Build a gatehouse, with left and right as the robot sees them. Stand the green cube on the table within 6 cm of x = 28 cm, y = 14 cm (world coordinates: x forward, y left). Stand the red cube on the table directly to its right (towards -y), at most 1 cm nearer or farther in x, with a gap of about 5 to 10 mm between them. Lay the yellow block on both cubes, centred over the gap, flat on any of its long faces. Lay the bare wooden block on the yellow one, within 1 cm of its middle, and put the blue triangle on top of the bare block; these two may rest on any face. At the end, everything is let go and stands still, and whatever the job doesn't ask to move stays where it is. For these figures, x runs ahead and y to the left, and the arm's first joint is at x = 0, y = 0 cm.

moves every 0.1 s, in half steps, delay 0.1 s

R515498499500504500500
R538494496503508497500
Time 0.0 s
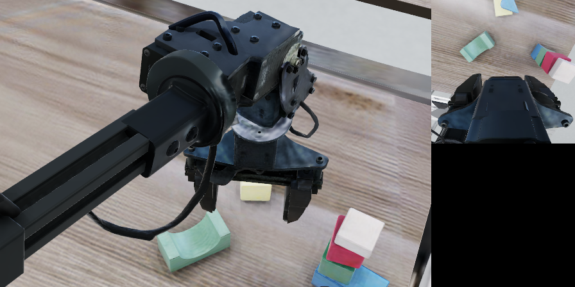C556 R508616313499600491401501515052

R559492494505518497500
R575488494507526497500
R575490492507526497500
R564494489504524499500
R551496491504522499500
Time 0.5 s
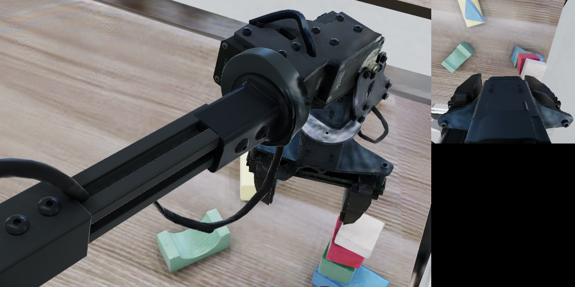C556 R521615313499600496405500531052

R543500491502518498500
R537502492503516497500
R530504494503514497500
R528502496503512497500
R524500495503510497500
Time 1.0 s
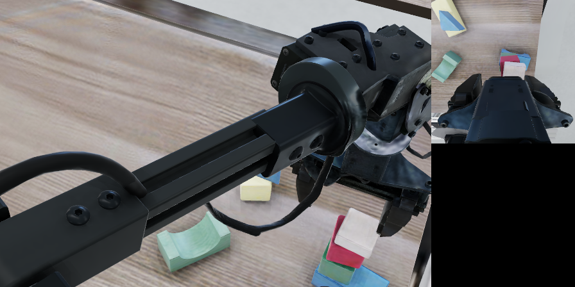C556 R527617312497600497409499542052

R519502496503508497500
R517506496503508497500
R517508497503508497500
R515508497503506497500
R513502497
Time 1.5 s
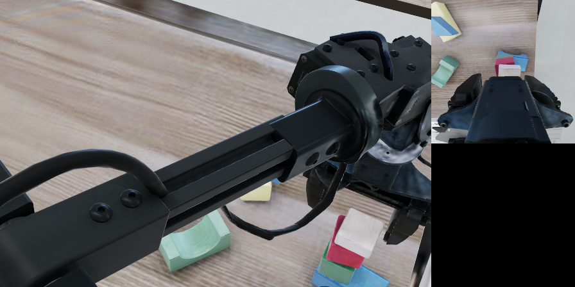C556 R528618312496600497411498546052

R511500496
R511498496
R511498496
R511498496
R511498496
R507498495
R504500499
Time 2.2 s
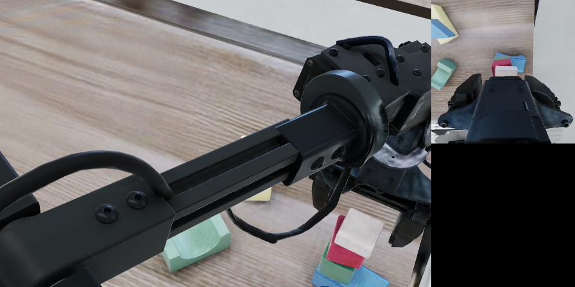C556 R530619312497600498412498548052

hold
hold
hold
R500512498
R501526496
R501532496
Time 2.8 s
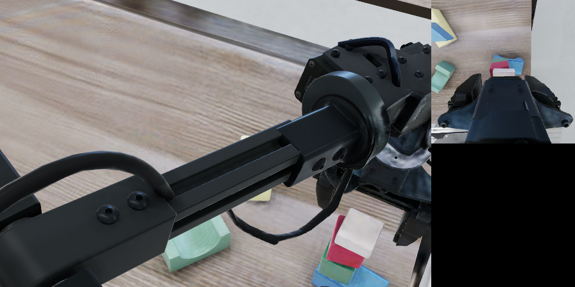C556 R531619312499600499412499548052

R497534495
R497524495498500502491
R497516497500500502491
R497508497500500502460
R497506497498500502460
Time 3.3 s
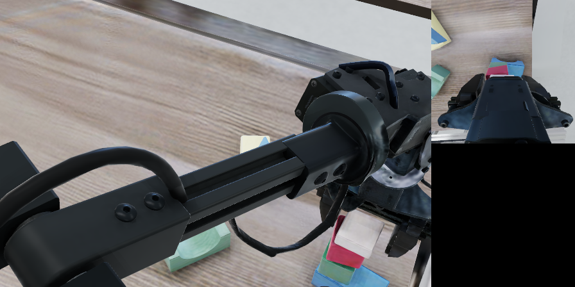C556 R531624312499600499413499548030

R497504497500500502471
R497504497500500502471
R497504497498500502471
R500490500
R503476503
R505458505
R507444506
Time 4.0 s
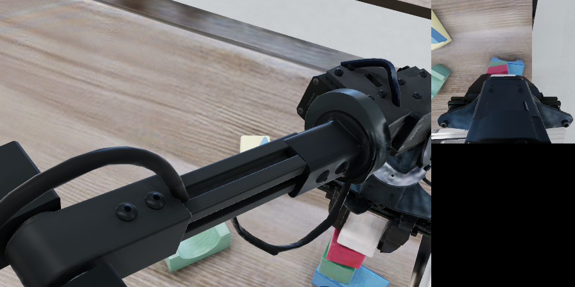C556 R531622312498600499412499548030

R505460503
R503480503
R500488502
R500488500
R502486500
R502486502
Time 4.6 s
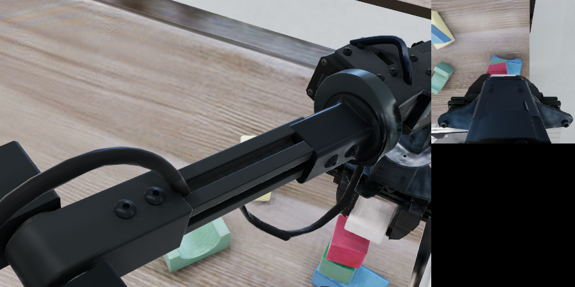C556 R532619312497600498412498548030

R500490500
R500494500
hold
hold
hold
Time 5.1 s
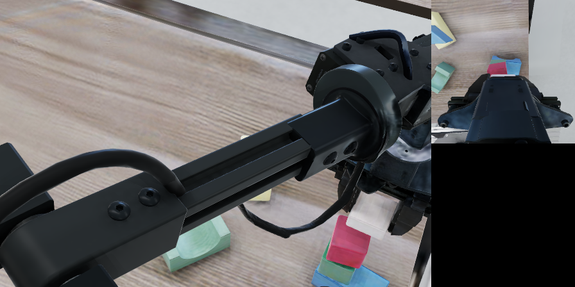C556 R532617312498600499412499548030

hold
R485502511
R470502524
R453508537500498500490
R441514547500494500490
R447518538500494502490
R449520538500494502490
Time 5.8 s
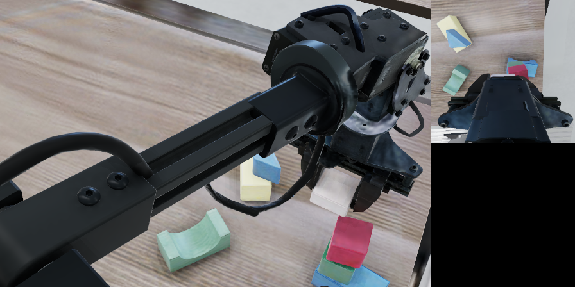C556 R524618318497600498413499549030

R446524542500494500490
R439528546500492500490
R459520528
R462524527
R454534535498498502490
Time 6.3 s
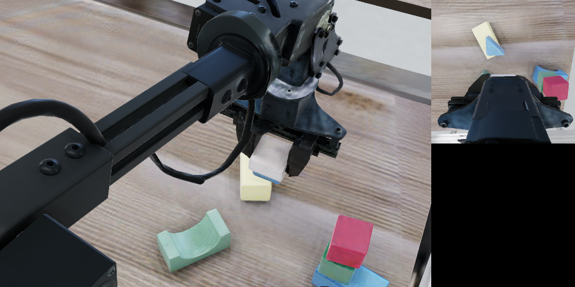C556 R513620328499600500412499547030

R444540541498494502490
R438550542498492502490
R441554538496492501490
R451548530495494503490
R455554527495494503490
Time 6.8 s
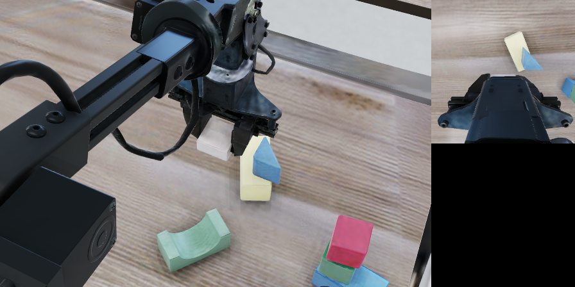C556 R500629338498600500410499543030

R462554527498494502490
R470546518
R479544512
R484544509
R487542505496498499490
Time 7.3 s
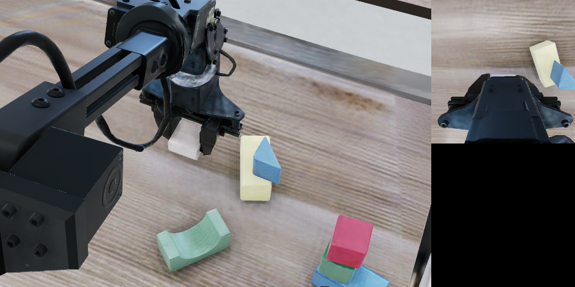C556 R495637343498600500409499541030

R489534502
R490530498
R495530497
R493530494
R495530493
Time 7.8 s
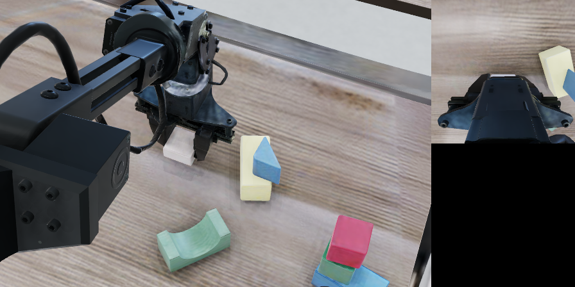C556 R493642344498600500409499541030

R495526495
R495526495
R495528495
R495524493
R495518493
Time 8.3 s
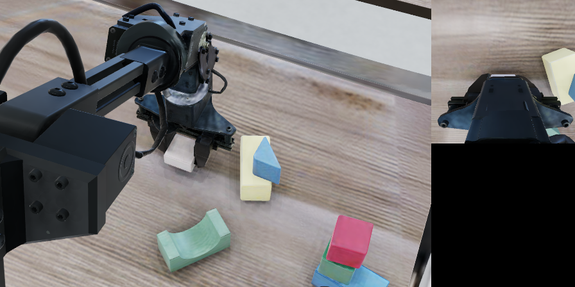C556 R493645344498600500409499541030

R495514495
R493514494
R495514493
R497512495
R497508495
R497506497
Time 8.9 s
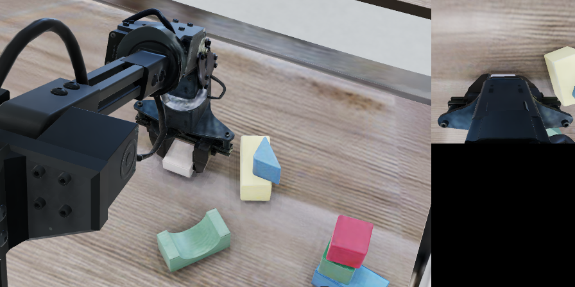C556 R493646343498600499409499541030

hold
hold
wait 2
R502500500502500500517
R502500500502500500517
R502500500500500500514
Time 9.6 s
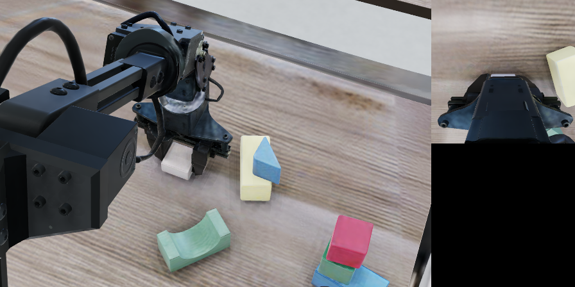C556 R493647343498600499409499541044

hold
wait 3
R503480505
R506460510
R514434501502498500500
R522412491
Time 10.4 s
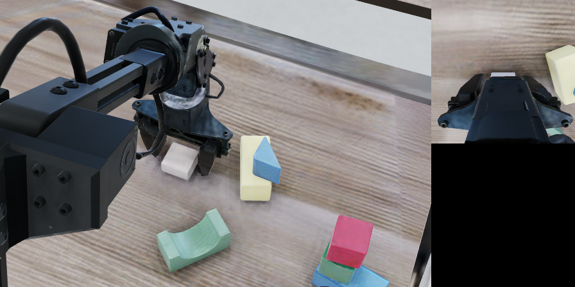C556 R493643343497600496409499540045

R540400476504498499506
R559400464505498497506
R564424459507500497500
R560444458506500499500
R554454456
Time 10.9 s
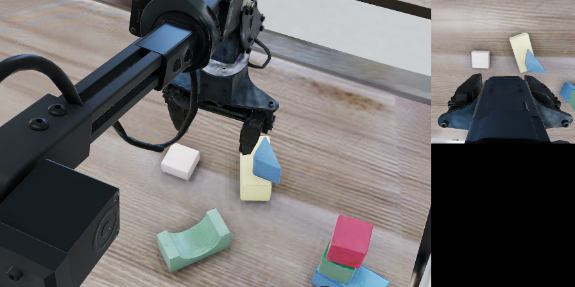C556 R504625335498600498407498536051

R535470473
R537476471
R548476459502498498500
R556474451
R538480465
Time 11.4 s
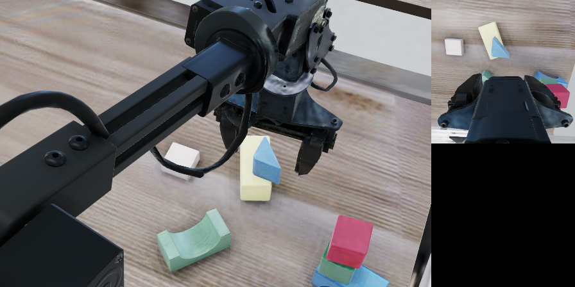C556 R516620326498600499406499535051

R534488464500500498500
R540492457
R540492455
R527494469
R519500478
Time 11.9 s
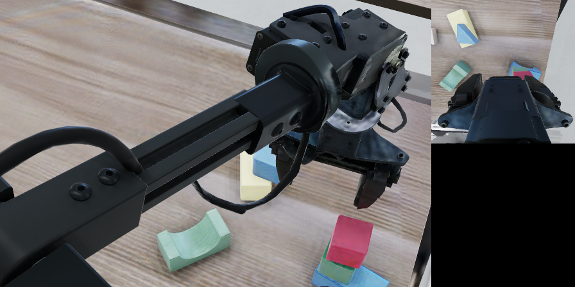C556 R525619318499600499407499536051

R519506479502498500500
R519506478
R517506479
R511506486
R508508491
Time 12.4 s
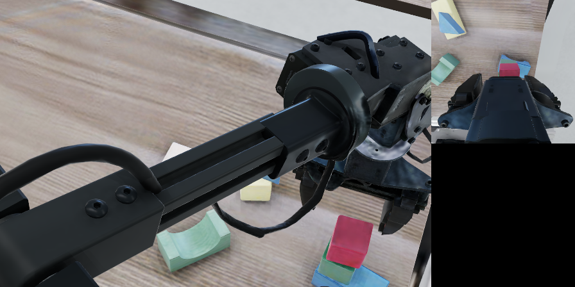C556 R528620313498600499406499534051

R508512493
R506514493
R504516493500498502500
R505512497
R503508497
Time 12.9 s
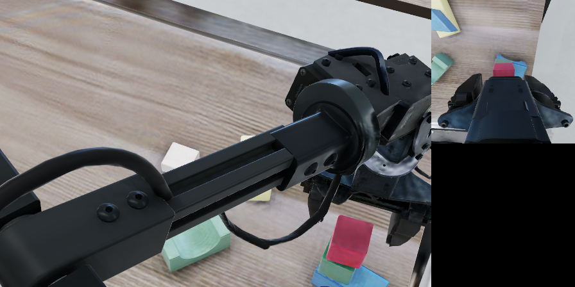C556 R529622312498600499406499534051

R500504498
hold
hold
R498518500
R498534500
R497538497
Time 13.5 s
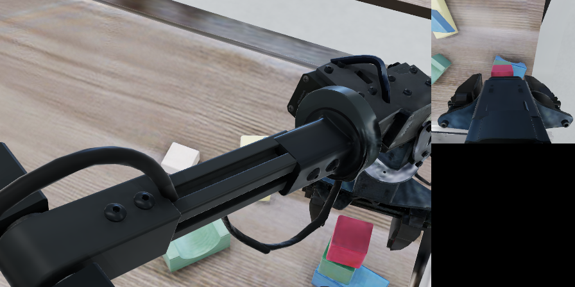C556 R530625312499600499406499534051

R496536499498502502500
R498524500500502500492
R500514500500500500492
R498506500500500500460
R498502500500500502460
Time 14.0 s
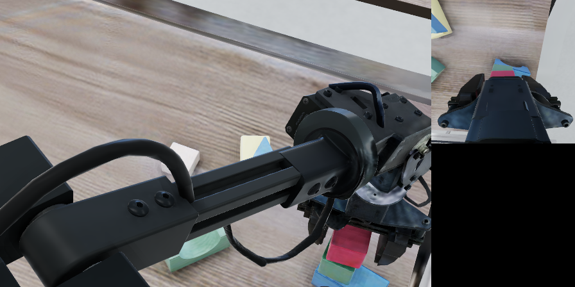C556 R529631312499600499406499534029

R500500502500500502471
R498500500500502500472
R500500500500502500472
R501488504
R505472505
R507456506
R507440508
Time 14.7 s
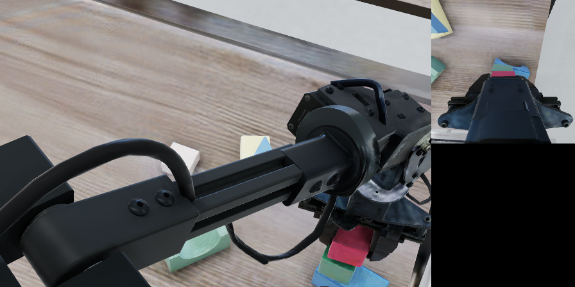C556 R530628312497600498406498534029

R505460505
R505476505
R503486503
R502488502
R502488502
R502488502
R502490502
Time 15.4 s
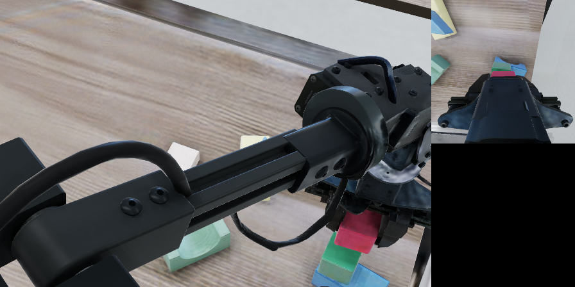C556 R530624313498600499406498534029

R502494500
hold
hold
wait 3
R484500507
R467502511
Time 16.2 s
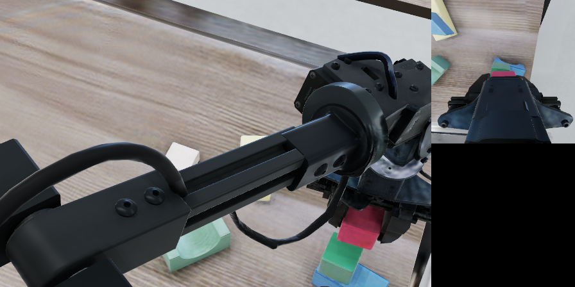C556 R531623313499600499406499534029

R447504519
R429510524
R443510518
R445510519500498500490
R434516521
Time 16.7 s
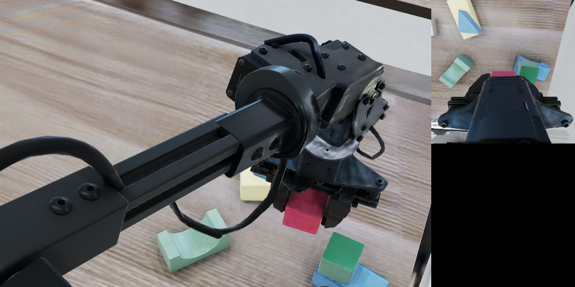C556 R519623316497600498407498535029

R429516524
R429518526498498500490
R429520524
R429520524
R430522522500498500490
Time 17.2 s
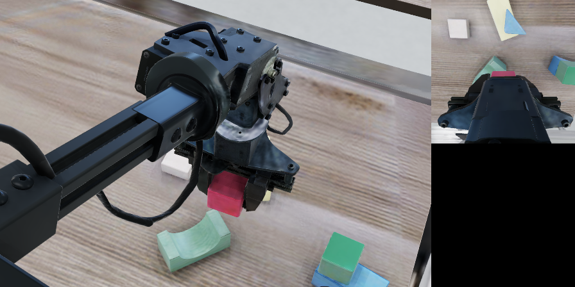C556 R501627323497600498407498538029

R430524522
R432526520500498500490
R432528520
R430534520498500500490
R444530513
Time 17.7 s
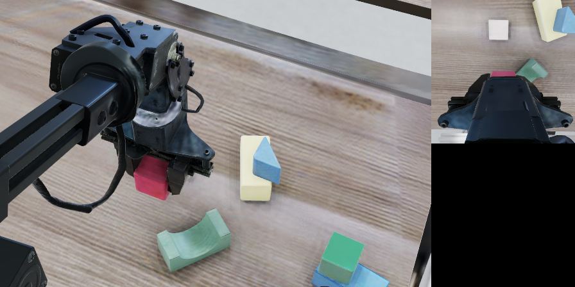C556 R485630329498600501409498541029

R449538509496496501490
R453542510
R462536504
R469534502494498501490
R475536503
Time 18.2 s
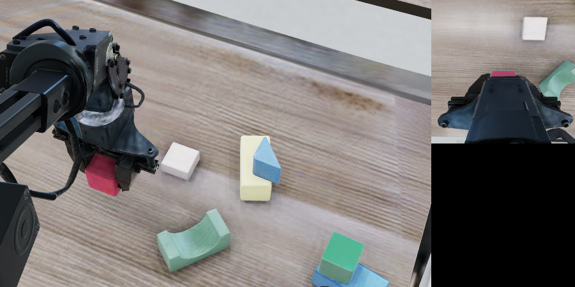C556 R476635332498600500408498540029

R477536501
R486526499
R490524498
R495526497
R495528495498502500490
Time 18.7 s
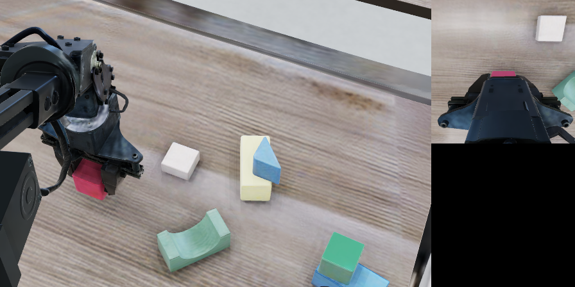C556 R472640334498600500408498540029

R495528493
R496522491
R495520493
R497524493
R497522493
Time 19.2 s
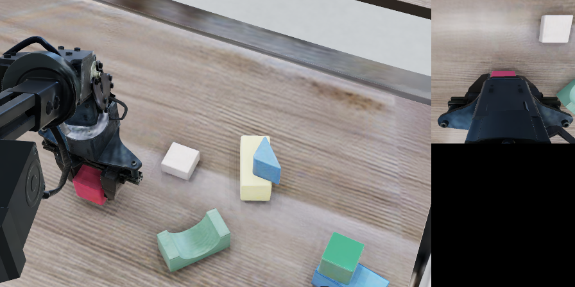C556 R472643334498600500409498541029

R498516491
R497512493
R497512493
R497512493
R497512493
R499508496
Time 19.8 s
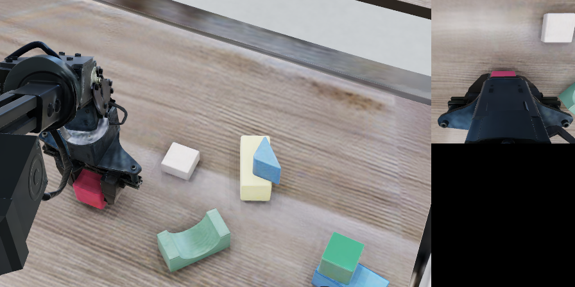C556 R472644334498600500409498541029

R501504496
hold
hold
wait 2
R500500500500498500518
R500500500500500500518
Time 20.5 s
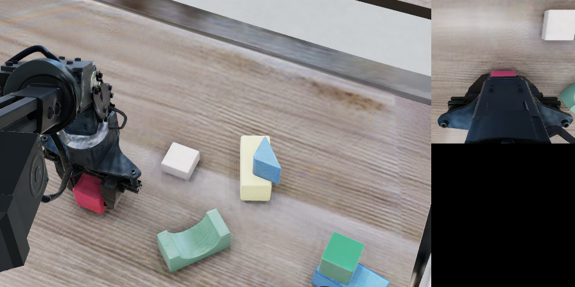C556 R472645333498600499409498541031

R500500500500500500515
hold
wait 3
R499482506
R499464512
R504444511502490500500
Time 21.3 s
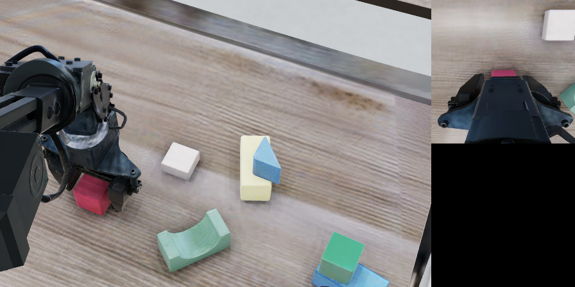C556 R472644333498600497409499541046

R509426508504482499500
R527424500504474499505
R542432493504466499505
R558444486504466501500
R567452484504468501500
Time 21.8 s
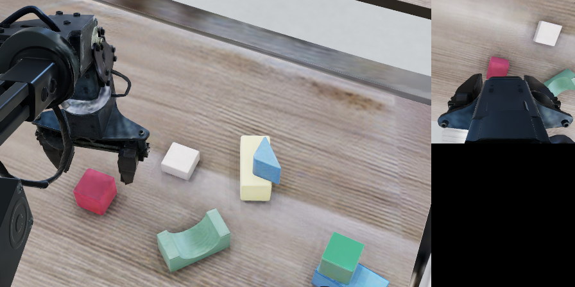C556 R477631331498600497401498512050

R570462480504470501500
R572466479504468499500
R573472477504468499500
R573474477504468501500
R575478475502468500500
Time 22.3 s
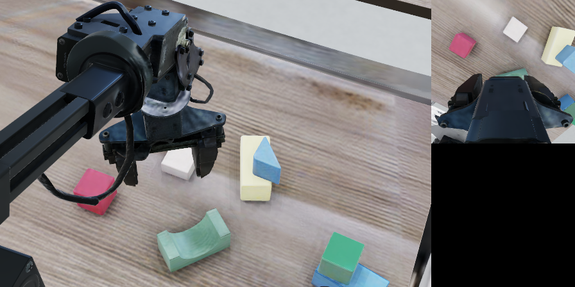C556 R494626326499600497403498476050

R575480475502468498500
R573486473502468500500
R573490473502468500500
R574494471500470500500
R570500468500468502500
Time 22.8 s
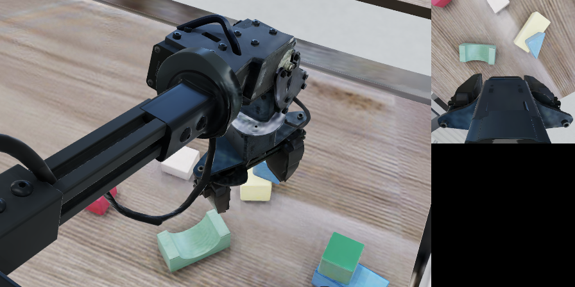C556 R512623320501600499418500443050

R564504467500470502500
R560506470500476500500
R543506481500484500500
R536506485502486500500
R531508490502482500500
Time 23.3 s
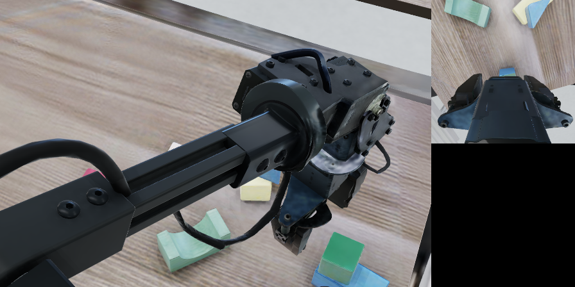C556 R523625313500600497435497424050

R529508490500486500500
R524506493502490500500
R519502496502492498500
R517504497502490498500
R514506501502484500500
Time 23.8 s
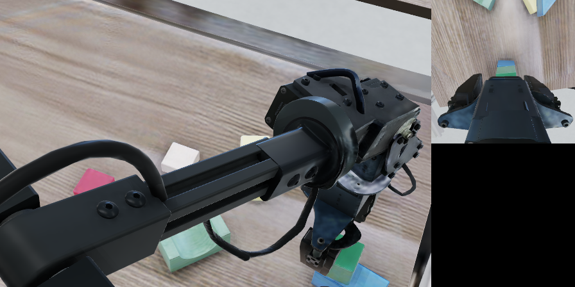C556 R527628311499600496445496417050

R515508499502486500500
R513508499502486498500
R511504498502490498500
R506500499
R506498501
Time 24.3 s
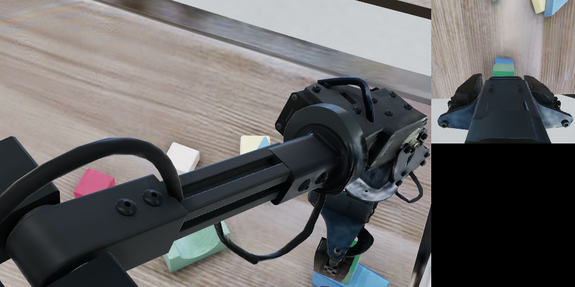C556 R529630311499600497454497411050

R506498501
R504498499
R504498499
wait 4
R500514500
R498532500
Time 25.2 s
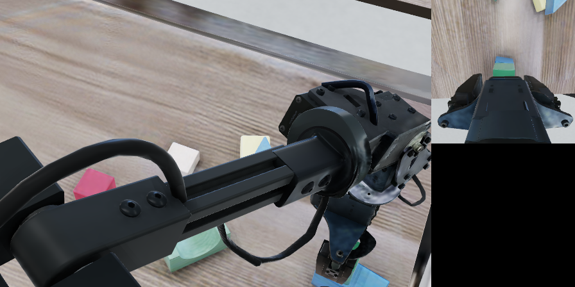C556 R530630311501600498454499411050

R493542496
R489544494
R491532494497502503492
R491520496497500503492
R493510496499500504460
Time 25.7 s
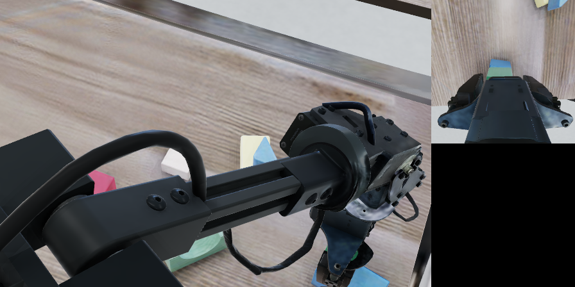C556 R530637312501600499454499411044

R493506496499500504460
R493506496498500502471
R495506495498500502472
R493506496498500502472
R498492500
R502476502
R503458505
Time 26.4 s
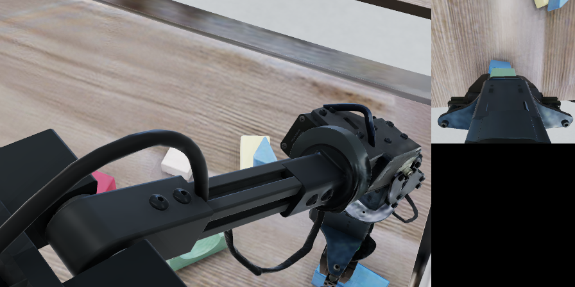C556 R530637312500600498454499411029

R503444505
R507454506
R507472506
R503486503
R503488503
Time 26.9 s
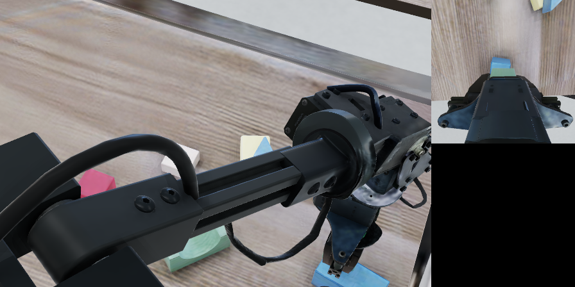C556 R530632312499600498454498411029

R503488503
R503486503
R502490502
R502492500
hold
hold
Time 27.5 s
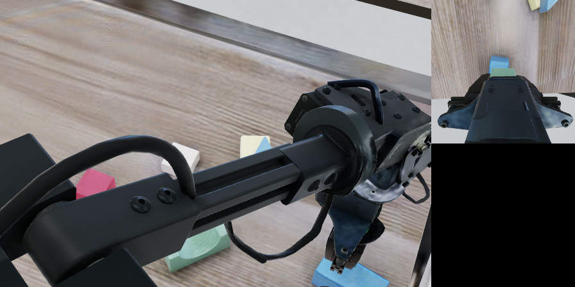C556 R530631312500600498454499411029

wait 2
R484498507
R464498515
R444496521
R431494528
R440496524
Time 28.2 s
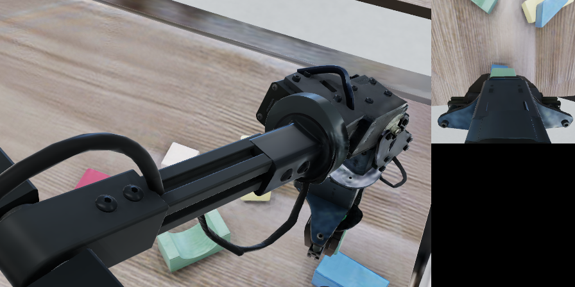C556 R523628316501600499452500412029

R442492524500494502490
R433490525
R427490527
R452496516
R452496514
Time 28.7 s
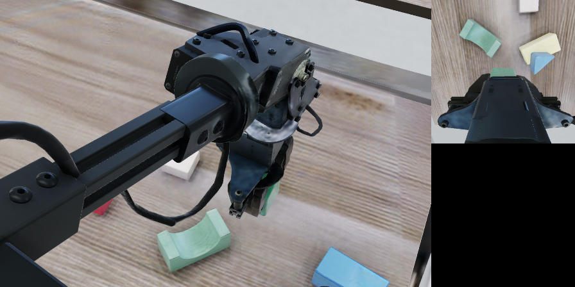C556 R509625323501600500456501410029

R439494516498498502490
R428492521498494502490
R448496513498494502490
R450498514
R437498517
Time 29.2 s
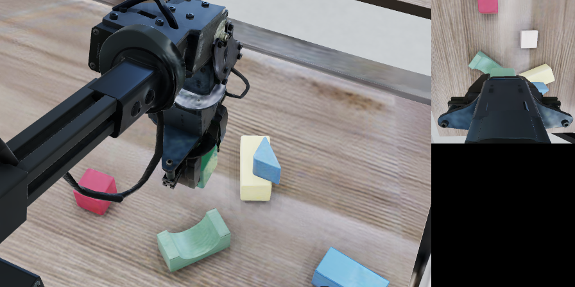C556 R497623327500600500455500410029

R428496521498494500490
R450498514498492500490
R452504514
R439506520
R429508524
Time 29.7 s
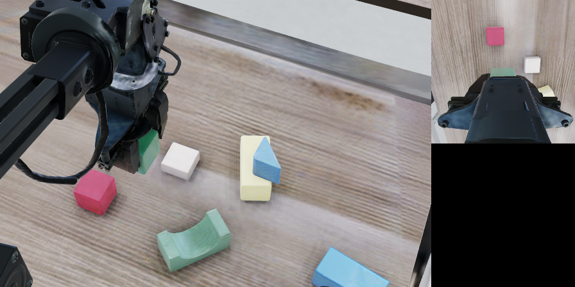C556 R482622332499600499455499411029

R452508516498494500490
R456524515498494500490
R447538517
R446542515
R457554511498494500490
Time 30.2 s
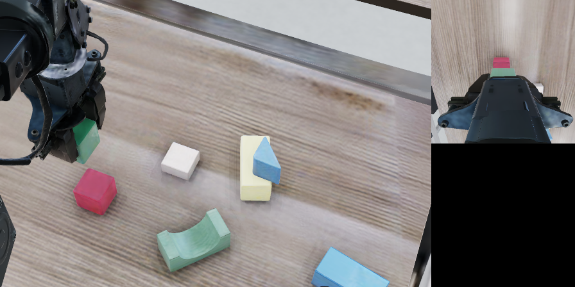C556 R468626335499600498457497410029

R470564506
R480552500
R490552492494498499490
R495548495
R498548491
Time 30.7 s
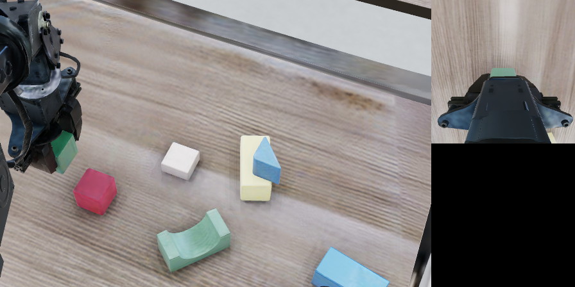C556 R464635337499600500459499409029

R498536491
R498530491
R499530494
R499530494
R499528494
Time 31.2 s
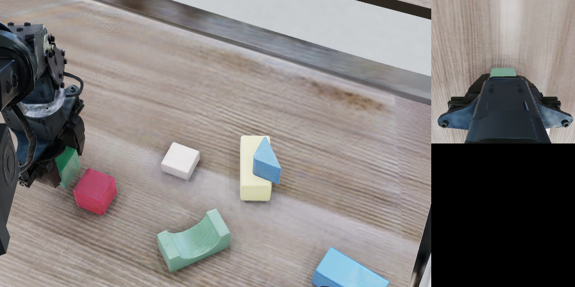C556 R464640337499600499459499409029

R499524494
R500524492
R499526494
R500522492
R500518492
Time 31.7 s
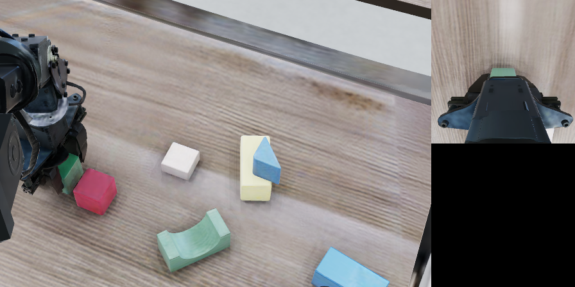C556 R464643337499600499459499409029

R499512494
R499512494
R500512492
R499512494
R499510496
R500506498
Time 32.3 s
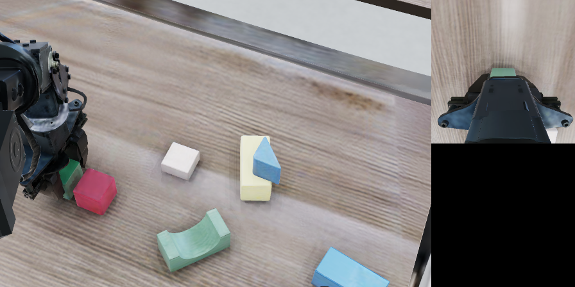C556 R464645337500600498459498409029

hold
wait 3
R500500498500498500518
R500500498500498500518
R500500500500500500515
hold
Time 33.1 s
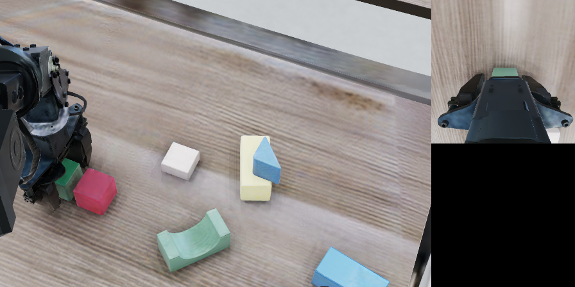C556 R464645336500600497459498409046

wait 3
R498482508
R499462514
R512438513502508500500
R525424507502518500500
R558422506504528499496
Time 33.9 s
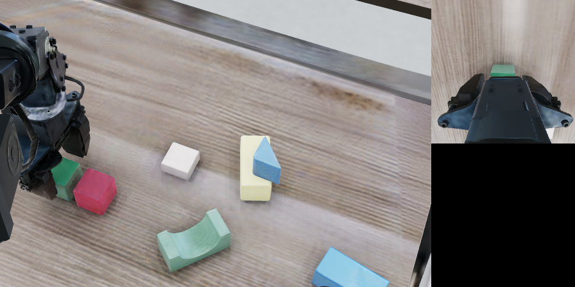C556 R464638337500600496457496410046

R585428506504534499500
R591448503504534499500
R583464504504532499500
R578472500502528500500
R549478500502518500500
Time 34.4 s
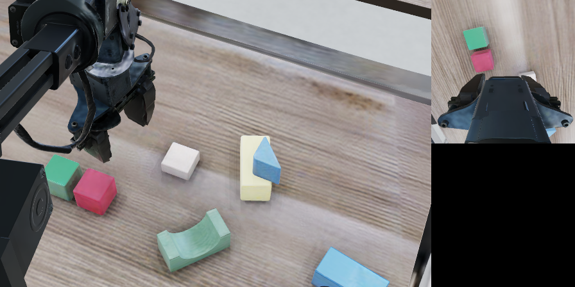C556 R481628338500600498438498422043

R550488496500520500500
R564488497500526500500
R574484500502528500500
R581496495500534502500
R572502491498532502500
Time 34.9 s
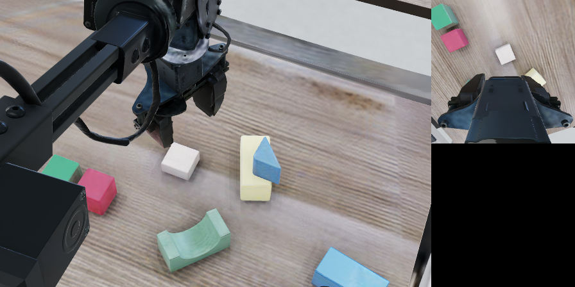C556 R499624338500600500422500437043

R559504490498528502500
R546506494500524502500
R537510498500522502500
R531510498500518502500
R525506497500514500500
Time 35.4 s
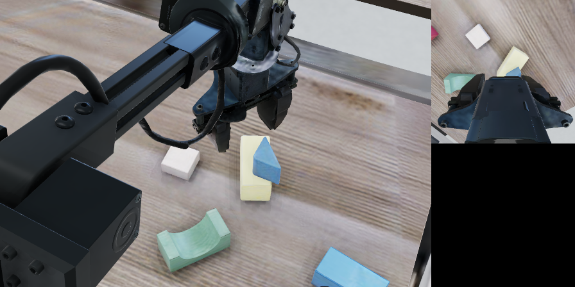C556 R509627337500600498412499453043

R521504498500512500500
R516504501502512500500
R512508501502514500500
R511510498500514502500
R510510500500514500500
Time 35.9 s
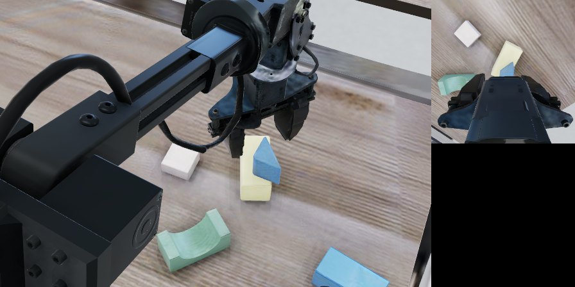C556 R512629336499600497408498461043

R510510500500510500500
R506504501
R504498501
R506496501
R506498501
R504498501
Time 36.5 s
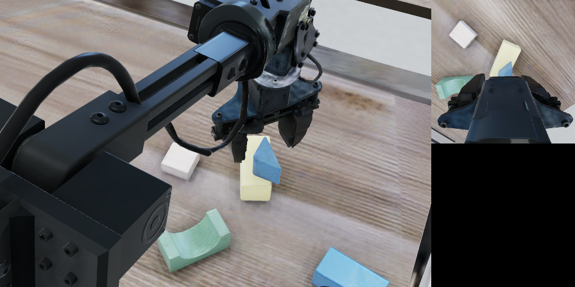C556 R512630336499600496407497464043

hold
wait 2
R501518496
R499534494
R496542491
R494546489
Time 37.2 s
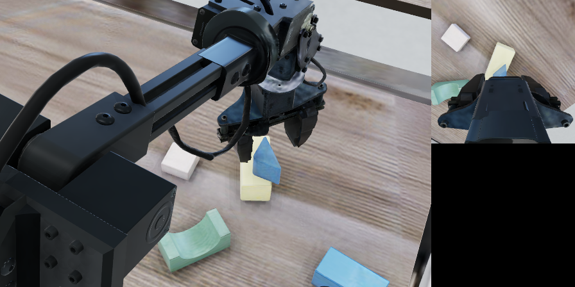C556 R514634337500600499406500465043

R495532493497500503490
R493520492497500503490
R495512493498500502462
R495508493498500502466
R495506495498498502480
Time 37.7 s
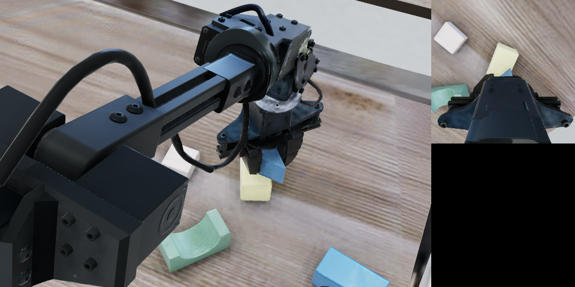C556 R514637337500600499406500466020

R495506495498500502481
R495506493498500502481
R498492498
R500478502
R501458504
R503442507
R503456507
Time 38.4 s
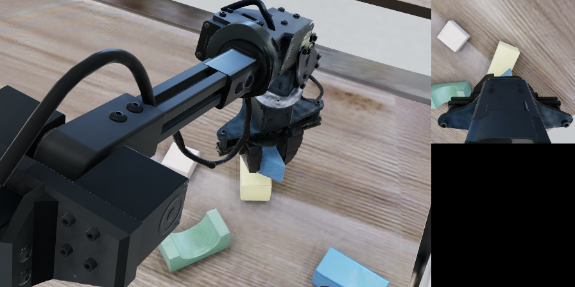C556 R513635336499600496406497466020

R501474504
R500486502
R500490502
R500488500
R500488502
R500490502
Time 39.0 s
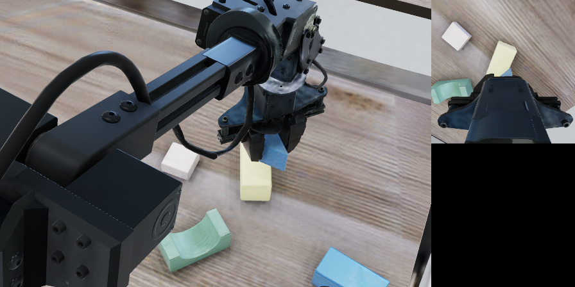C556 R514632337499600497406498466020

R500494500
hold
hold
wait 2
R486500509
R469500520
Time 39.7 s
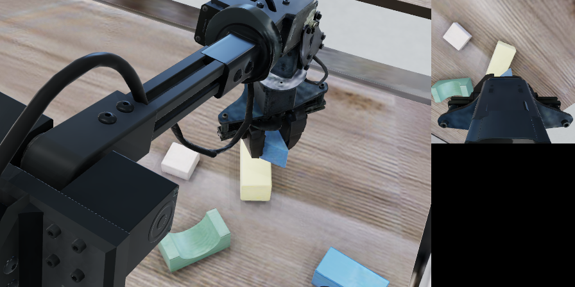C556 R514631337499600498405499468020

R451504530
R437506538500494500490
R451508528500492500490
R451512528
R443514537
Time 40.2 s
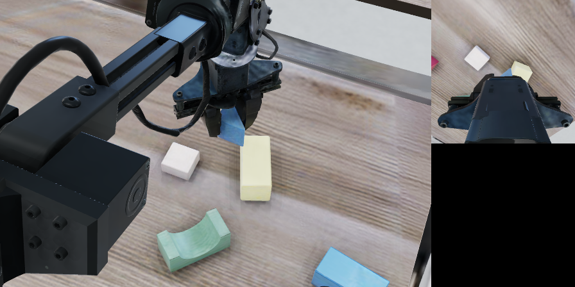C556 R503630344500600499405499468020

R441516536
R435524537498492502490
R435530537498494502490
R451526528
R454530525
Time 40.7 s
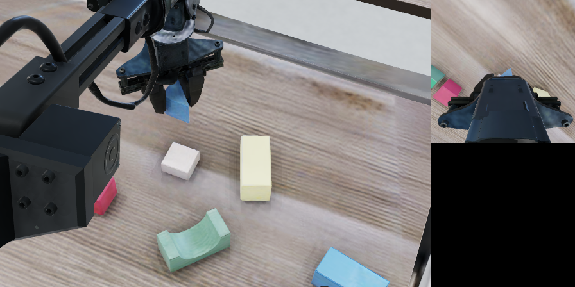C556 R490633352499600499406499466020

R457530528500496500490
R465526519
R470528514
R478530516
R481532514
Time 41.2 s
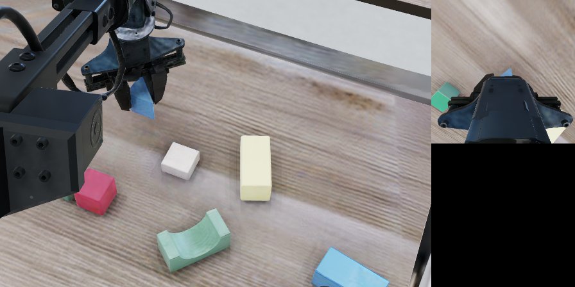C556 R482637356499600497406498465020

R484526509
R490522506
R495526503
R495526503
R493526503
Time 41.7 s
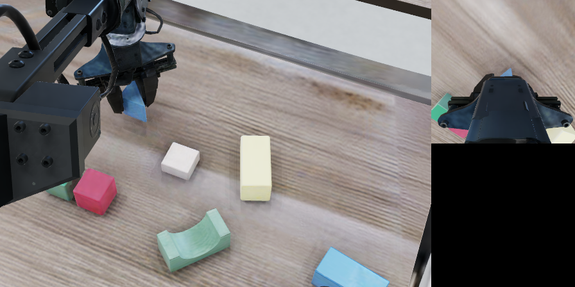C556 R479641357499600498407498465020

R494520501
R494522499
R496524499
R496520499
R496516499
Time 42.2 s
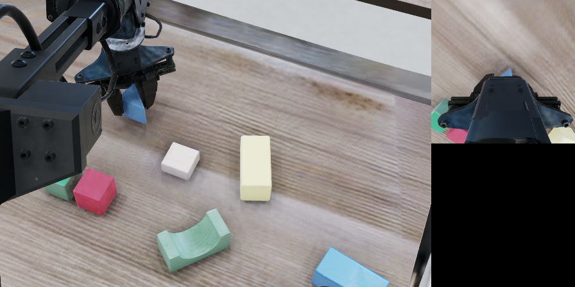C556 R479643358499600499407499464020

R496512499
R497514497
R495514497
R497514497
R498508500
R500504498
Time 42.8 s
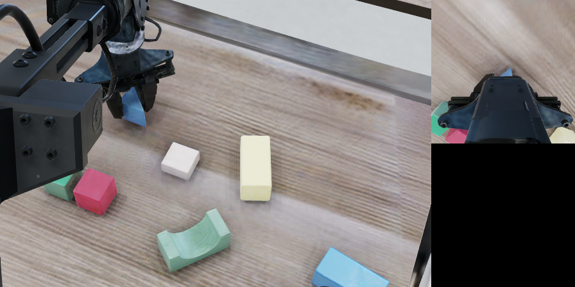C556 R479644358499600498407499464020

hold
hold
hold
R498502498498498500518
R500502500498498500518
R500502498500500502514
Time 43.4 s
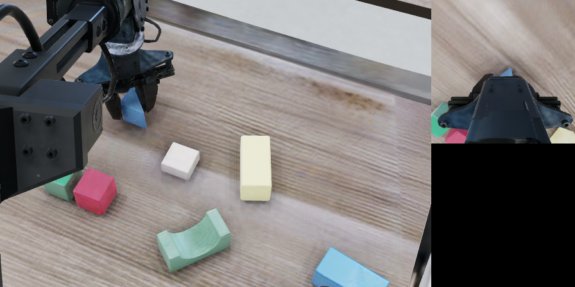C556 R479645358499600498407499464035

hold
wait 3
R501482506
R501462513
R511446506502502498500
R521438498502506498500
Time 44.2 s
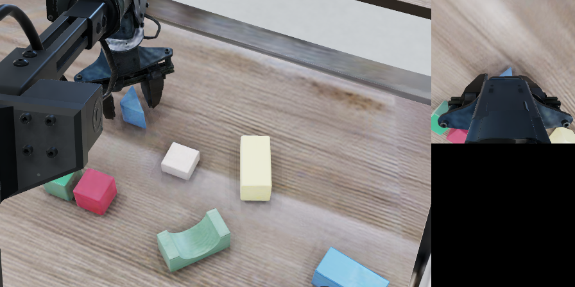C556 R479642358499600497407498464036

R540444484502510500515
R556454475504514499515
R564464471502516498508
R563476464500516500500
R562488460500518502500
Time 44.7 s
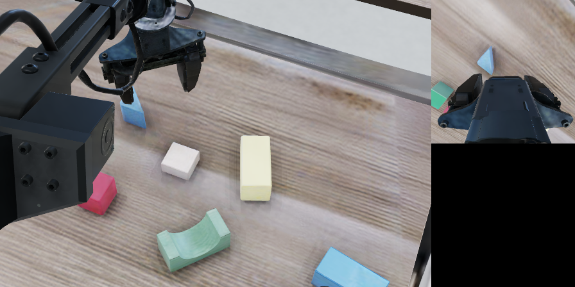C556 R489633354499600499403499474051

R567490457500520500500
R567496457500520500500
R560500460502520500500
R551502464502518500500
R531498480502510498500
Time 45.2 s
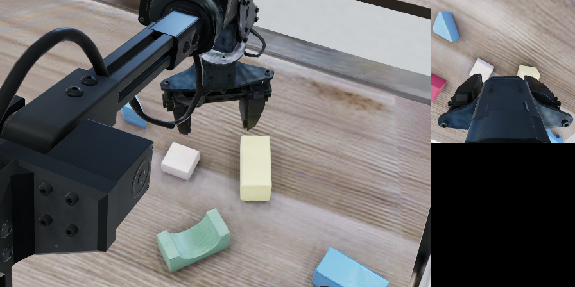C556 R503633344498600496401498489051

R523500489502508498500
R523506489502508498500
R523508487500510500500
R523508487500510500500
R519508490502506500500
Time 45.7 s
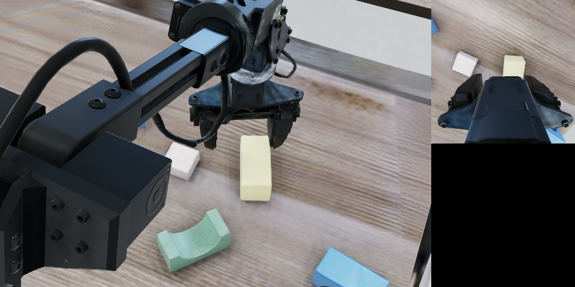C556 R508634341498600497400498497051

R512508492502504500500
R507510495500506500500
R507512497
R507514495500504500500
R507514495
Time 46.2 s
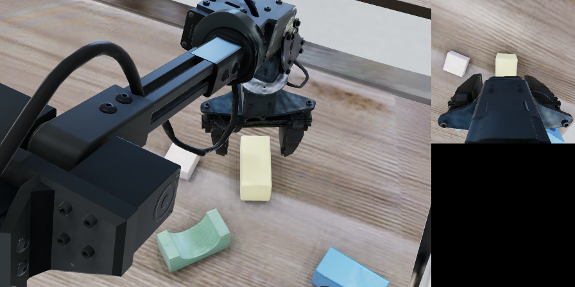C556 R511636340499600498400499500051

R505508497
R502504498
hold
hold
R502516498
R505532497
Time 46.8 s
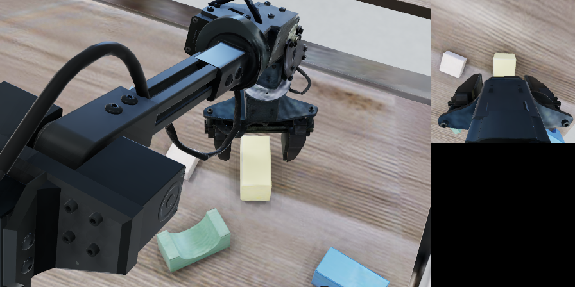C556 R511638340500600499400500500051

R501540494
R499538496
R498524500500500500492
R500514498500500500492
R500506498500500500460
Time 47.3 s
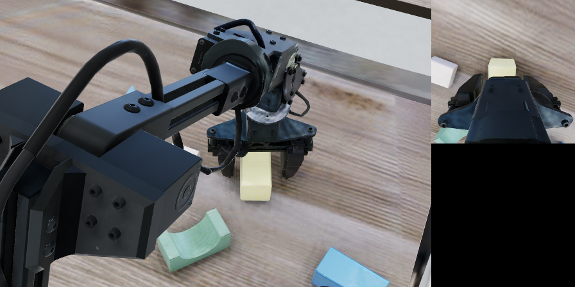C556 R512645339499600498400499501044

R498502500500500502460
R500502500500500502471
R498502500500500502472
R498502500498500500472
R502488502
R503474507
R502456509
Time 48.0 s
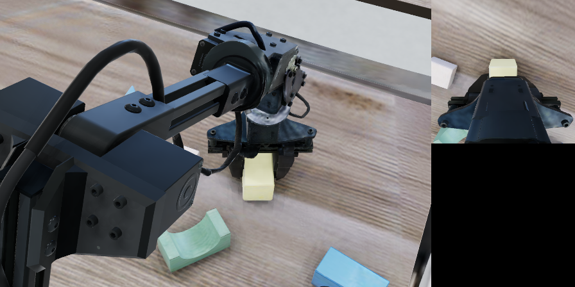C556 R512645339499600498400499501030

R506440510
R502456509
R504470509507500497490
R503484505
R503486503
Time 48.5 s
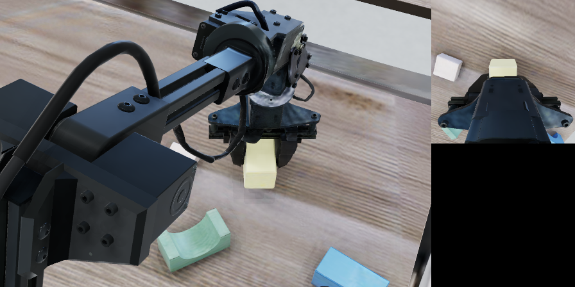C556 R512640339498600497400498501030

R503484505
R501486504
R501488504
R501490504
hold
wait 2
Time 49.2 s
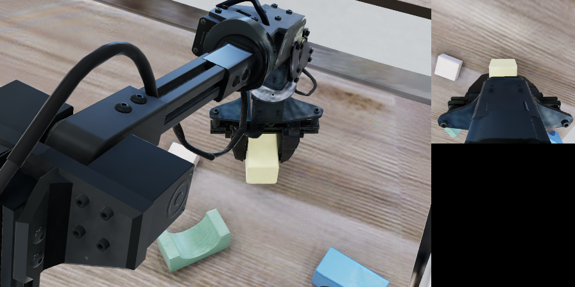C556 R512638340499600498400499501030

hold
R484494501500486500490
R467490499500472500490
R451486498500464500490
R442488496498462500490
R435490496498460502490
R436490494498460500490
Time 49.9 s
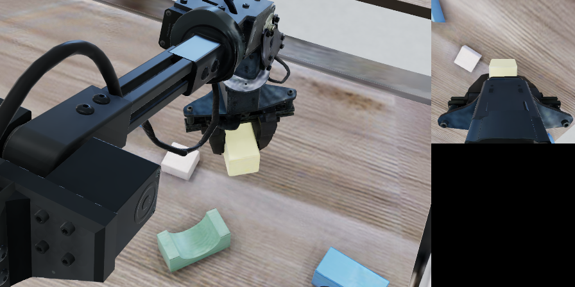C556 R504634340500600500403500475030

R435492490496460499490
R433494490496458499490
R433496490498458500490
R433498488498456500490
R433498488498458500490
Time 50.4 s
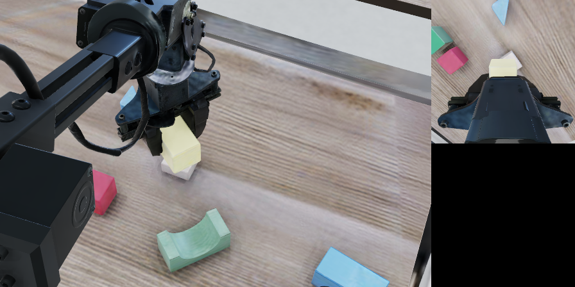C556 R488631339499600499417499444030

R434500486498458500490
R434506484498458500490
R438508483500462500490
R460508487498476500490
R469514491498478500490
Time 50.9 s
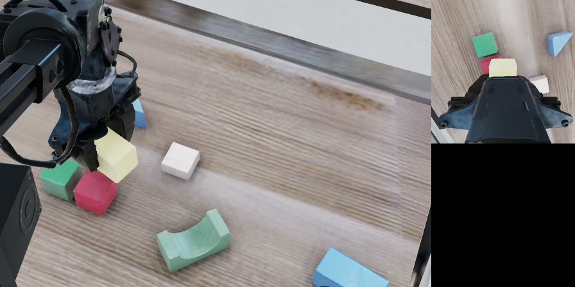C556 R475631335499600497437497423030

R471520492500476500490
R471520492500476498490
R481516494498484498490
R489518496498486500490
R495522495500484498490
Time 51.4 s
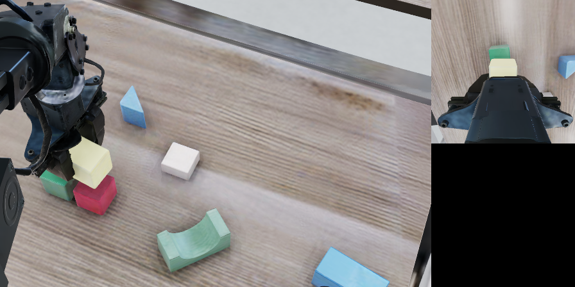C556 R469633335499600498450498413030

R495526493498486500490
R493524492496486499490
R495518495498490500490
R497524493496496499490
R499524496
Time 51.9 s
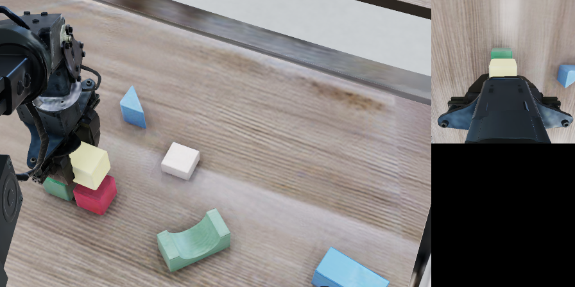C556 R469635335499600499457499410030

R499522494
R497516493
R499512496
R497512495
R497512495
R499512494
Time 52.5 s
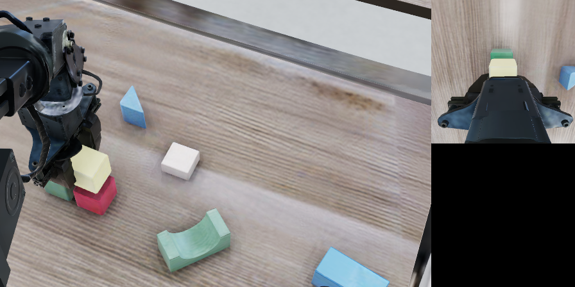C556 R468636335499600498457498410030

R499510496
R500506498
hold
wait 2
R500502500500498500518
R500500498500500500518
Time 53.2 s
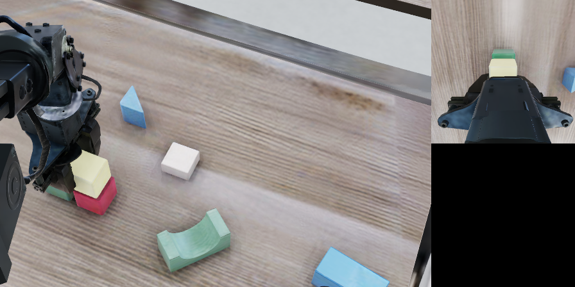C556 R468638334500600498458498409031

R500500500500500500515
hold
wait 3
R501482506
R499464512
R507444514
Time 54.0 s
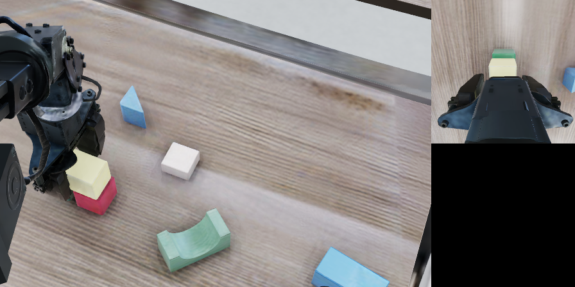C556 R468636335500600497458497409046

R515428514
R539436519504500499505
R559452523506500499505
R550472515
R550494515
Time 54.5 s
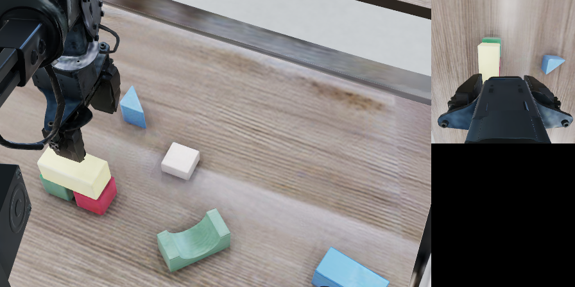C556 R476625339500600499459499409050

R562508515
R562514515
R557530512
R545540510
R537538508
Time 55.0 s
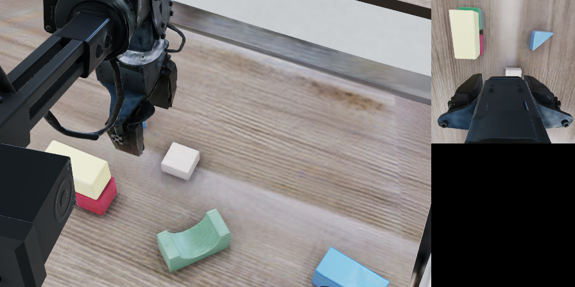C556 R488630341500600497461498408050

R525534505
R517528506
R511524504
R510522502
R508516502
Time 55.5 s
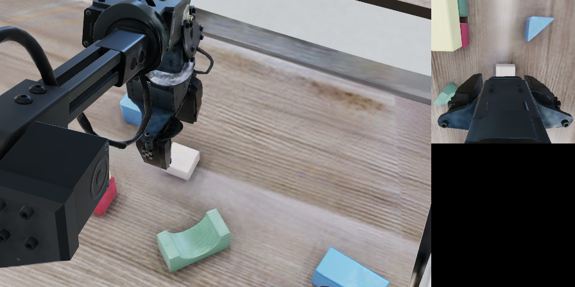C556 R492636342500600498460498408050

R504514501
R504514499
R502514500
R502518498
R502514498
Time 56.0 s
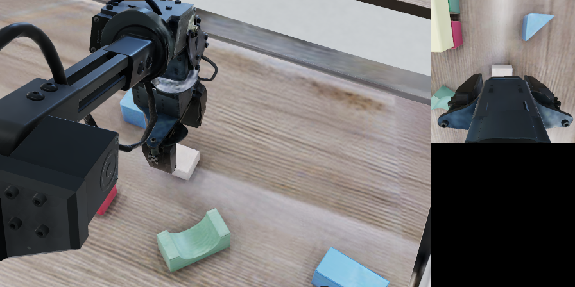C556 R493640343501600499460499408050

R503508497
R501504496
hold
hold
hold
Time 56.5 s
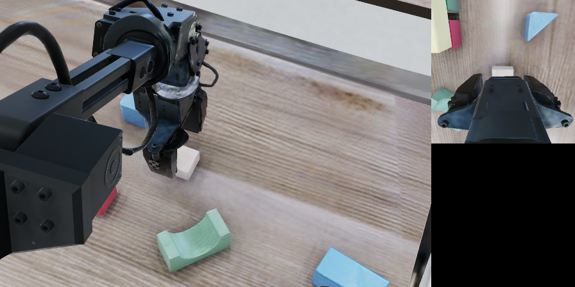C556 R493641343501600498460499408050

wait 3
R500510500
R500522500
R500528498
R498528498
R500518500498500502492
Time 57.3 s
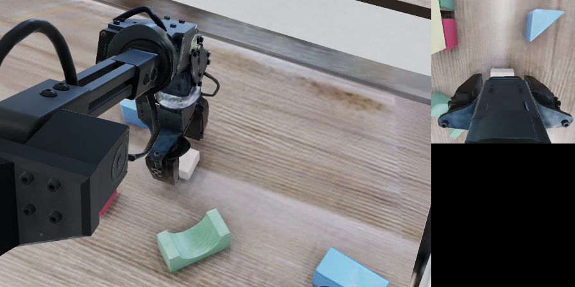C556 R493645343501600499460499408050

R498512498498500502492
R500504500500500500460
R500500500500500500460
R498500500498500500472
R500500500500500500472
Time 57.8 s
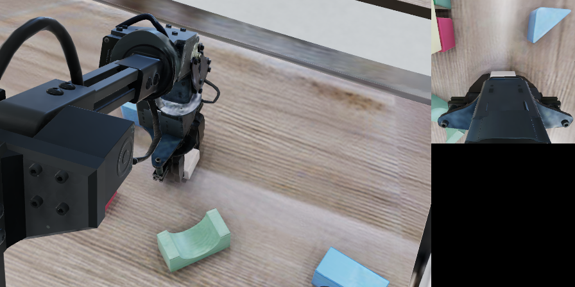C556 R493647343501600498460498408029

R500500500500500500472
R501486504
R502472509
R502456509
R502442511
R502456511
R502474509
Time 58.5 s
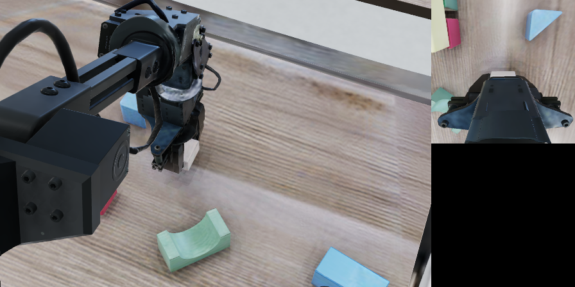C556 R493641343500600497461497408029

R501488504
R501488504
R500490502
R501488504
R499492504
R500494502
R500496502
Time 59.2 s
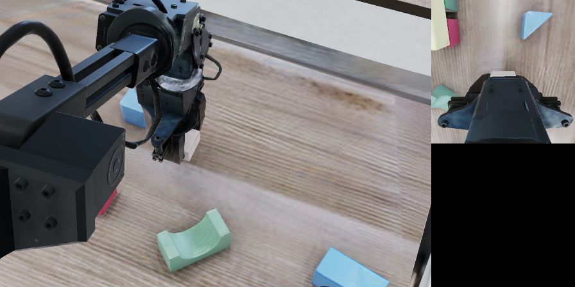C556 R493640344500600498461498408029

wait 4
R497484503
R494468507
R473454500
R452450488
R437460478
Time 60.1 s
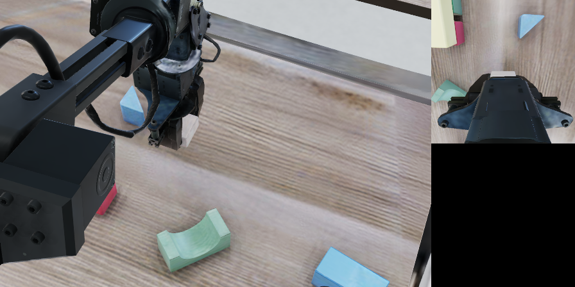C556 R492632344500600498459499409029

R429476470
R444490474
R448496475
R449500473
R458502477
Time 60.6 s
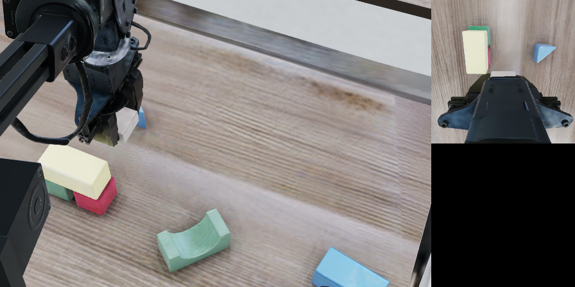C556 R476626339500600499459499409028

R465506482
R471512483
R473516484
R482510490
R489514494
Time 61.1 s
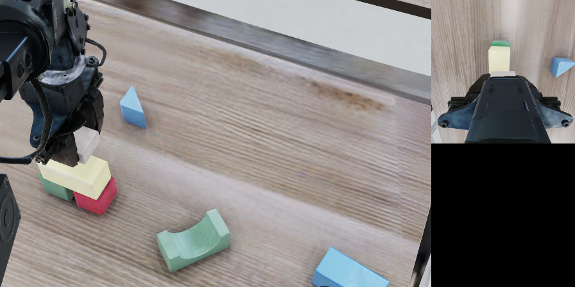C556 R470627335500600497460497408028

R493518496
R493520494
R495520495
R495524495
R497524495
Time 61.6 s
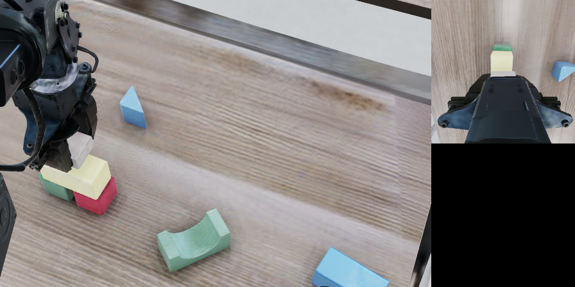C556 R469629335500600498460498408028

R497518495
R499514496
R499514494
R497514495
R499512496
R499512496
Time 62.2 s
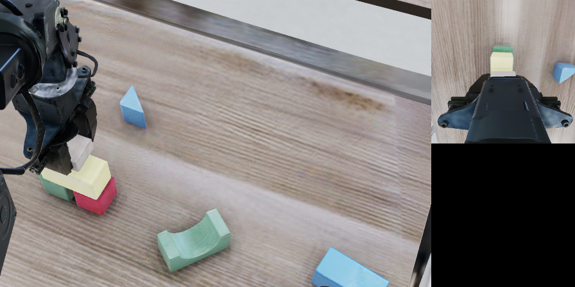C556 R469630335500600499460499408029

R499508496
R500504500
hold
hold
hold
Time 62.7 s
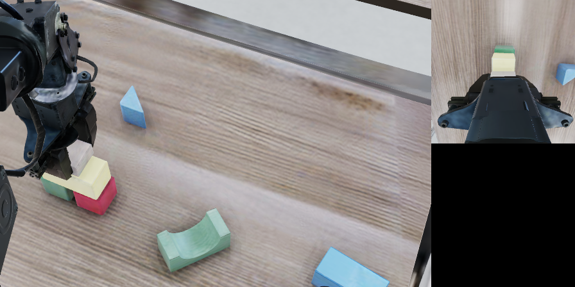C556 R469631334500600498460498408029

hold
R500500500500502500519
R500500500500500500519
R500500500500500500515
hold
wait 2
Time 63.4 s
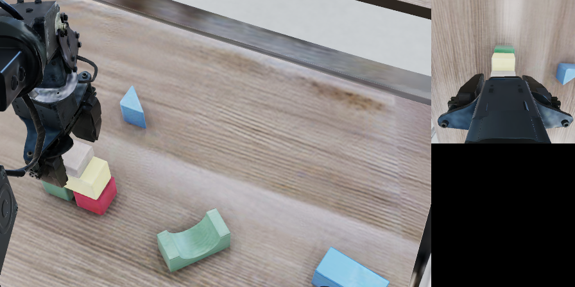C556 R469631334500600498460498409046

hold
R501484504
R500468510
R503454517502512500500
R506444522502524500500
R518456541502534500500
R528470559504538501500
R534498562502536500500
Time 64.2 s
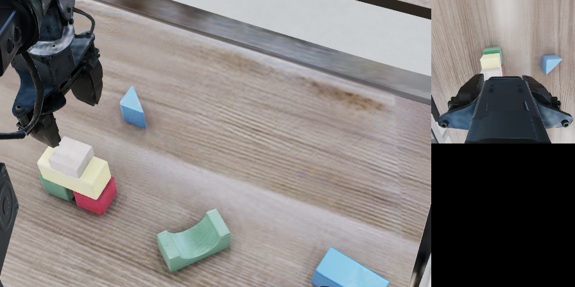C556 R470621343500600500443500418046

R538520559498534500500
R533520548498526502500
R527528538498528502500
R523532534498530502500
R520532529498526502500
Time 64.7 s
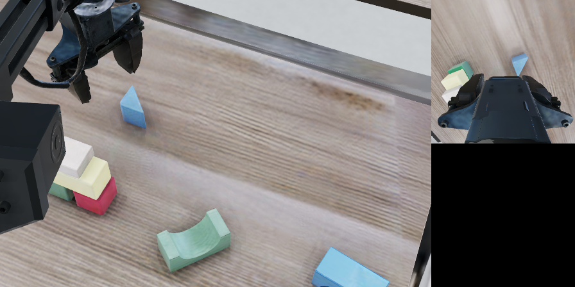C556 R476627353500600499425499434046

R518528520500524500500
R513522515502522500500
R510518512502520500500
R510514512502516500500
R506510511502512500500
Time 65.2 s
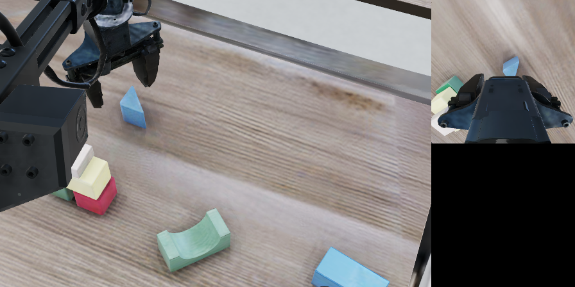C556 R478635356499600496414497450046

R506508510502514500500
R507508508502518500500
R507510508502518500500
R507510508504518501500
R505504505502512500500
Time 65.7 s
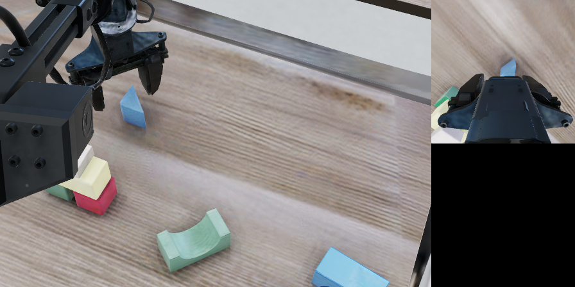C556 R478638358499600496408498462046

R505498503
R504498501
R504498501
R503496503
R504496501
R504496501
R503498503
R502498502
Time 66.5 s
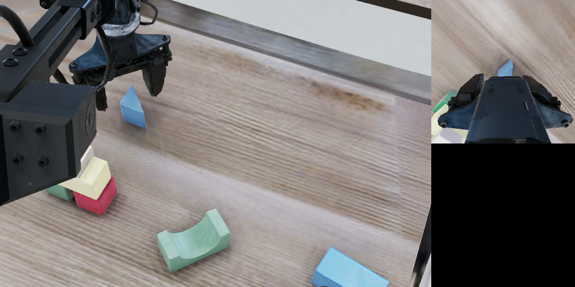C556 R479638358500600497407498463046

hold
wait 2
R502516498
R503532497
R501540496
R500544492
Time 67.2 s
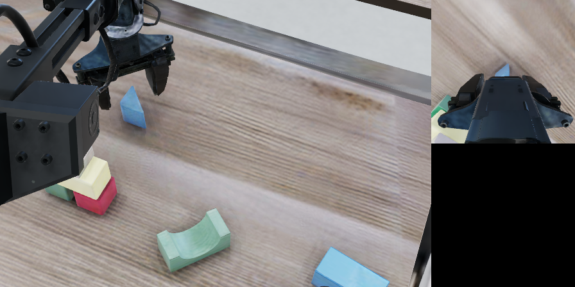C556 R479641359500600499407499464046

R497532493498500502487
R497520493498500502487
R499510496500500500460
R499506496500500500466
R499506496498500500481
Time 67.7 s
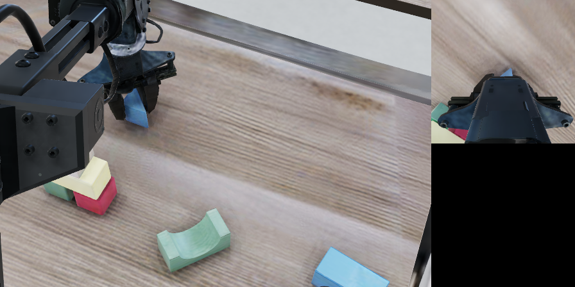C556 R479645359500600498407499464020

R499506496498500500481
R499506496498498502481
R498492500
R500476502
R501458506
R501442506
R500456508
R500472508506500499490
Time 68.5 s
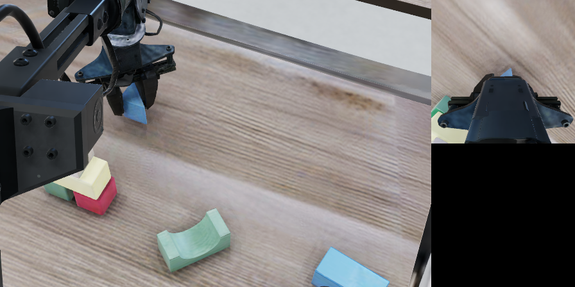C556 R479641358499600495407498464020

R501484506
R501486506
R501484504
R501486506
R501488504
R500494500
R498496502
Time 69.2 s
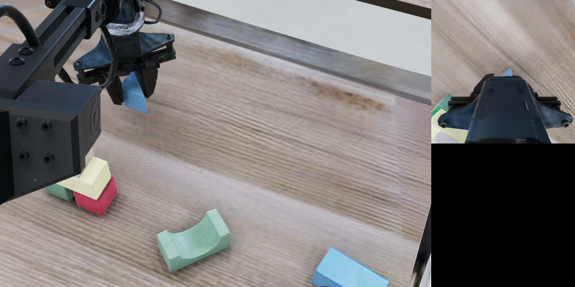C556 R479639359500600498407499464020

hold
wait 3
R494490490
R486484481
R477468466
R468462450
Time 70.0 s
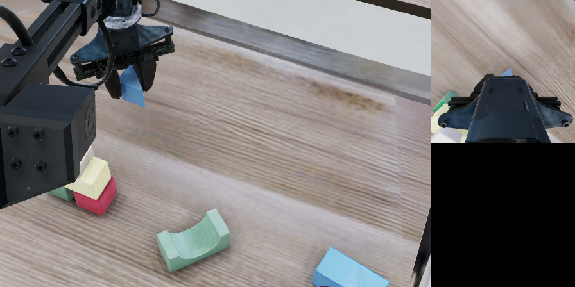C556 R479635358500600499406500465020

R467460444
R466460441500496498490
R473474453
R475478454
R476482452
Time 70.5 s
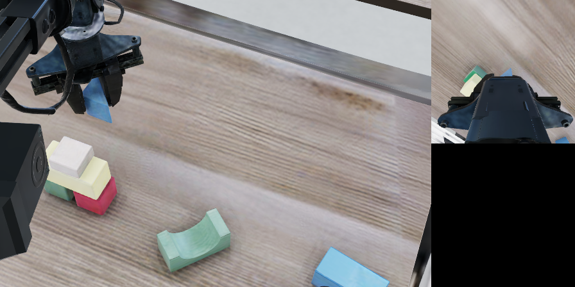C556 R473626346499600500406499465020

R480484461
R482490468
R482498468
R484500470
R488502479
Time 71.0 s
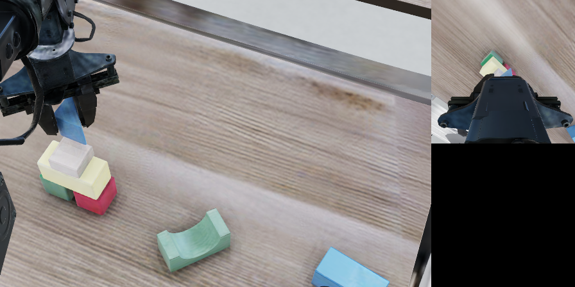C556 R468623338499600499406499465020

R492510488500498500490
R494518490
R496520489
R497518493
R497518495
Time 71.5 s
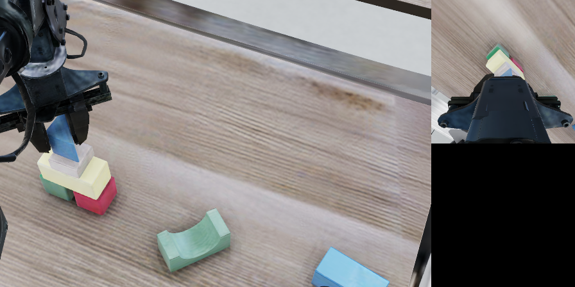C556 R467624334499600497407498464020

R497520495
R497516497
R497512497
R498510498
R498510498
R498508498
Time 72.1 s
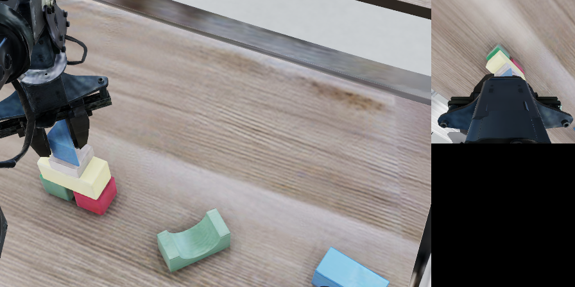C556 R467625334499600498407498464020

R498504498
R498504498
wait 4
R500500500498500500518
R498500500498500500518
R498502500500500500514
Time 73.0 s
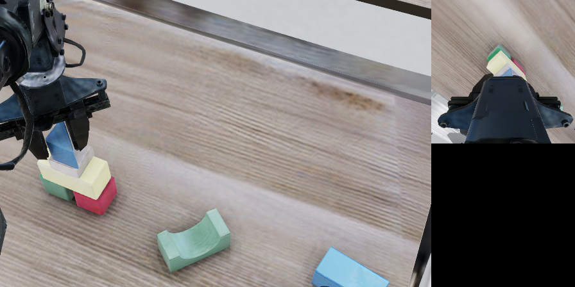C556 R466626334499600498407498464035

R500502500
R502500500
hold
hold
R499488504500500500515
R501476506500500500515
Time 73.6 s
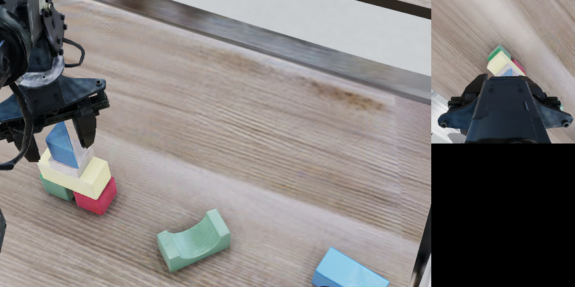C556 R466626334499600498407498464040

R500458508500500500508
R500438510
R500434508
R501430506
R499452504
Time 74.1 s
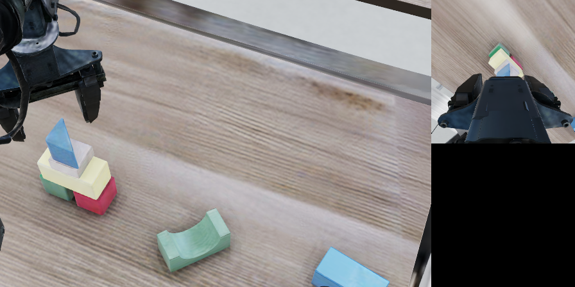C556 R466616335499600496407497464051

R499476504
R500488502
R500488502
R500490502
R500490502
R500492502
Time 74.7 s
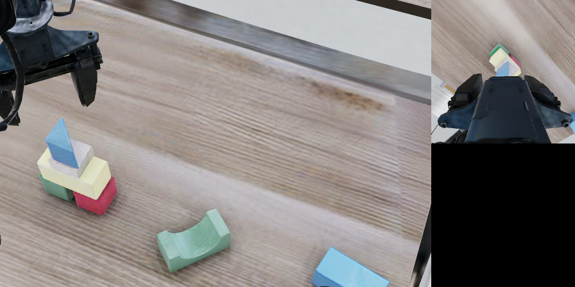C556 R466613336499600497407498464051

R498494500
hold
hold
hold
hold
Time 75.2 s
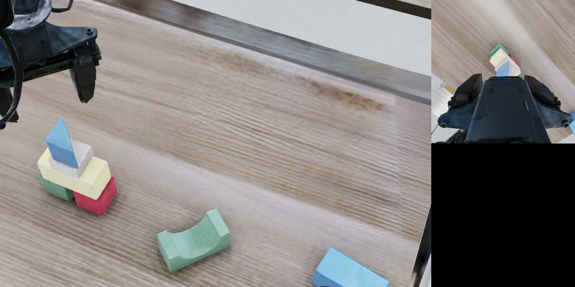C556 R466613336499600498407498464051

hold
hold
hold
hold
hold
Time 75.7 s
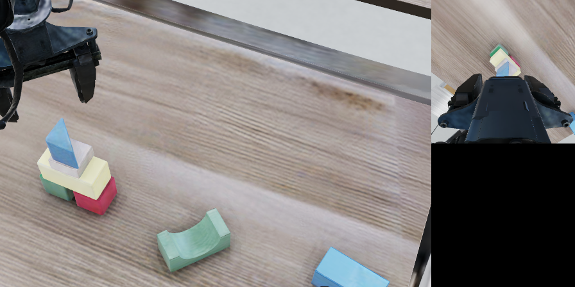C556 R466613336499600498407498464051

hold
hold
hold
hold
hold
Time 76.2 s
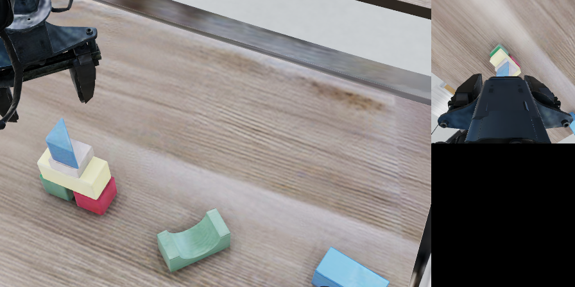C556 R466613336499600498407498464051

done
